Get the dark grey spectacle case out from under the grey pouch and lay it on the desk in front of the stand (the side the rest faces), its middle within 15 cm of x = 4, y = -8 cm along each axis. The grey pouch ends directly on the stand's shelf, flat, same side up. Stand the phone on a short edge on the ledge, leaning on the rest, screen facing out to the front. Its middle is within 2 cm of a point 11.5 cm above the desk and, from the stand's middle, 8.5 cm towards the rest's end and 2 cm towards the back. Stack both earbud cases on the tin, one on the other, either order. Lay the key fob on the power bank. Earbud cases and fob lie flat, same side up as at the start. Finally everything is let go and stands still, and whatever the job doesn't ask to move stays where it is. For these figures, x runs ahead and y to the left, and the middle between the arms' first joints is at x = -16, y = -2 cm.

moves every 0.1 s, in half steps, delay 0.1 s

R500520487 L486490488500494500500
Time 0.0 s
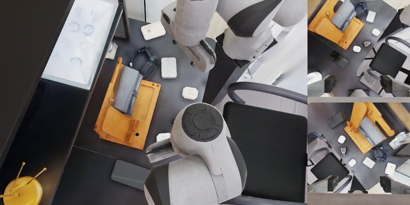C573 R524685346499600502441498581078e618599412 L522684276500600501594500534078e561599167

R501540477501498497500 L471480475500486500500
R504582453 L441460452500472500500
R510620432503496495500 L416442426498460501500
R513652414504496492500 L395426407498452501500
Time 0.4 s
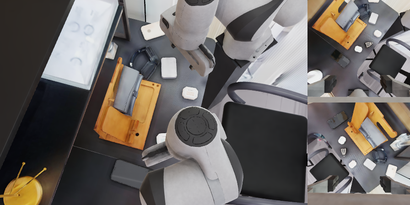C573 R523689343498600501440498580078e614597410 L517682273500600502591499541078e563600165

R514670405505498490500 L385416396498446501500
R512678400507498487500 L387414393496444501500
R510680398507498487500 L389416394496444501500
R507676397506498486500 L402426407496450499500
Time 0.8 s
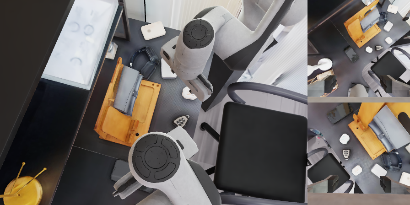C573 R526710331499600502437498577078e598593396 L500670259500600503578498563078e570603161

R504674394507500487500 L413436418494454500500
R500658399505500488500 L434452437493464498500
R498648408505500490500 L450464453493472498500
R498620427504500492500 L470480472493482498500
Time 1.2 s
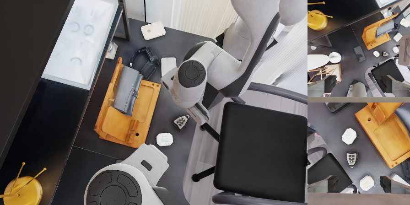C573 R527732318504600504435499576078e577596377 L488660248498600504563498577078e575605162

R497594442505500494500 L483492485491488497500
R496560461 L491500492491492497500
R497536476 L492502494491496497500
R496518487 L492502494491496499500
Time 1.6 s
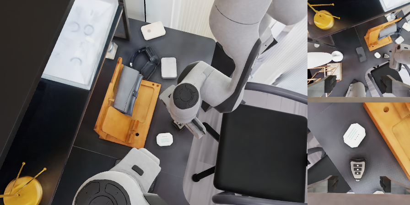C573 R527744310507600505435500576078e565602366 L486658246498600504559497580078e575604163

R498510492 L494500494493496498500
R499508496 L494500495493498498500
R501510496 L497500497
R501510497
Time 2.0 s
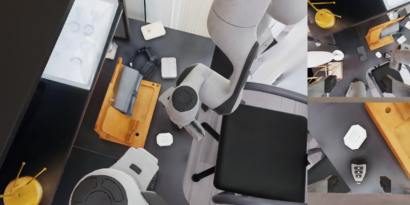C573 R527745309507600505435500576078e564603364 L485659245499600502558499581078e574604164

R501508497
R499506498
hold
hold
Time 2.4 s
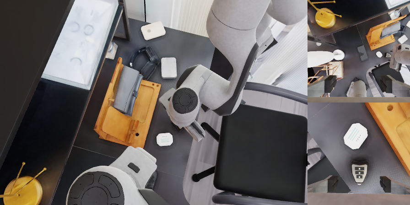C573 R527746309507600506435500576078e563604364 L485659245500600500558500581078e574603164

hold
hold
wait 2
R500520500
R498540501
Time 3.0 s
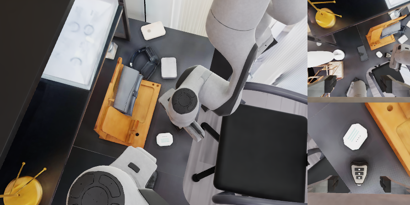C573 R527746309507600506435500576078e563605363 L485659245500600500558500581078e574603164

R500558500
R500568500
R499560498
R499546496
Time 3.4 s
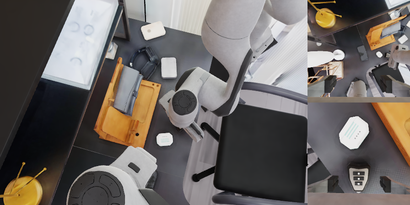C573 R527753309506600506435500576078e560607360 L485659245500600500558500581078e574603164

R496528495500502500495
R496512495500502500495
R496504495500502500494
R497500497500502500494
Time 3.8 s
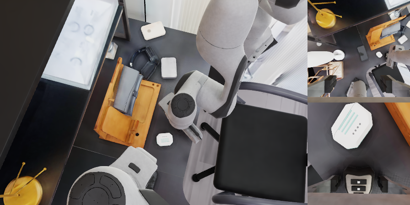C573 R527758309507600506435500576070e557611357 L485658245499600500558500581078e574603164

R499500498500500500494
R500500500500500500494
R500500500500500500495
R500500500500500500495
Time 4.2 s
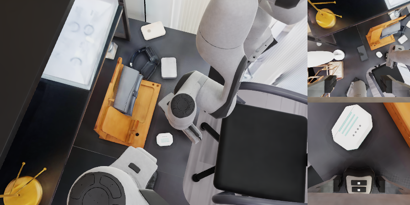C573 R527758309507600506436500576055e557611357 L485658245499600500558500581078e574603164

R500500500500500500494
R500500500500500500494
R500500500500500500494
R500500500500500500495
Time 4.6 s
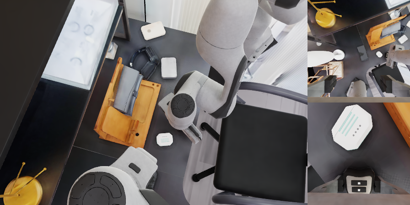C573 R527758309507600506436500576048e557611357 L485659245500600500558500581078e574603164

R500500500500500500495
R500484500500500500507
R500468500
R499426504
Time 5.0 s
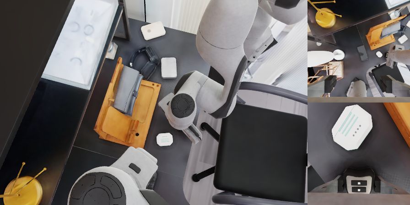C573 R527757309506600506436500576048e557610357 L485659245500600500558500581078e574603164

R501386510
R500374559499506498500
R498376608499510498500
R499408662499512498500
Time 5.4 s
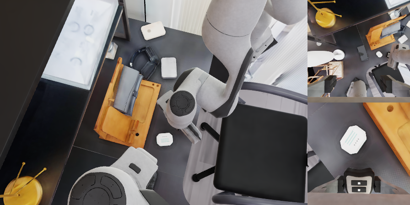C573 R524747309505600505437499578048e562605363 L485659245500600500558500581078e574603164

R500438693501514497500
R500462706501514496500
R500476701499514496500
R494482695497514497500
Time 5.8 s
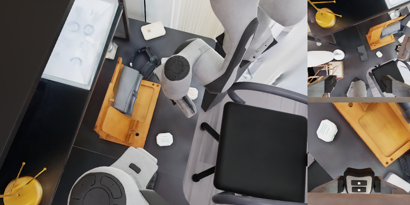C573 R521739333507600506445498583048e570597377 L485659245500600500558500581078e574603164

R487484686496514499500
R482486682496512501500
R474486678496512501500
R469488675497510503500
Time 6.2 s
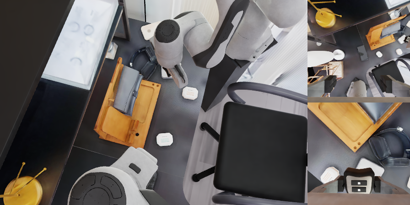C573 R516738360509599506453499588048e573595386 L485659245500600500558500581078e574603164

R464488673497510503500
R461492669497510503500
R458496666496508501500
R452506660496508501500
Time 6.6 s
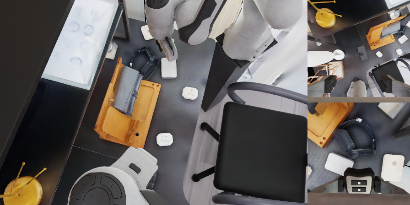C573 R510738386508600505461499592048e573595393 L485659245500600500558500581078e574603164

R446520655498508501500
R458552618
R468580584
R483588541
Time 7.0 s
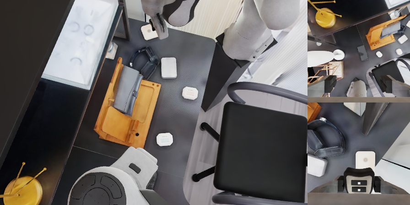C573 R503739408506600503467499594048e567597396 L485659245500600500558500581078e574603164

R492586515
R496566501
R496544499
R496528501
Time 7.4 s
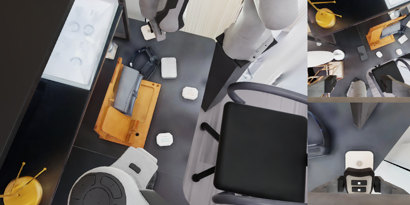C573 R502750412508600505467498594048e553602394 L485659245499600500558500581078e574603164

R497518503
R499512503
R501508502
R501504502
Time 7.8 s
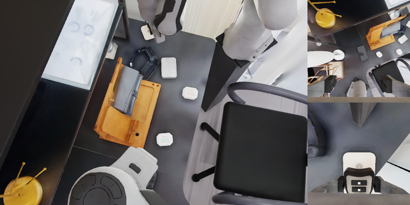C573 R501753412508600505466498594048e550604394 L485659245499600500558500581078e574603164

hold
R501502502496498501530
R501502502496498501530
R503502501498500501521
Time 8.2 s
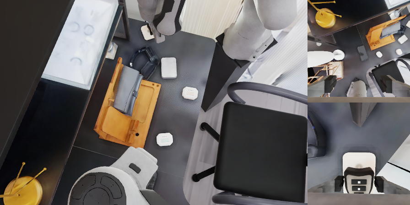C573 R501753412508600504466499594067e549604394 L485659245499600500558500581078e574603164

hold
hold
hold
hold
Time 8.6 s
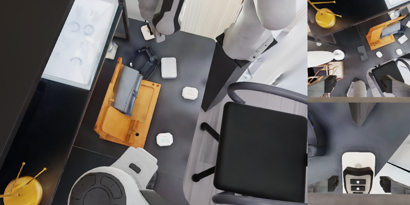C573 R501753412508600503466500594078e549604395 L485659245499600500558500581078e574603164

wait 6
R502482499
R502466499
R503426491
R509388481
R533384433499504496500
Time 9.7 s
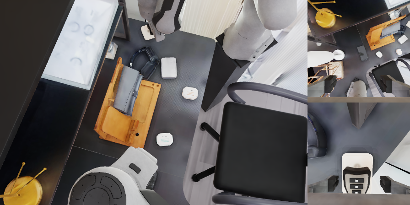C573 R500751412507600504465499594078e552603395 L485659245499600500558500581078e574603164

R557392388497508497500
R578422350497512497500
R592450333499512496500
R595470330501512496500
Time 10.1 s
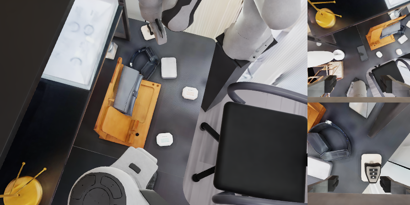C573 R504738398508600503468500595078e569596394 L485659245499600500558500581078e574603164

R593482335503512495500
R584486339502512493500
R575488340502514493500
R560488337502516493500
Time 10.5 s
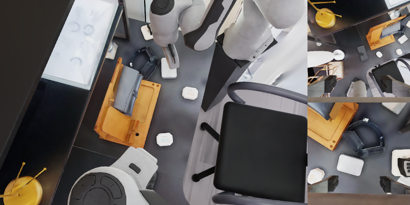C573 R515736372510600502471501596078e577594391 L485659245499600500558500581078e574603164

R551488335502516493500
R533490330504516492500
R515492328504516492500
R495498325506516492500
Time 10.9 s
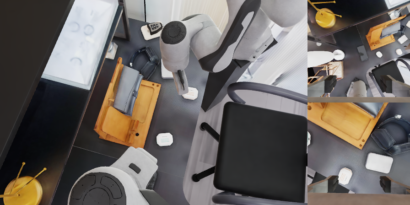C573 R523735347511599501477502597078e578594385 L485659245499600500558500581078e574603164

R480504324505516490500
R464508325505518490500
R452512326507518489500
R444518329507518489500
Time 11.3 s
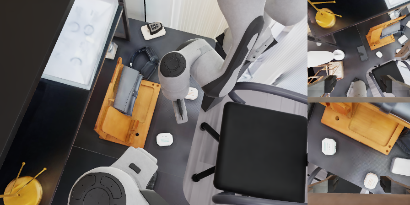C573 R521733322512599500482502598078e573597376 L485659245499600500558500581078e574603164

R442524329507516489500
R450546361508514491500
R459566389508512491500
R471574436508508493500
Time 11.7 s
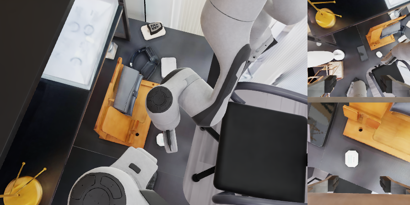C573 R515736299515599499489503599078e563604364 L485659245499600500558500581078e574603164

R481572466507506496500
R487546485506504498500
R489522491504504501500
R489502493
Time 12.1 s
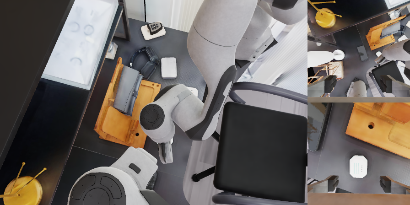C573 R513746294518598500490501599078e556611356 L485659245499600500558500581078e574603164

R489494493
R490492495
R491492497
R493494498
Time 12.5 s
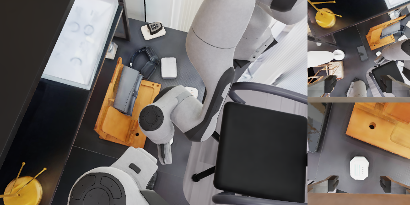C573 R513747293518598500491501600078e555612356 L485659245499600500558500581078e574603164

R496496499
hold
hold
hold
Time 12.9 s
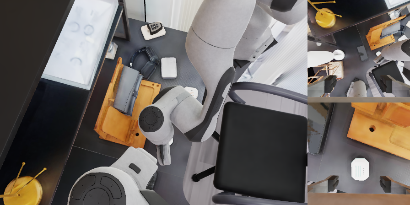C573 R512746292517599501492501600078e555612356 L485659245499600500558500581078e574603164

hold
hold
hold
R501522502
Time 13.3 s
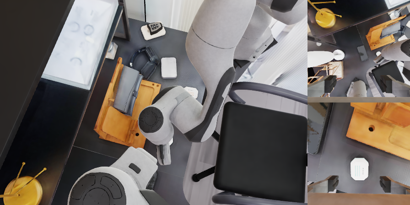C573 R512746293517599502492500600078e555612355 L485659245499600500558500581078e574603164

R501542502500502500500
R500558500
R497568499
R496562493
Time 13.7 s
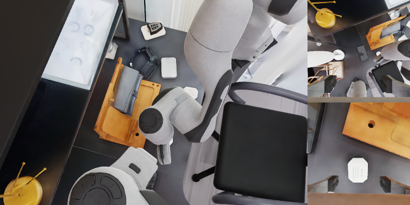C573 R513750294518598503492499600078e554614354 L485659245499600500558500581078e574603164

R493550492
R493532492497500503495
R493516492497500503495
R493508492495500504494
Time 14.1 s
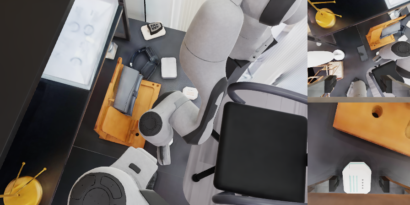C573 R513757294519598504492498600072e551618351 L485659245499600500558500581078e574603164

R494504494495500504494
R496504495495500504494
R496504495495500504494
R499504496496500501495
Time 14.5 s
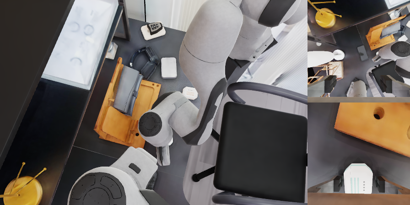C573 R512757293518598503493499600061e551618351 L485659245499600500558500581078e574603164

R500504500498500501495
R502502499498500501494
R502500499498500501494
R503500501499500498494
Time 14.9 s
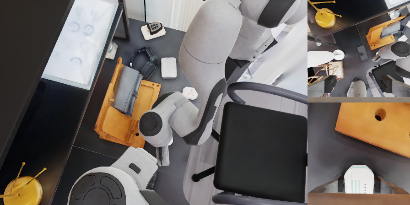C573 R512758293517599502493499600047e551619351 L485659245499600500558500581078e574603164

R504500501499500498494
R504500501499500498495
R504500501499500498495
R504500501499500498507
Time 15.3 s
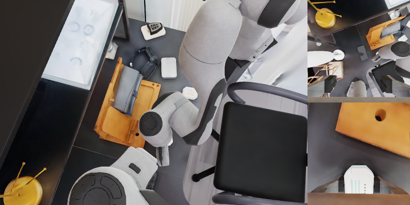C573 R512758293517599502493500600046e551619351 L485659245499600500558500581078e574603164

R504500501
R504484501
R503468503
R503436522
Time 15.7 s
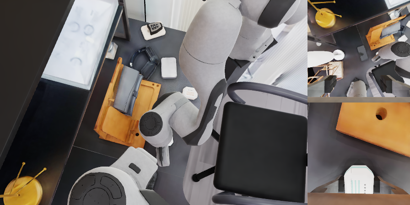C573 R512758292517599501493500600046e551618351 L485659245499600500558500581078e574603164

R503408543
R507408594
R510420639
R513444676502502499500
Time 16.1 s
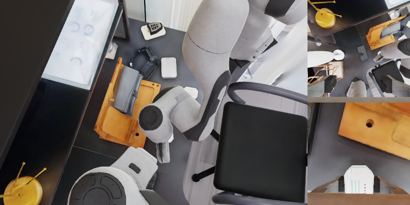C573 R512750297517599501493501600046e554613356 L485659245499600500558500581078e574603164

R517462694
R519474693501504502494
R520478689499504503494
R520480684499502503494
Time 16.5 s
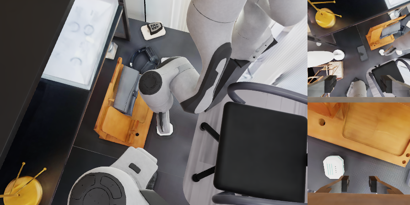C573 R513747319519598502494499600036e558606366 L485659245499600500558500581078e574603164

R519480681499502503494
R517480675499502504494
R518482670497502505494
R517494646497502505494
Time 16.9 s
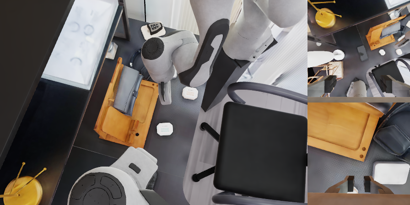C573 R515747349519598502497499600020e561601376 L485659245499600500558500581078e574603164

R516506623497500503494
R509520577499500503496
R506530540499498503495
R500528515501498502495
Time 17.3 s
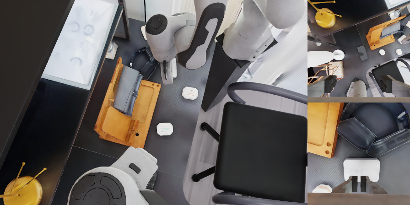C573 R517749366518598500498500600002e562599382 L485659245499600500558500581078e574603164

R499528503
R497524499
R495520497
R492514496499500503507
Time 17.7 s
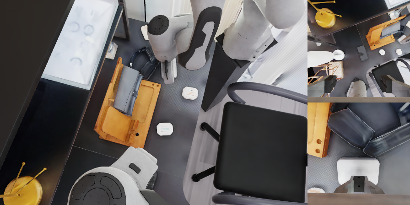C573 R518752368518598501497499600000e559601381 L485659245499600500558500581078e574603164

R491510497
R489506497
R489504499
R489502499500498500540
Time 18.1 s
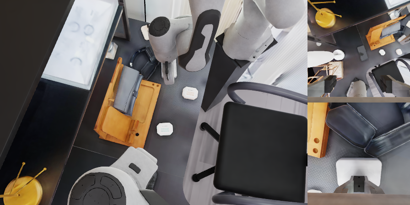C573 R518753367517598501498499600000e557602380 L485659245499600500558500581078e574603164

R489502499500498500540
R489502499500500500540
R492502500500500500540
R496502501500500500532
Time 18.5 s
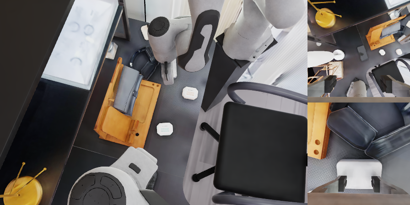C573 R517753367517599501497500600046e557602380 L485659245499600500558500581078e574603164

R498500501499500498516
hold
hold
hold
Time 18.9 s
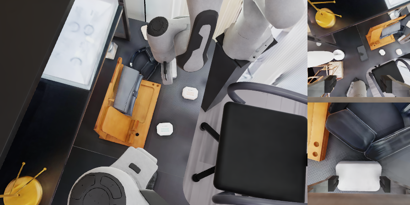C573 R516754368517599501497500600077e556602380 L485659245499600500558500581078e574603164

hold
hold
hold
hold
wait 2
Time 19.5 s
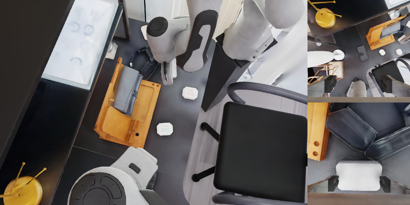C573 R517754367518598501497500600077e556602380 L485659245499600500558500581078e574603164

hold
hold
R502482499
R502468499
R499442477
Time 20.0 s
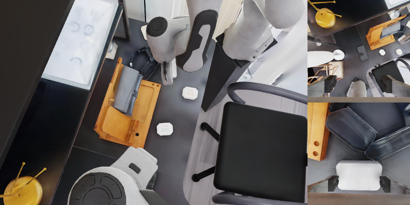C573 R517753367518598500497500600077e557602380 L485659245499600500558500581078e574603164

R497420457
R495428409501498504500
R495444370
R496470342
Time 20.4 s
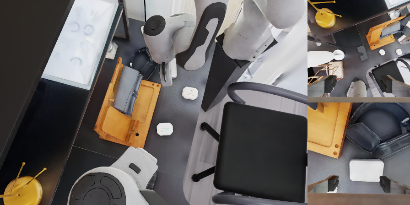C573 R515745360519598499496502600077e564598381 L485659245499600500558500581078e574603164

R497490329
R494502328504500501500
R488512330
R483518333
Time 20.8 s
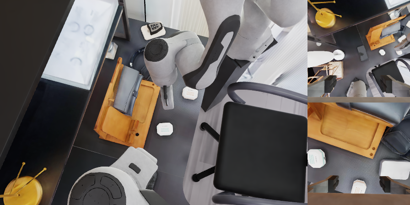C573 R515740335517599499494502600077e566599376 L485659245499600500558500581078e574603164

R482520336506502498500
R481524353506502498500
R482526369506502500500
R484538411506502500500
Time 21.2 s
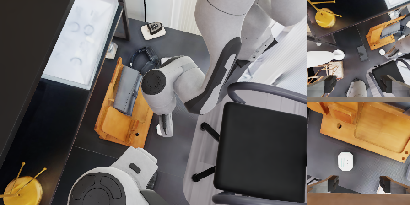C573 R514740312518598499493503600077e562603367 L485659245499600500558500581078e574603164

R488548443507502502500
R492542473507502502500
R493532490507504502500
R494520494505504503500
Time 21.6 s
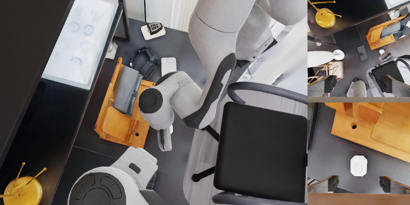C573 R513744303519598500492502600077e558608362 L485659245499600500558500581078e574603164

R494512495504504505500
R494508495504504505500
R495508497504504505500
R497508497504502505500
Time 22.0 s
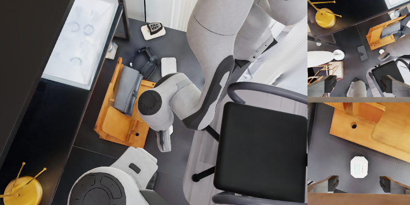C573 R513745303519598500492501600077e557609361 L485659245499600501558500581078e574603164

R497508497
R497508497
R497504499
hold
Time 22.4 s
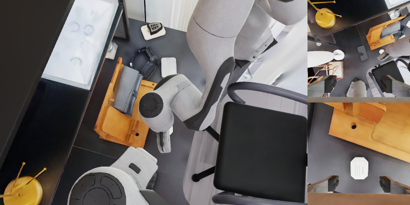C573 R512746302518598502493499600077e557609360 L485659245499600501558500581078e574603164

hold
hold
hold
hold
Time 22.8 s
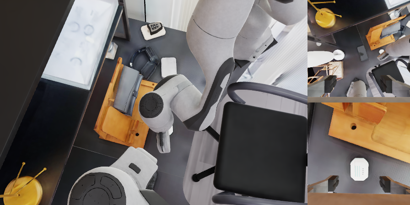C573 R512746303517599502494499600077e556610359 L485659245499600501558500581078e574603164

hold
R503520501499504498500
R503540501499506498500
R503558501499506498500
R503568501
R500560500
R499546496
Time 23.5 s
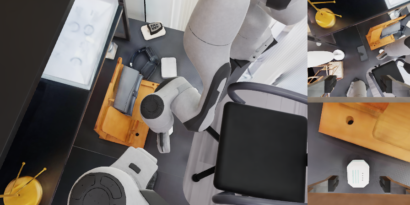C573 R513753303517599502495499600077e554612357 L485659245499600501558500581078e574603164

R496528493497504499495
R496512493497504499495
R498504494497504499494
R499500496497502499494
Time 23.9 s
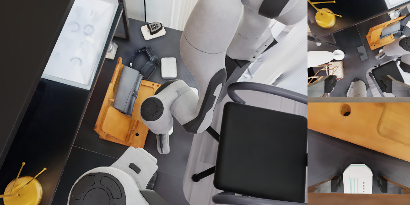C573 R512757303517599502495499600069e551615355 L485659245499600501558500581078e574603164

R499500496497502499494
R501502497499502498494
R501502497499502498494
R501502497499502498494
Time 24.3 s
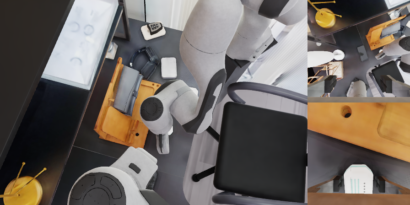C573 R512757303517599501496499600054e551615355 L485659245499600501558500581078e574603164

R501502497499502498494
R502502499499500498494
R502502499500498500494
R502500499500498500494
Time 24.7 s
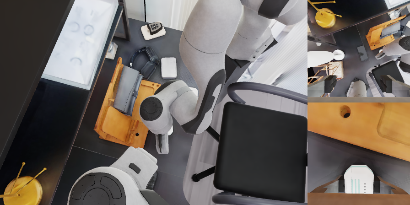C573 R512757303517599501497500600046e551616355 L485659245499600501558500581078e574603164

R502500499500498500495
R502500499500498500495
R502500499500498500507
hold
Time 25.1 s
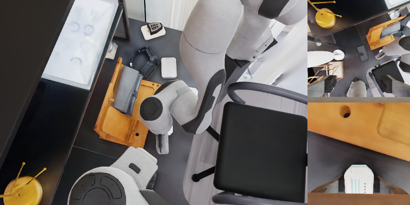C573 R512757303517599501497500600046e551616355 L485659245499600501558500581078e574603164

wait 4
R501484502
R501468502
R501438523
R503408543
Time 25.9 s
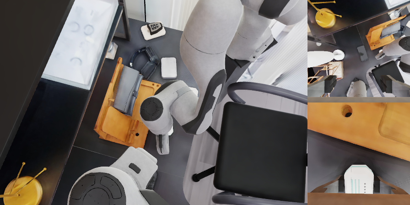C573 R512757302517599501496500600046e552615355 L485659245499600501558500581078e574603164

R507408596
R513420647
R519444687
R525464706
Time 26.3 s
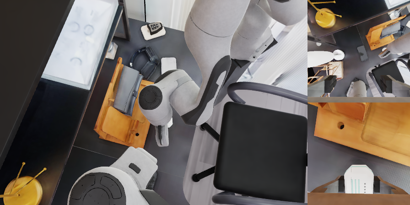C573 R511748312517599501495500600046e556609362 L485659245499600501558500581078e574603164

R529474705
R531478698
R530478690
R530480681
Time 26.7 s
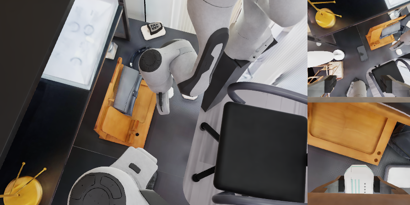C573 R513747337519598502496498600046e559603372 L485659245499600501558500581078e574603164

R527490659497504503500
R525500639
R520514590
R516526552
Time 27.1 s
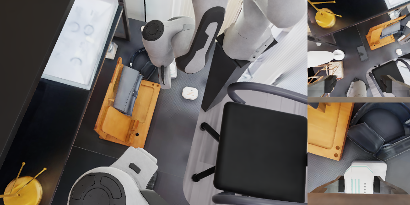C573 R515748361519598502497499600046e562600380 L485659245499600501558500581078e574603164

R513526521
R511526507
R509522503
R508518504
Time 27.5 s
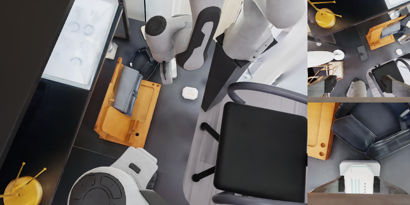C573 R516751367518598501497499600046e559601380 L485659245499600501558500581078e574603164

R503512503
R501506504
R499502504
R499500504
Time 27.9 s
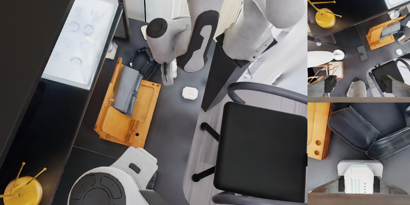C573 R517753367518598502496499600046e557602379 L485659245499600501558500581078e574603164

R499500504
R499500504
R499500504
R501500504
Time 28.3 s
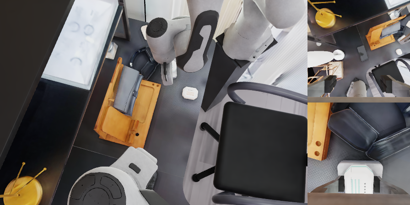C573 R517753367518598501497500600046e557602379 L485659245499600501558500581078e574603164

hold
hold
R504498501
R504498501
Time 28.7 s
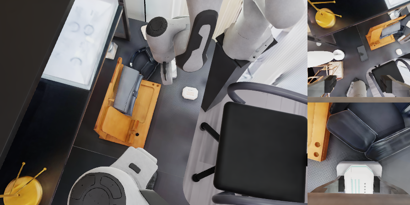C573 R517754367518598501497500600046e556602380 L485659245499600501558500581078e574603164

R504498501
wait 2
R500498500500500500532
R500498500500500500532
R500498500500500500522
hold
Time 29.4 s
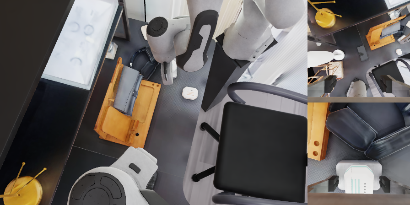C573 R517754367518598501497500600078e556602380 L485659245499600501558500581078e574603164

hold
hold
hold
hold
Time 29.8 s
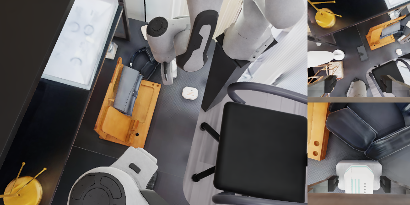C573 R517753367518598501497500600077e557602380 L485659245499600501558500581078e574603164

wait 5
R502482499
R502466499
R507432489499502498500
R516402476500504494500
R542408432501514483500
R565426394500520475500
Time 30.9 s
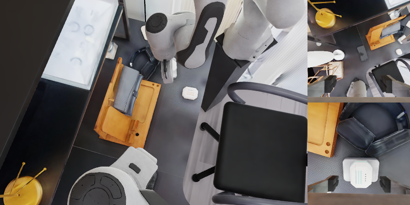C573 R517746365520598500498501600077e564598383 L485659245499600501558500581078e574603164

R589456369501526468500
R602480359500528466500
R595508382502526468500
R582528407504522472500
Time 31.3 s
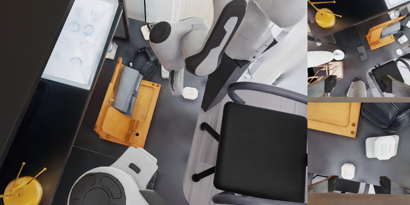C573 R530738348532594495508503600077e574595383 L485659245499600501558500581078e574603164

R547544443504516480500
R521556468504512486500
R500548481503508491500
R491536486503506495500
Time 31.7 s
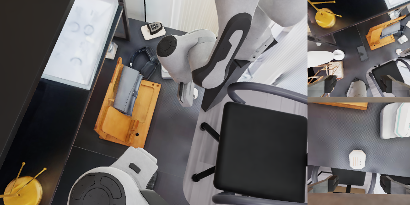C573 R540742341540591493515501599077e573596379 L485659245499600501558500581078e574603164

R487526485
R487518485
R488514487
R490512488
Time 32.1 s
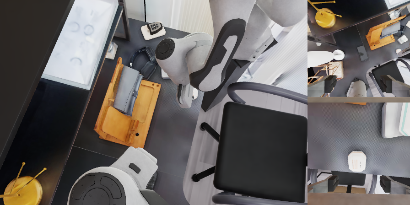C573 R539744340541591493517500599077e569598377 L485659245499600501558500581078e574603164

R493512490
R496510493
R499508496
R499504498
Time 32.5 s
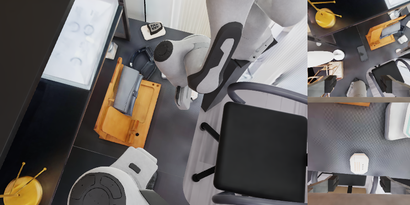C573 R538746339542591493517500599077e568598375 L485659245499600501558500581078e574603164

hold
hold
R500496500
R501496502
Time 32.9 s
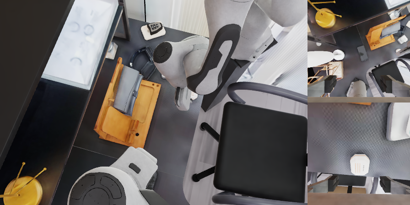C573 R538746339542591493517500599077e567599375 L485659245499600501558500581078e574603164

R501496502
R501496502
R501496502
R501496502
R501496502
R501496502
R501496502
R503496501
R503498503
R503498503
R503500503
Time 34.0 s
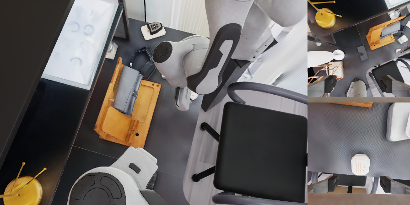C573 R538746338541591493517500599077e567599375 L485659245499600501558500581078e574603164

R503500503
R503500503
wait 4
R500520500500504500500
R503542501500508500500
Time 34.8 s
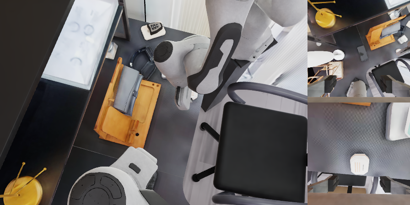C573 R538746339542591493517500599077e567599375 L485659245499600501558500581078e574603164

R501560502500506500500
R501574502
R500570500
R494560495
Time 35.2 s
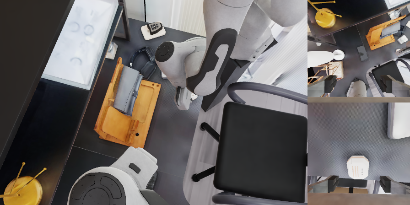C573 R539751340541591491520501598077e564601372 L485659245499600501558500581078e574603164

R491542490501500497495
R486530488499500498495
R486520488500500500494
R486518490498500501494
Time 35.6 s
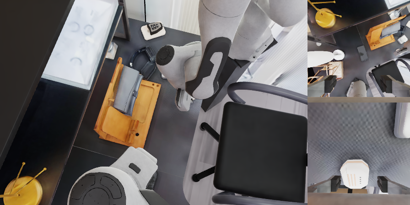C573 R540755340542591492520499598068e560603369 L485659245499600501558500581078e574603164

R489516491498500501494
R489516491498500501494
R491516492500500500494
R494512494500500500494
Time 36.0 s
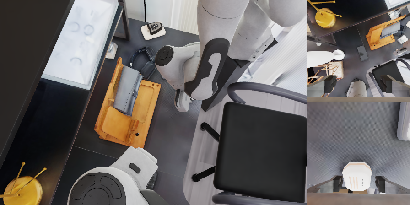C573 R539756340541591492520500598061e559604369 L485659245499600501558500581078e574603164

R497508497500500500494
R499504498500500500494
R500498500500500500494
R500498500500500500494
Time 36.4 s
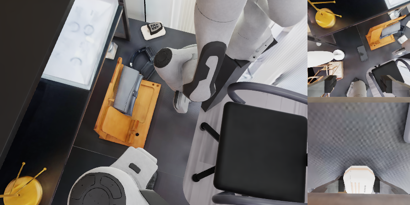C573 R538757339541591492520500598046e557605368 L485659245499600501558500581078e574603164

R500498500500500500495
R500498500500500500495
R500498500500500500507
hold
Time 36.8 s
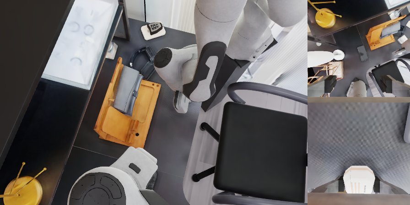C573 R538757339541591492520500598046e557605368 L485659245499600501558500581078e574603164

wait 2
R500482500
R500466500
R497424503
R494384508
R462386546502490499500
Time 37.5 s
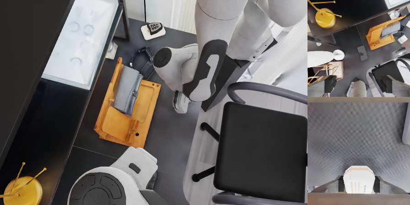C573 R538756338541591491519501598046e558605368 L485659245499600501558500581078e574603164

R432400584503482501500
R422434625504476501500
R421462649504474499500
R433486641503474495500
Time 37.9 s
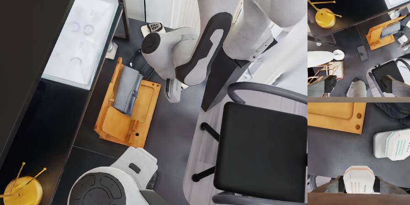C573 R527742348540591495510501600046e566598379 L485659245499600501558500581078e574603164

R445500624503474495500
R466516580503480495500
R485530545503486495500
R497532518505490494500
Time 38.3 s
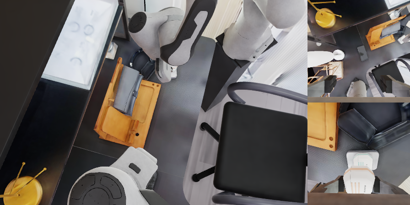C573 R518742366540592499500502600046e563599383 L485659245499600501558500581078e574603164

R500530506505494496500
R499524504504496499500
R499520503
R498512501
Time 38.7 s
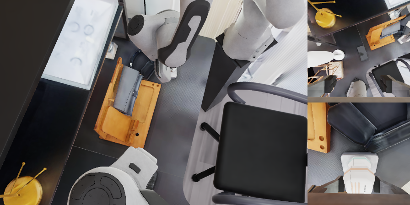C573 R518747367542591500498501600046e559601382 L485659245499600501558500581078e574603164

R499506498
hold
hold
hold
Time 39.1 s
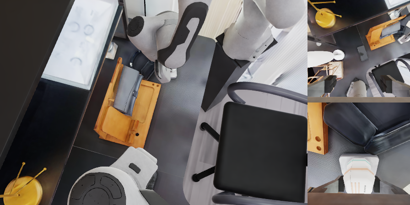C573 R518748368542591501497501600046e557601381 L485659245499600501558500581078e574603164

R499498498502498499532
R500498500502498499532
R500498500502498499522
hold
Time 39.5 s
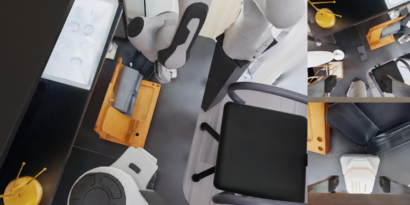C573 R518748367542591501497501600076e557601381 L485659245499600501558500581078e574603164

hold
R501500504
hold
hold
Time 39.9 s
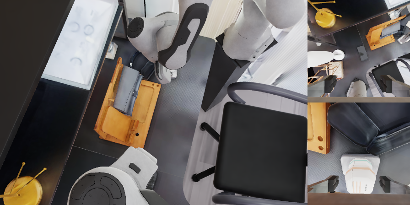C573 R518748367542591502496500600077e557601381 L485659245499600501558500581078e574603164

hold
hold
hold
hold
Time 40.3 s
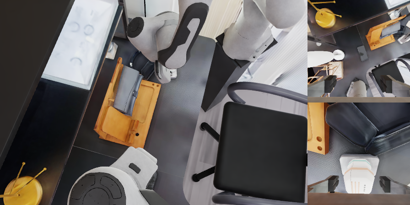C573 R517748367542591502496500600077e557601381 L485659245499600501558500581078e574603164

hold
hold
hold
hold
hold
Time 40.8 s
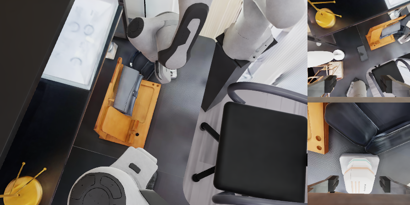C573 R518748367542591502496500600077e557601381 L485659245499600501558500581078e574603164

R500482500
R500466500
R490438488500488508500
R482412476503476516500
R471406455505456528500
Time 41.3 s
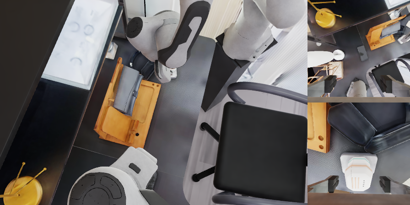C573 R517745367542591504493498600077e560600382 L485659245499600501558500581078e574603164

R466410439508442537500
R463424428509434541500
R463438423509428543500
R459450423508426546500
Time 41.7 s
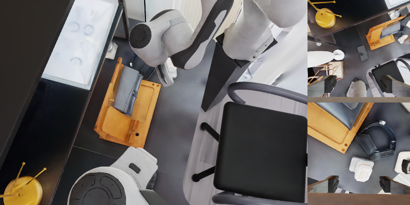C573 R510733360523595520465489593077e570596384 L485659245499600501558500581078e574603164

R457456423507426544500
R455458424507426544500
R455456422507426544500
R455456422507424542500
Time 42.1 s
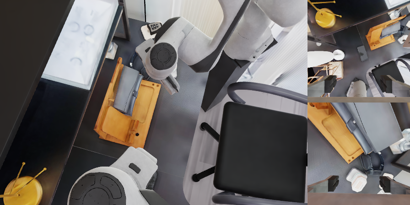C573 R503727349491595530437472572077e574595384 L485659245499600501558500581078e574603164

R456454420507424542500
R456458420506426540500
R456460420506426540500
R447486439503440530500
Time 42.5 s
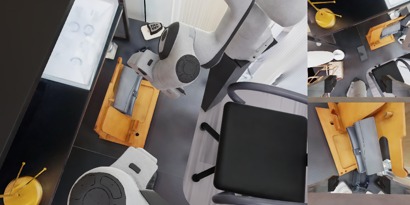C573 R494720339459587526423451542077e575595383 L485659245499600501558500581078e574603164

R441510453503452522500
R445534473500472508500
R450548488498484501500
R468542493496492495500
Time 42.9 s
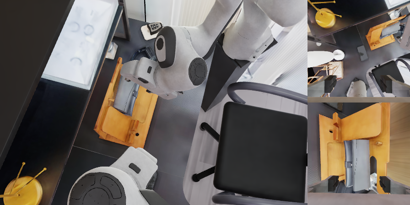C573 R486719333442579518424439521077e572596381 L485659245499600501558500581078e574603164

R483530493494496495500
R496518489494496495500
R503508489492496496500
R507506489492496496500
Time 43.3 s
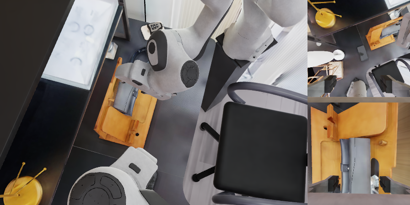C573 R482722334442579518423439520077e567598378 L485659245499600501558500581078e574603164

R507506489494496495500
R506506494494498495500
R506506498
R504504499
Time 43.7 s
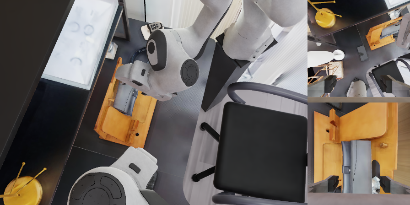C573 R483723332442580516422440521077e566598378 L485659245499600501558500581078e574603164

hold
hold
hold
hold
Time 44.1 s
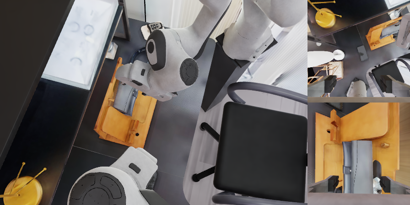C573 R483723332443581515422441521077e566598378 L485659245499600501558500581078e574603164

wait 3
R491512505
R482524510
R482524508
R475528506
R471528503
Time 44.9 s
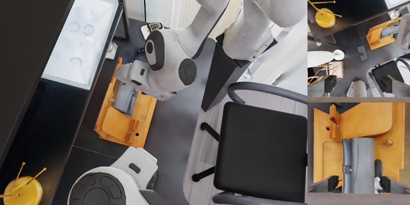C573 R483725334444581516422442521077e564599378 L485659245499600500558500581078e574603164

R475522500
R477518499
R479514498
R479512498
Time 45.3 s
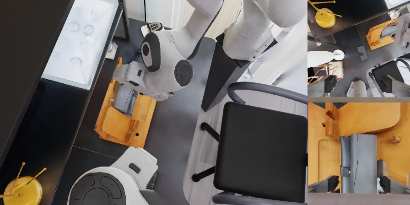C573 R480728334444581516421442521077e561601376 L485659245499600500558500581078e574603164

R479512498
R481510500
R485508498
R485508498498498501500
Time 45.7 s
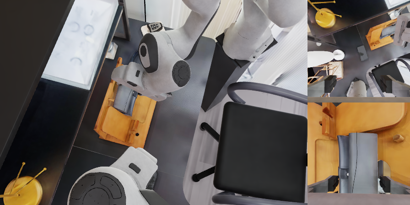C573 R479730335444581516421442521077e559602376 L485659245499600500558500581078e574603164

R485510498497498499500
R485512498497498497500
R487512500498500494500
R489512499498500492500
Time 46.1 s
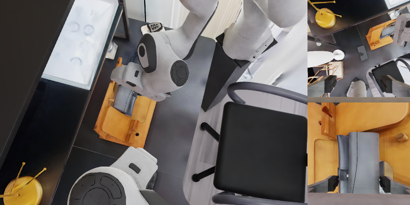C573 R479731334444582515421442521077e558602375 L485659245499600500558500581078e574603164

R493512498497498490500
R493510498500498492500
R493510498500498494500
R493510498
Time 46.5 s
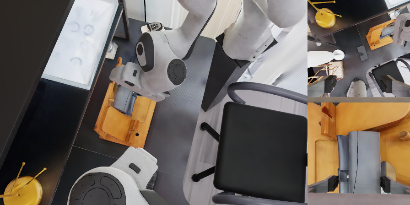C573 R478731334447583514420445522077e557603375 L485659245499600500558500581078e574603164

R495508497
R495508497
R495508497
R496508499
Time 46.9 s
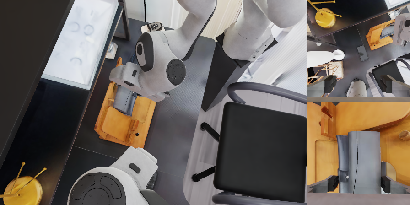C573 R478732334447584514419446523077e557603375 L485659245499600500558500581078e574603164

R496508499
R499506498
R501504497
R504502499
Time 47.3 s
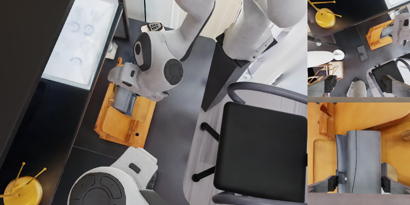C573 R477732334448584514418446522077e556603375 L485659245499600500558500581078e574603164

hold
hold
hold
R508500498
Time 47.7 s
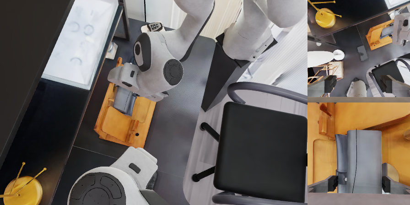C573 R477733334448584514418447522077e556603375 L485659245499600500558500581078e574603164

R511498496499500498500
R515498495499500496500
R520498496
R522496495498498494500
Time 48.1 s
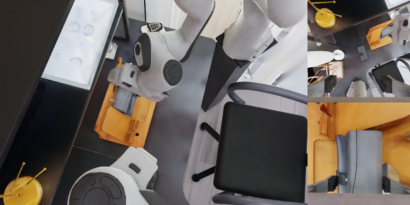C573 R477733334449585514418447522077e556603375 L485659245499600500558500581078e574603164

R526496496498498492500
R525496499498498494500
R521496502
R521494502
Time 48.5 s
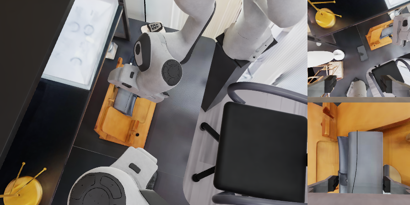C573 R478733333451586513417449522077e556603375 L485659245499600500558500581078e574603164

R520494502
R520494502
R520494502
R518494503
R516494503
R510494505
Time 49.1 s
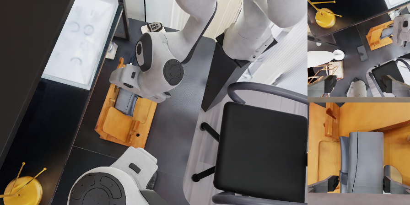C573 R480733333451587512416450522077e557603375 L485659245499600500558500581078e574603164

R504496505
R500496506
R497496505
R495496504
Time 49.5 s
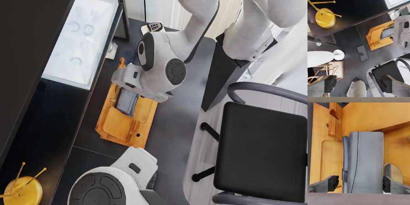C573 R481733333452587512416450521077e558603375 L485659245499600500558500581078e574603164

R493496504
R493496504
R494496502
R494496502
R496496499
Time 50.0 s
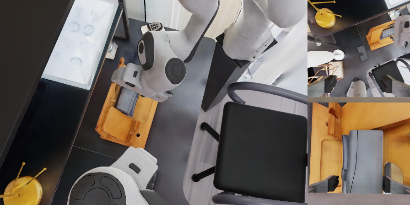C573 R481733334452587512416450522077e558602375 L485659245499600500558500581078e574603164

R496496499
R495496497
R496498499
R496498499
hold
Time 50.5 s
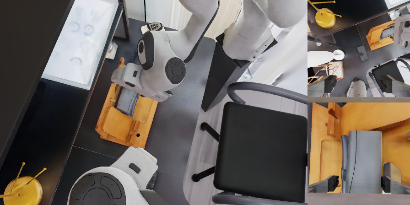C573 R481732334452587512416450522077e558602376 L485659245499600500558500581078e574603164

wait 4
R494500500
R490500501
R485500500
R484500503
R488502502
R492504500
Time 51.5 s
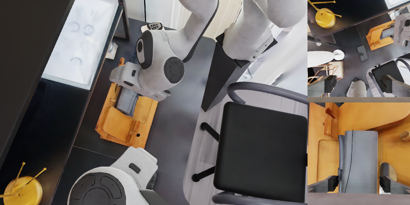C573 R479731334451586513416449522077e558602376 L485659245499600500558500581078e574603164

R494506500499502498495
R494506500499502498495
R494506500499502498495
R497508499499500498495
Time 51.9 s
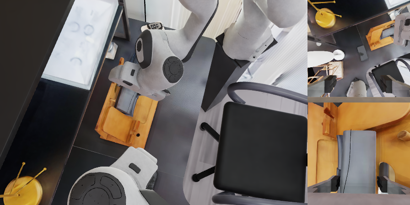C573 R479731334451586513416450522069e558602376 L485659245499600500558500581078e574603164

R499508498500500500495
R501506497500500500495
R501504497500500500495
R501502497500500500495
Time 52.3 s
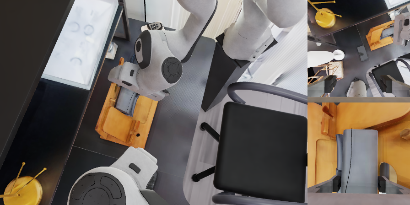C573 R478732334452587513416450522060e557603376 L485659245499600500558500581078e574603164

R503502497500500500495
R503500497500500500495
R503500497500500500495
R501500497500500500495
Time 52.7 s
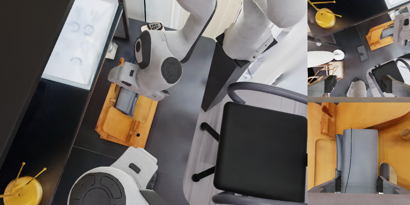C573 R478732334452587513416450522055e557603376 L485659245499600500558500581078e574603164

R501500497500500500495
R501500497500500500495
R501500497500500500509
R505494496
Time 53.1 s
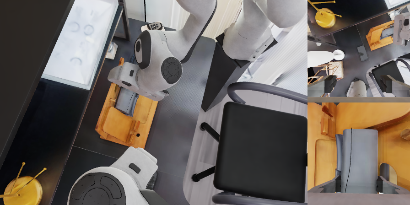C573 R478732334452587513416450522054e557603376 L485659245499600500558500581078e574603164

R508488498
R520478496 L503512516499506504500
R531470499 L506526534499514509500
R557446509499500498500 L511552568495530516500
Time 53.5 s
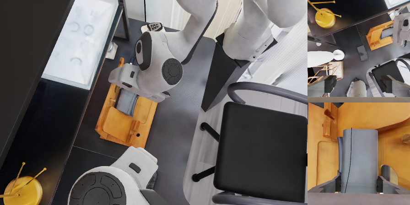C573 R479732333452587513416450522055e558602376 L485659246499600500559500581078e574603164

R584424520498500494500 L514580596491544526500
R593408557499500490500 L518604618489554531500
R595400596497500484500 L524618629487560533500
R582406640496500480500 L523622633487564533500
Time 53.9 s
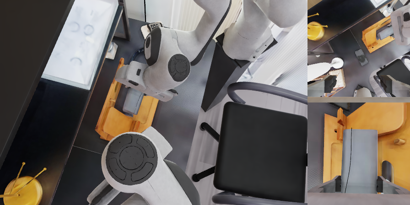C573 R487726333457589511414455524055e566599380 L487667259488599498573511567078e569600168

R570416669495500477500 L521622634487564533500
R560426683492500475500 L519620634487564533500
R558434683490498474500 L519620634489564531500
R557440662490498476500 L520620636489564531500
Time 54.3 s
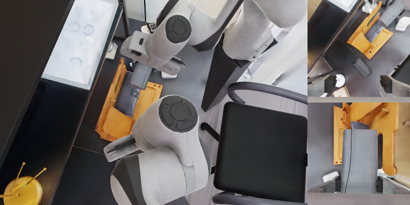C573 R493716355469595510409468526055e583593393 L491683279469595498587529540078e561594182

R557446641489498478500 L523620640489562531500
R551456603490496482500 L520616645491560530500
R544464574491496486500 L518616650490560528500
R535476539493496492500 L509616648491556524500
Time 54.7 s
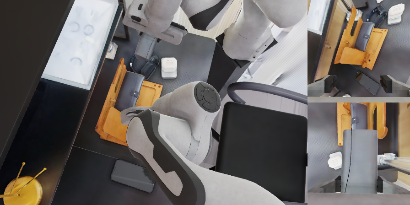C573 R498709376481598508406479528055e596593405 L496699298452588504588547507078e551592202

R528484516494496495500 L504618646492550521500
R523492505 L485620633496538514500
R520494502 L471620620498528507500
R517496501 L456612600501516502500
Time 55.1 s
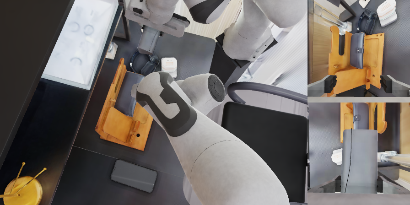C573 R500707379483598506405482527055e601594409 L496714316442581512579559482078e539596224

R516494503 L447604584501508497500
R513494502 L449586564503504497500
R509494503 L457568551503502497500
R505496503 L475544535505502496500
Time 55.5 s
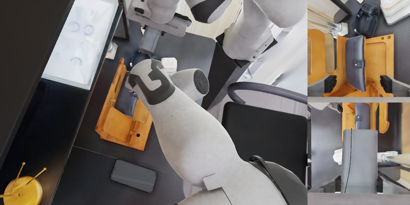C573 R501707380484599506405483527055e602595410 L490726326442580513577560478078e530604238

L491524524505502494500
L501510516507502496500
L505502509507502496500
L506500506505504496500
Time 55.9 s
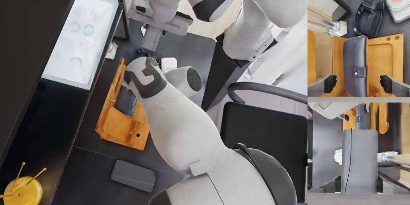C573 R502707380483599504405483527055e604595411 L486732329442580513577560478078e526609243

L508502504505504494500
L505502503503502497500
hold
hold
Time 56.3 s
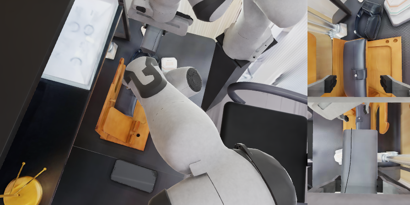C573 R502707380483599504405483527055e604595411 L487731330443581515577559478078e526609243

hold
hold
hold
hold
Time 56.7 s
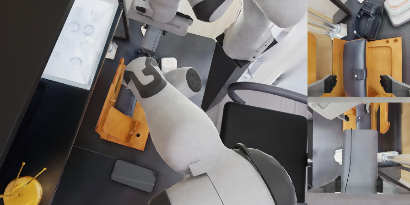C573 R502707380484599504405483526055e604595411 L487732330443581516578559478078e526609243

R496498499
R496496499
R496496499
R496498499
hold
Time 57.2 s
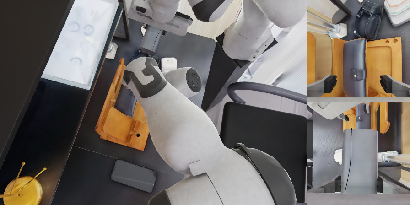C573 R502707380484599505405483527055e604595411 L487732330443581516578559478078e526609243

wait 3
L492508500
L484516501501500504500
L474526504502500506500
L469532510502500508500
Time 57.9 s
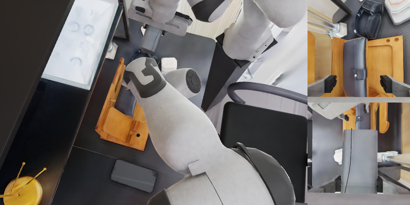C573 R502707380484599505405483527055e604595410 L486733330442580516577560478078e525609243

L469532516502500508500
L471530522504500507500
L474524523504500507500
L478520524504500507500
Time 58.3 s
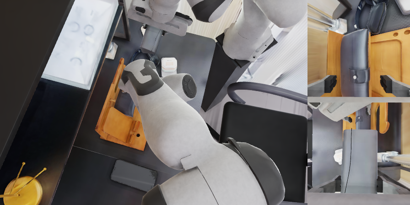C573 R502707380484599505405483526055e604595410 L482737329440578516575562478078e523611245

L482516522502500508500
L484514522502498506500
L486512521502498506500
L487512519
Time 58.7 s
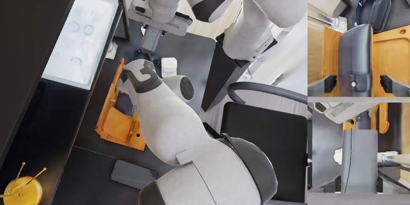C573 R502707380484599505405483526055e604595410 L480740330439577517574564479078e522614247

L489512518
L491508518
L493504517
L493502517
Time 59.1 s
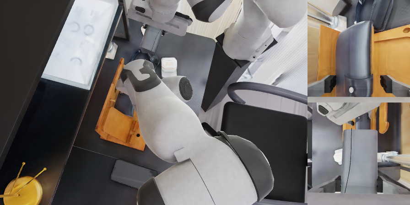C573 R501707380484599505405483526055e604595410 L480741330438577517574564480078e522615248

L494502514
L494502514
L493502513
L497502509
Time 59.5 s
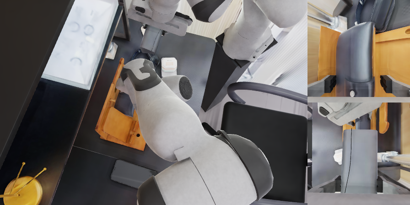C573 R501707380484599505405483526055e604595410 L479741331438576517574565480078e522615249

L497500505
hold
hold
hold
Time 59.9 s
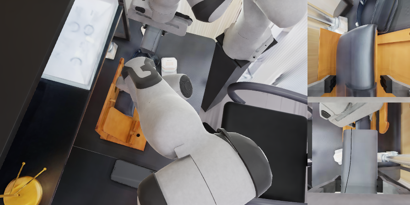C573 R501707380484599505405483526055e604595410 L479742332437576517573566480078e522616250

L502500493
L503502489
L505506484
L506508479
L509512474
L511514469
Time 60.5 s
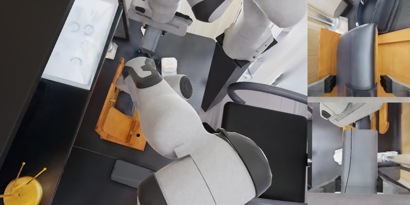C573 R501707380484599505405483526055e604595410 L478742332436575518572566480078e522616250

L512518471
L512522471
L516524470495498491500
L520524469493498483500
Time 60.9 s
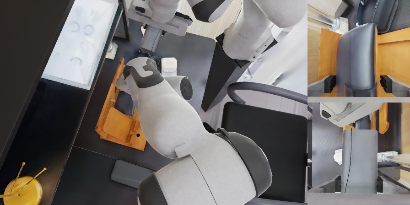C573 R501707380484599505405483527055e604595410 L478742332436574519572567480078e522616250

L523526468491498478500
L529528466489498472500
L531528465488500468500
L535528464489500466500
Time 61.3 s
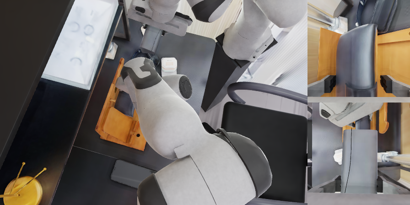C573 R501707380484599505405483527055e604595410 L479741332438577518574564480078e522616250

L539530463489500464500
L540532462489500464500
L540534462488500462500
L540532462488502462500
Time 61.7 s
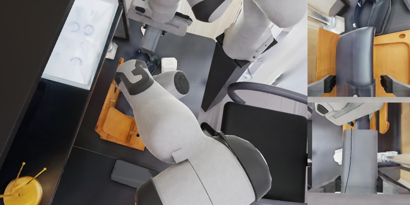C573 R501707380484599505405483527055e604595410 L481741332445582515579557479079e521615248

L540530462488502462500
L540530462490502461500
L549534462488502456500e470500478
L551532461488504454500
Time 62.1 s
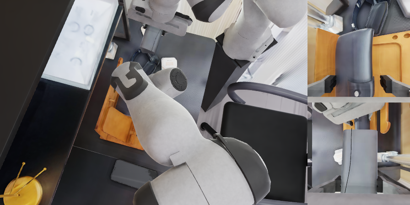C573 R501707380484599505405483527055e604595410 L482740331450586513583552479079e520614247

L546534460489506459500e468500479
L548534460489506459500e468500479
L540536462494506468500
L535538464495504477500
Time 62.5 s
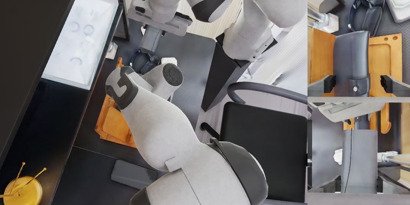C573 R501707380484599505405483527055e604595410 L483739331458590511587543477079e519614245

L531540465494502481500
L531542465494502481500
L500500500500500500500
hold
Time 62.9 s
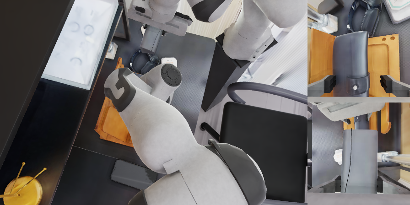C573 R501707380484599505405483527055e604595410 L484739331460591511588542477079e518613244

L500498500
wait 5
L496492501502498508500
L491488505503496518500
L479492507508496531500
L472498511511498543500
L470502512511498543500
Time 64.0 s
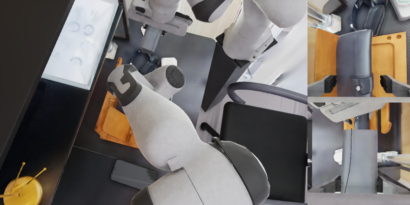C573 R502707380484599505405483527055e604595410 L482739331451586512584551478078e520614246

L474508512509498537500
L478514511507498523500
L482516510504500513500
L485512507
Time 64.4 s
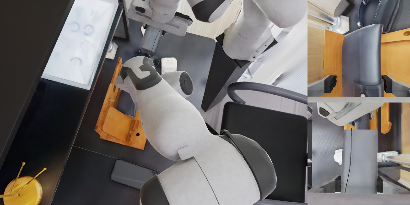C573 R502707380484599505405483527055e604595410 L479739332437576515574565481078e523615249

L489508504
L492508502
L497512503
L499516503
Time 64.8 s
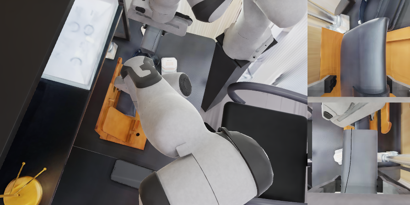C573 R502707380484599505405483527055e604595410 L477741332435574516572567481078e522616251

L499518503
L508512498500500492500
L517506495498500486500
L523500493498500480500
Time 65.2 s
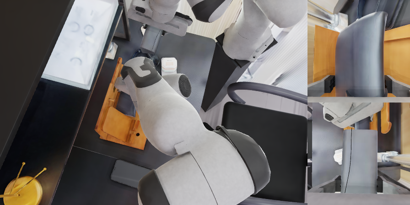C573 R502707380484599505405483527055e604595410 L477743332435575516572567481078e522617251

L528496489495500472500
L532494488492502469500
L535492485492502467500
L536492482492502467500
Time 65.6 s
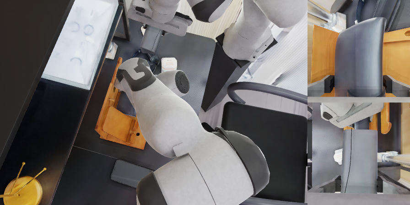C573 R502707380484599505405483527055e604595410 L479743333441580513578560482078e521617250

L535494478494504466500
L531496478496504474500
L525500480496504480500
L515504483500504492500
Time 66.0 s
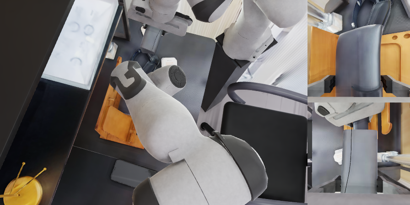C573 R502707380484599505405483527055e604595410 L481741333450586511583552480079e520616248

L508508485500504500500
L503512489502504506500
L497516490504502511500
L494516495505500515500
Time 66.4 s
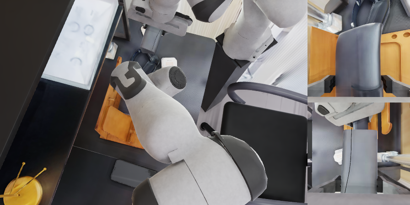C573 R502707380484599505405483527055e604595410 L481742332448585512582553479078e520616249

L491516499505500515500
L494514502504500511500
L499510503502500506500
L504506501499500498500
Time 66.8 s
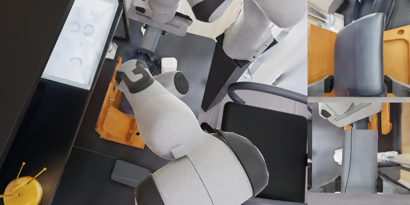C573 R502707380484599505405483527055e604595410 L480743332443581514578559480078e521617250

L510502499497500490500
L514500498497500484500
L520498496495500478500
L523498495494502475500
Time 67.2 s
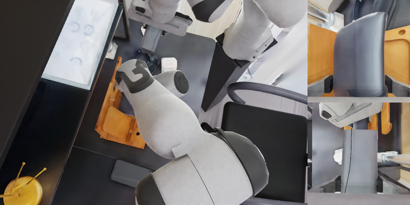C573 R502707380484599505405483527055e604595410 L479743332443581513579558481078e521617250

L527496494494502473500
L525496492497504478500
L520500491498504482500
L518500490498504486495
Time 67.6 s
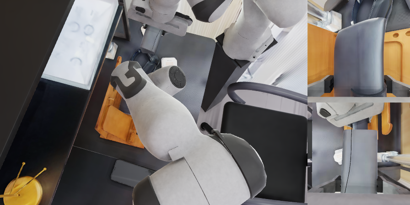C573 R502707380484599505405483527055e604595410 L481743333449585511583552481079e520616249

L517502488498504488495
L517502488498504488494
L517506486499504490494
L511502488500502492495
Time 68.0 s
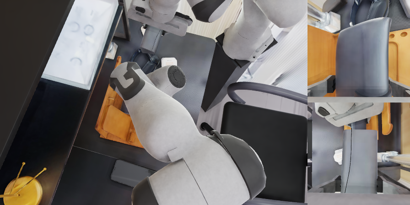C573 R502707380484599505405483527055e604595410 L482743333451587511584550480069e519616249

L509502489498502494494
L507502489499500496495
L507502489499500498495
L505498490499500498507
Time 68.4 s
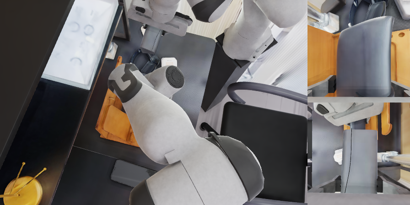C573 R502707380484599505405483527055e604595410 L482742332453588512585548479067e518616248

L505494490
L506494492
L504494492
L503494495
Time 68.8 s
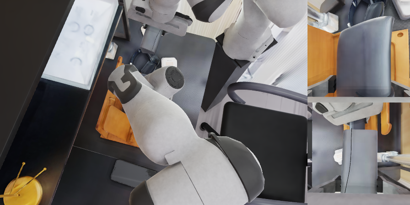C573 R502707380484599505405483527055e604595410 L483742332454588512585547478067e518616248

L501494496
L501494496
L501494496
L499494498
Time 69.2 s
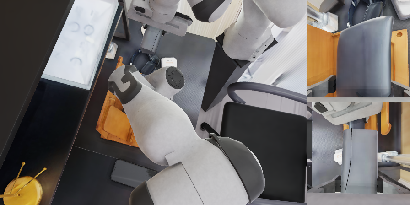C573 R502707380484599505405483527055e604595410 L483742331454588512586547478067e519615247

L497494499
L496496501
L495496504
L495496504
L495496504
L495496504
L495496504
L495496504
L497496503
L497496503
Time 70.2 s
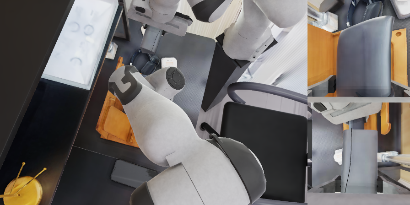C573 R502707380484599505405483527055e604595410 L483742331454588511586547478067e519615247

hold
hold
hold
hold
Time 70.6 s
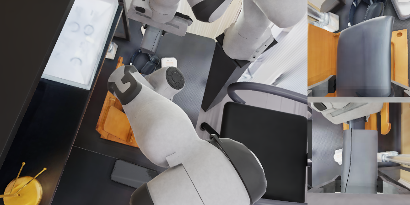C573 R502707380484599505405483527055e604595410 L483742331454588512586547479067e519615247

hold
L505492503
L511480501
L538470494499500498500
L563460487496500495500
L612468469493500483500
L649478455489500472500
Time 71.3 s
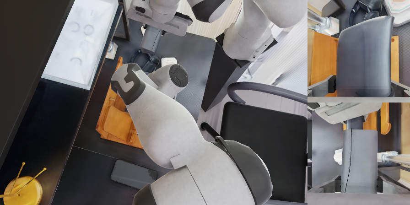C573 R502707380484599505405483527055e604595410 L488739332456589512587546479067e521613245

L672508446486502454500
L675534443481502441500
L641562449481502439500
L609582461484502442500
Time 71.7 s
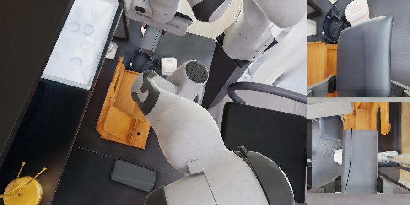C573 R502707380484599505405483527055e604595410 L514739327477597505594524477067e524609243

L560586479492502461500
L529586493498500473500
L513564502501500483500
L505542509503500489500
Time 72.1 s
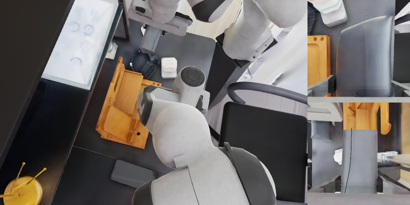C573 R502707380484599505405483527055e604595410 L524749321494600498597505476067e520613245

L500522515505502494500e493518517
L497512518505502496500e498512513
L497510516
L500510515
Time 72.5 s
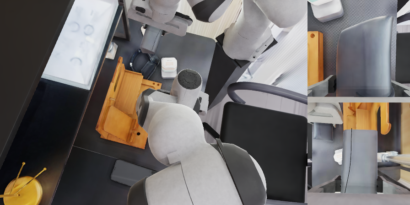C573 R502707380484599505405483527055e604595410 L524752321497600499597503476067e518615246

L502510512
L503510510
L504508505
L501504502
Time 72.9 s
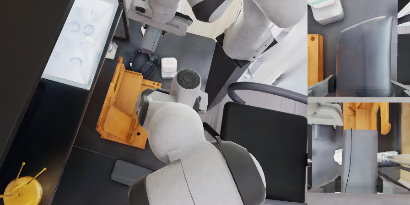C573 R502707380484599505405483527055e604595410 L524753323498600500597502476067e518616247

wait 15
L501508496
L500520494
L500526494
L501532496
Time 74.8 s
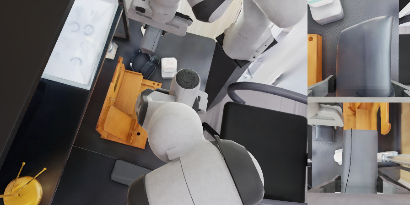C573 R502707380484599505405483527055e604595410 L524753323498600500597502476067e518616248

L505530496
L506526498
L506520500500500500514
L504514501501500502511
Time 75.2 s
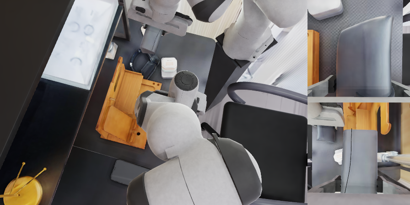C573 R502707380484599505405483527055e604595410 L524755322499600500597501476068e517617249

L507508502502500508509
L509504501504500513500
L511498501504500520500
L510492499505498523500
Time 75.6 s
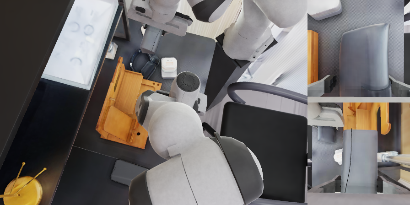C573 R502707380484599505405483527055e604595410 L524756322496600501597504476078e519617250

L512484498506498525500
L513478496508498525500
L515478493508498525500
L515478489508498525500
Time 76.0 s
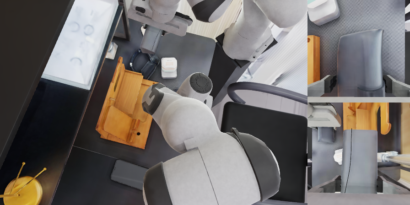C573 R502707380484599505405483527055e604595410 L526756323486599503596515475078e525616252

L514480485507498523500
L514480483504496520500
L512474484502496514500
Re499502511 L507468483501496510500
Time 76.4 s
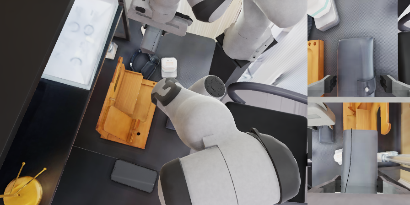C573 R502707380484599505405483527055e604595410 L529754323477597506594524476078e531614252

Re500502513 L499444484500496506500
L495422483499496503500
L469422449497472499500
L443430413496450495500
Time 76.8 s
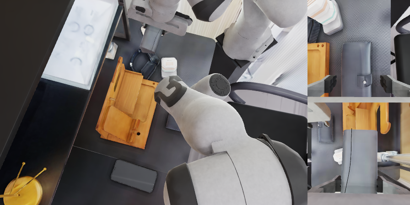C573 R501707380483598505405482527055e603595411 L530748323477597507594525478078e533610248

L419458377494430494500
L408484355494420494500
L408502347496412493500
L411510350496408493500
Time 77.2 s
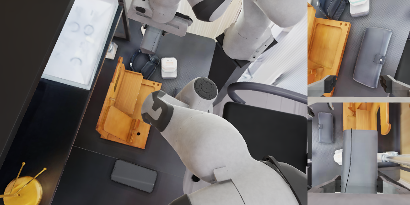C573 R501707380483598504405483527055e603595412 L518742310479598499597521509078e532604238

R500504479502500506500 L417512356500408494500
R496508455504500513500 L419512362502408493500
R494518408508498525500 L419512364502406493500
R492530368509498535500 L419512364502406493500
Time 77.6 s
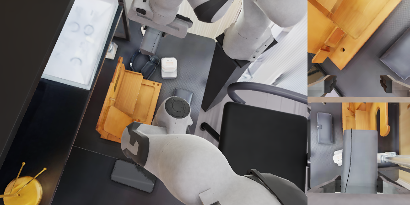C573 R501707377480598506406479527055e603595410 L504745290485598489584518550078e529601232

R489544346511496541500 L421512368502408493500
R487554338511498541500 L422512372503410495500
R473564347509498537500 L433514387503418495500
R456566352506498534500 L443516400503428495500
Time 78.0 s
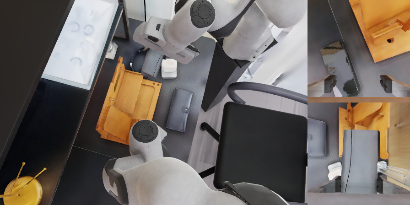C573 R502709356458590512413456523055e597593399 L490747271495599484555516582078e525601226

R432572370503498529500 L467526435501450497500
R415580390503500522500 L486536462501468497500
R415578418502500514500 L502534487499482498500
R423572436502502508500 L510530499499488498500e486516528
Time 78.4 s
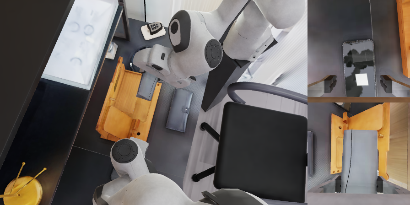C573 R496716340442580514423440519055e583593387 L483749260500599485534514593078e521601224

R446558456 L509522501499492498500e493512523
R467542468 L507516502500494500500
R485528478 L505512503
R493520483 L504510501
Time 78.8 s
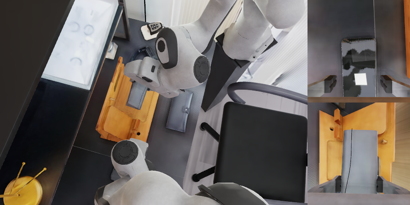C573 R489721335439578516425437519055e571596381 L483751260501599485531514594078e520602226

R498516486 L504510501
R498516488 L504508501
R499516490 L503504501
R498514494
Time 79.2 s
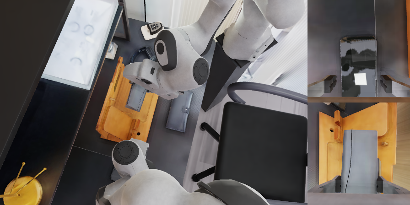C573 R488722334439578516425437519055e569597381 L484752260501599485530514594078e520603227

R497510499
R496506501
hold
hold
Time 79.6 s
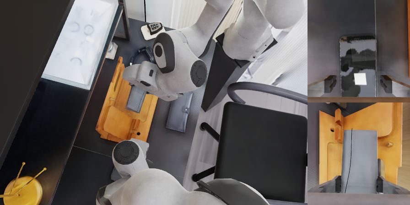C573 R488724333440579516424438519055e567598380 L484753260501599485530514594078e520603227

R502496499
R504496499
R503496501
R503496501
R503496501
R503496501
R503496501
R503496501
R503496501
R503498501
R503498503
R503500503
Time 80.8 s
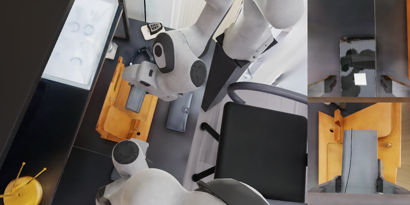C573 R487724333440578516424438520055e567598380 L484752260501599485530514594078e520603227

R503500503
R505500503
R495514504
R487526506
R477540507
R469552508
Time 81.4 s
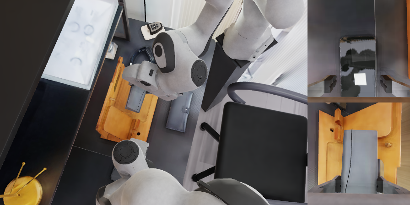C573 R487724333439578515424437518055e567598380 L484752260501599485530514594078e520603227

R470546503
R465546496
R464544492
R468538491
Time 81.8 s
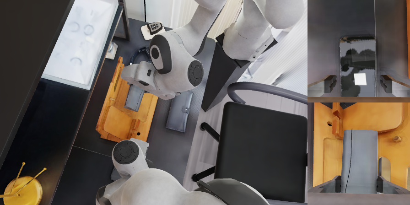C573 R485729335439578516424437518055e563600379 L484752260501599485530514594078e520603227

R468536493
R468534493
R473530494
R475530493
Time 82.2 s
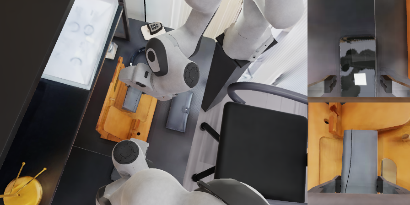C573 R483732335440578516424438518055e559601378 L484752260501599485530514594078e520603227

R477530493
R479530494
R481530493
R483530493
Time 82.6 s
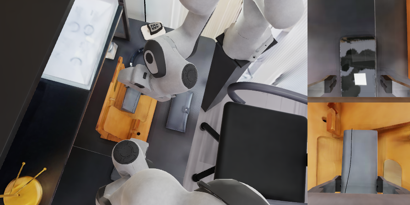C573 R482734335440578516424438518055e557602377 L484752260501599485530514594078e520603227

R483528493
R483524493
R484520495
R484518495
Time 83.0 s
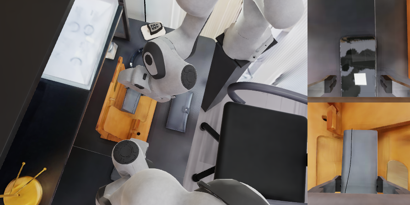C573 R482735335440578515424438518055e555603376 L484752260501599485530514594078e520603227

R484516495
R486514496
R489512497
R493508498
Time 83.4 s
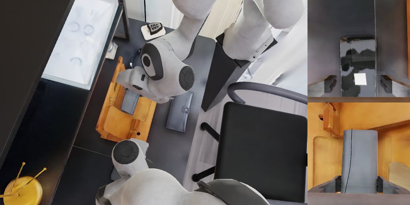C573 R481737334440579515424438519055e554604376 L484752260501599485530514594078e520603227

R497504499
R501504502
R503504501
R503504501
R503504501499500498514 L500510500
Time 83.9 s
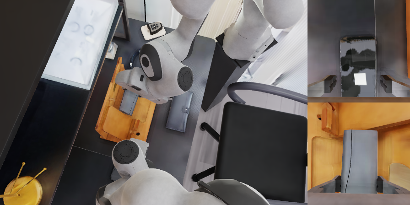C573 R480737334440578515424438519055e553605375 L484752260501599485530514594078e520603227

R503504501499500498513 L500518500
R500500500500500500510 L500500500
R500500500
hold
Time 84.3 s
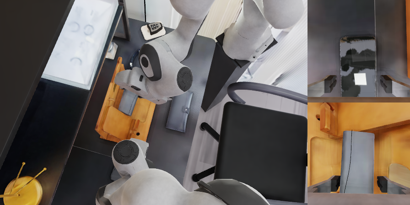C573 R480737334440578515424438520068e553605375 L484752260501599485530514594078e520603227

R500494500
R500494500
R503494501
R503494501
R509488501 L500506500
R513482500 L498514501
R518476498 L498520501
R523470499 L498526501
R536452495 L498530501
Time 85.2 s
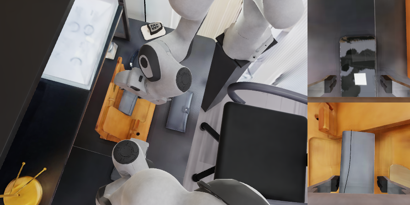C573 R479737334440578515424438520068e553605375 L484752260501599485530514594078e520603227

R550434493 L498530501
R566418504500498494500 L495530504
R576406520501496489500 L494528506
R575408533500496487500 L492528507
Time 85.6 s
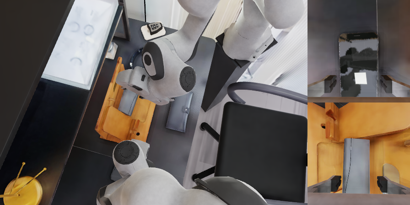C573 R482731332441579515424439521068e558602377 L485754259502599484530515594078e519603228

R572416557498496482500 L492524507
R568426577495496477500 L490522507
R564438589494496475500 L490520507
R560442597494496473500 L489518506
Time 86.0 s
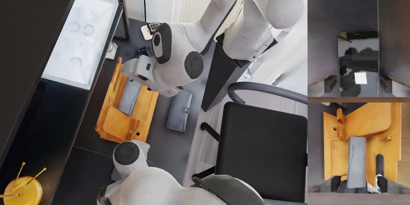C573 R489721338448584514419446522068e571596383 L485755259502599484530515594078e518604229

R560444597491494471500 L489518504
R559448588490494474500 L490516501
R551458562493494483500 L492514500
R549464550491492486500 L492512500
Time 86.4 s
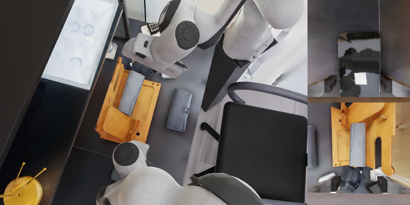C573 R493715351461591513412459525068e583593390 L484756259502599484530514594078e518605229

R548470539491492486500 L492510500
R546474538493494485500 L491510499
R543474537496494487500 L493510498
R539476532496494489500 L493510498
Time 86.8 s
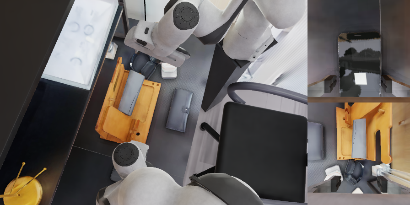C573 R496712357467594510410465525068e591592396 L484756258502599484530515594078e517605229

R536482520495494491500 L493510498
R535484516496494493500 L493510498
R532486515496494493500 L492510496
R532488515495496491500 L494508495
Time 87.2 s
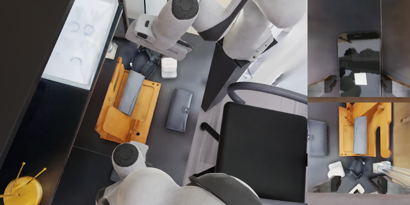C573 R498710361470595509409468525068e595593399 L484756258501599484530514594078e517605229

R531486518495496491500 L496506495
R531486518495496491500 L496504495
R529488512496494493500 L497504497
R528492504496494495500 L497502499
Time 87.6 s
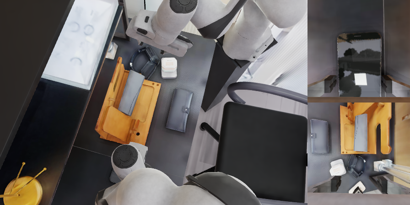C573 R499708364473596509408471526068e597593402 L483756257501599485530514594078e517605229

R527494500496494495500
R527496498497494497500
R525496499497494497500
R523496499497496497500
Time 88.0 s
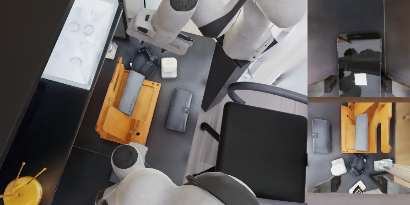C573 R500708364473596508407472525068e599593403 L483756257501599485530514594078e517605229

R520496498
R515496500
R506496500
hold
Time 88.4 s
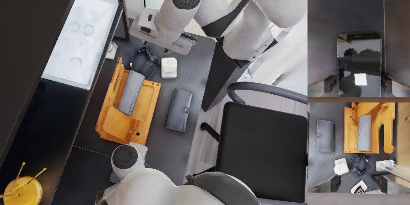C573 R503707364474596507407474524068e601594404 L483756257501599485530514594078e517605230

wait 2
R497502499
R497504499
R497502499
R497502499
R497502499
R497502499
R497502499
R497502499
R496502499
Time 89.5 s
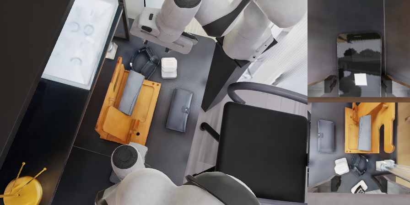C573 R503707364475596507406474524068e602594405 L483756257501599485530514594078e517605230

R496500499
R496498499
R495498497
R495498497
R497498499
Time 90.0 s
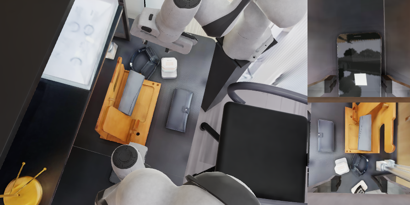C573 R503707364475597507406474524068e601594405 L483756257501599485530514594078e517605230

hold
L499502496
L497508490
L498514486502498499500
L498520482
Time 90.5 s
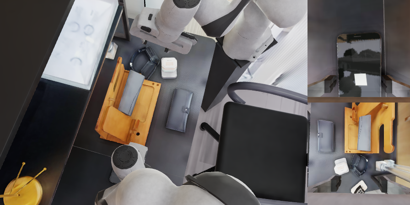C573 R503707364475596507406474524068e601594405 L483756257501599485530514594078e517605230

L497524478
L498526473501498497500
L498528473503496495500
L498528473504496492500
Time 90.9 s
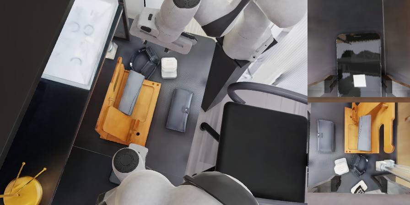C573 R503707364475596507406474524068e601594405 L483757257499599489530511595078e516606229

L498528473504498492500
L498528473504498492500
L498528473505498490500
L498528473505498490500
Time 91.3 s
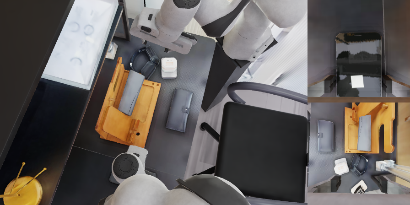C573 R503707364475596507406474524068e601594405 L483758257500600494530506595078e513606228

L498528473505500490500
L498526473505498490500
L498524473501498491500
L498522473500498492500
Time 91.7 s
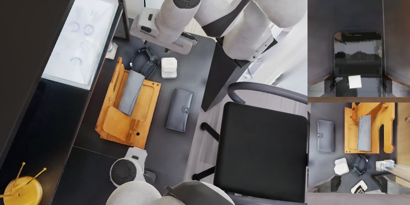C573 R503707364475596507407474524068e601594405 L483758257502600499530501595078e510607226

L500524473498498492486e476514497
L500528475498500492486
L500528475496500493487
L500528475496500493490
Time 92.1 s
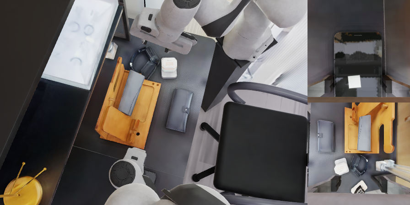C573 R503707364475596507407474524068e601594405 L483758257502600500529500596078e510607225

L500528475496500493490
L500528475496500493490
L500526475496500493490
L500526475496500493490
L500524475496500493490
L500500500500500500490
hold
L500498500
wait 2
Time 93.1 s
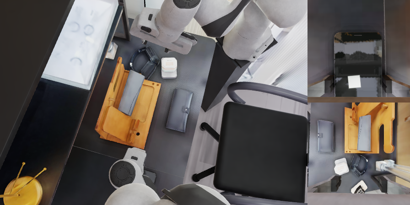C573 R503707364475596507407474524068e601594405 L483758257502600500529500596078e510607225

hold
hold
hold
hold
hold
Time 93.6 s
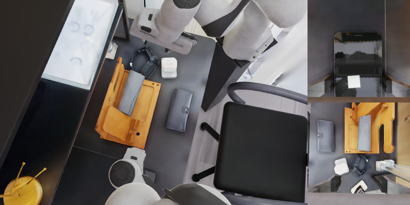C573 R503707364475596507407474524068e601594405 L482758257502600500527500596078e510607225

hold
L504484499
L506472498
L520436496
L531402492
L538360509499502504490
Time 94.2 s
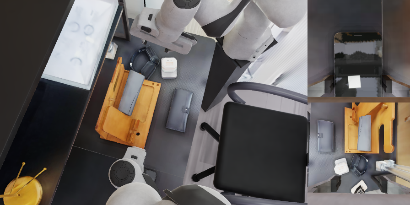C573 R503707364475596507407474524068e601594405 L483757259503600501528498596078e512605223

L540330521497504511490
L533328551496504522490
L528338575496504528490
L519364588501502544490
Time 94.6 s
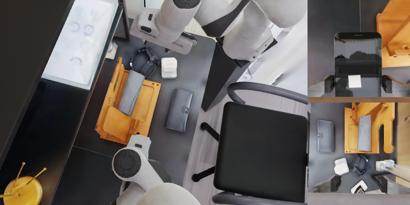C573 R503707364475596507407474524068e601594405 L487738268500600505528496596078e529596216

L515390596505496555490
L509420587508494567490
L497442578513494574490
L479458567517492581490
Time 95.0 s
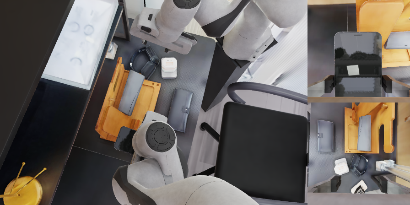C573 R503707364475596507407474524068e601594405 L491723283477597509530499595078e545593214

L467468563521492586490e504508534
L465474549517492574490e498506528
L445478551520492584490e432508505
L422478558526492595490e360516481
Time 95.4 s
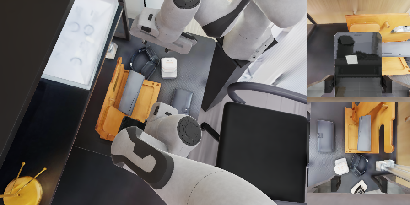C573 R503707364475596507407474524068e601594405 L491721290455588512529501596078e545594216

L405480565528494596490e312532475
L399482572535496590490e289546483
L409482571535498571490e303552488
L429494556530498549490
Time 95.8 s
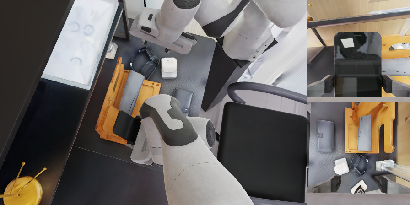C573 R503707364475596507407474524068e601594405 L482719295423561517527507596078e533595216

L456502535517498526490
L470500518509498516490
L479490513506498513490
L482482510504500513490
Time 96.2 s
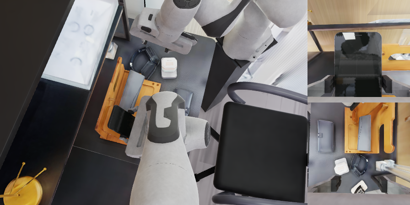C573 R503707364475596507407474524068e601594405 L477721299417552521525502597078e515601216

L483478507505500515490
L485478505503500516490
L489482504502500512490
L492488500500500508490
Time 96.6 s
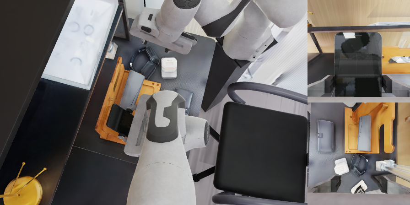C573 R503707364475596507407474524068e601594405 L476720300415549521525501597078e514602216

L496492499
L497496497
L497498497
hold
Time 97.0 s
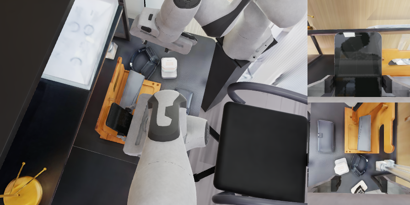C573 R503707364475596507407474524068e601594405 L475719300414547521525502597078e514602216

hold
hold
hold
hold
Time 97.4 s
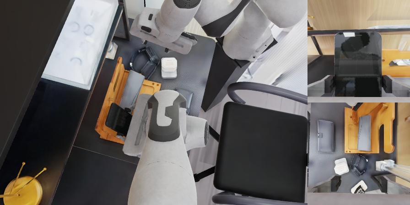C573 R503707364475596507407474524068e601594405 L474719300414546521525502597078e514602216

hold
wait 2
L486516502502500499490
L475528506
L473530506
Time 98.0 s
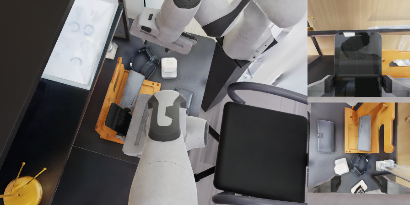C573 R503707364475596507407474524068e601594405 L474719300413545522525502597078e514602216

L478540511503498497490
L485544513
L490544516
L496542514
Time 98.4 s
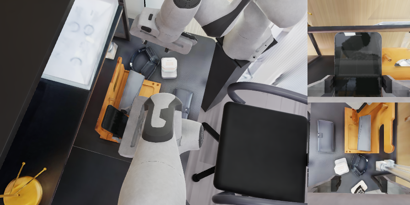C573 R503707364475596507407474524068e601594405 L471722300413544522525501597078e510604217

L500538513
L500530513
L500528513
L499526511
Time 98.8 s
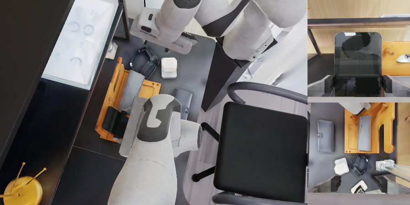C573 R503707364475596507407474524068e601594405 L471726300413545522525501597078e506607218

L497524511
L497524509
L497522509
L495522510
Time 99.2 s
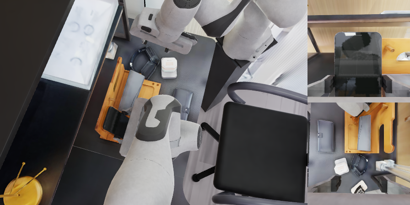C573 R503707364475596507407474524068e601594405 L471728300413545522525501597078e504609219

L497520509
L497518511
L497514511
L497512511
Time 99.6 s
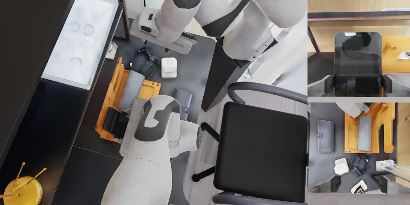C573 R503707364475596507407474524068e601594405 L471729300413545522525500597078e503610219

L499512509
L499512509
L498512507
L500512506
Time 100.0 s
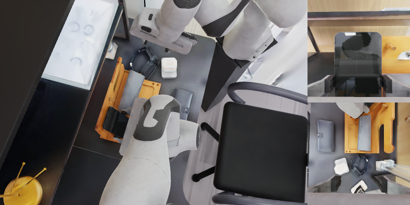C573 R503707364475596507407474524068e601594405 L470729301413545522525500597078e502610220

L501510504
L504508501
L504508499
L504508499
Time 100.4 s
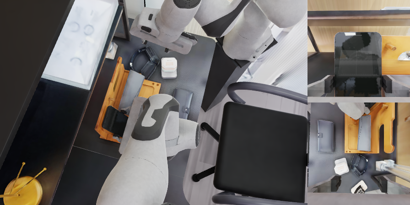C573 R503707364475596507407474524068e601594405 L470730301413544522524500597078e501611220

L504508499499502496514
L504508499
L504508499
L504508499
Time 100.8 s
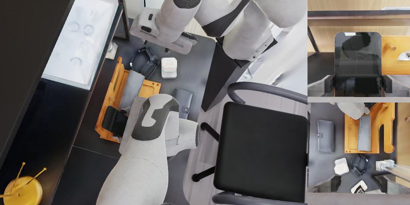C573 R503707364474596507407474524068e601594405 L470730302413544522524500597078e501611220

L503508497
L507504496
L510498493
L514494491
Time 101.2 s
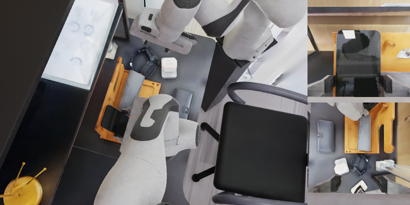C573 R503707364474596507407474524068e601594405 L471731302414546522525499597078e500612220

L518492490
L527486487
L537480484
L552454471
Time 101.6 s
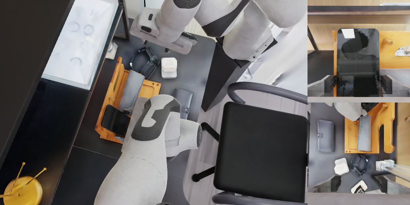C573 R503707364474596507407474524068e601594405 L473732302415547523526499597078e500612220

L560426458
L556402445500496506500
L549388434499498509500
L533402431497498511500e821390508
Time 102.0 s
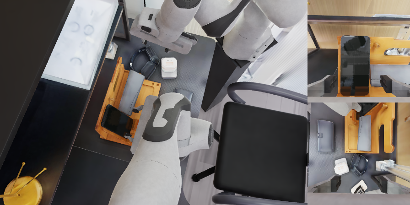C573 R503707364474596507407474524068e601594405 L481725302417550524526497596078e508606217

L521422428494496514500
L509448434495494518500
L501458449498492521500e723482535
L498470461502492518500e655496525
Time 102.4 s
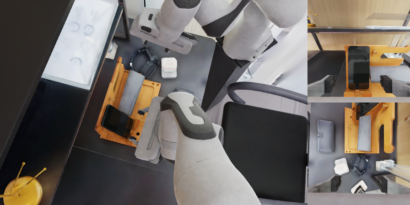C573 R503707364474596507407474524068e601594405 L486716297418551525528498596078e537595217

L496484468500492513500
L494494468498492507500
L495500470499492504500
L495500477499494504500
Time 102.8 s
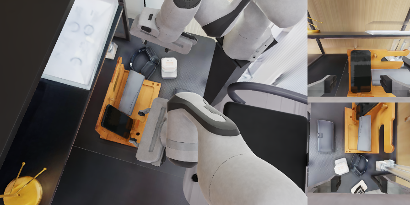C573 R503707364474596507407474524068e601594405 L486713295415547524527499596078e550594219

L495496485499496504500
L498494494
L500494500
L501496504
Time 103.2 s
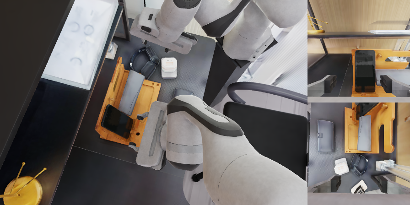C573 R503707364474596507407474524068e601594405 L485713292414546522525500597078e554594220

hold
hold
hold
hold
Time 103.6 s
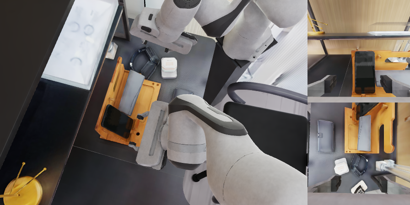C573 R503707364474596507407474524068e601594405 L485713292414545522525500597078e555594220

hold
hold
hold
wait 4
L496498501
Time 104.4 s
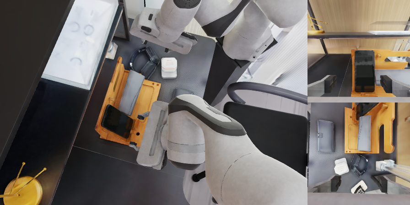C573 R503707364474596507407474524068e601594405 L486713292414546522525500597078e555594220

L496496501
L496496501
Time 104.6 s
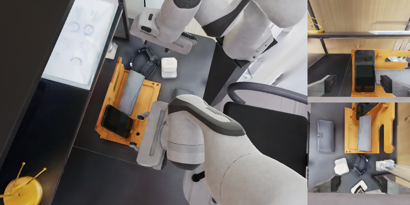C573 R503707364474596507407474524068e601594405 L486713292414546522525500597078e554594220

done
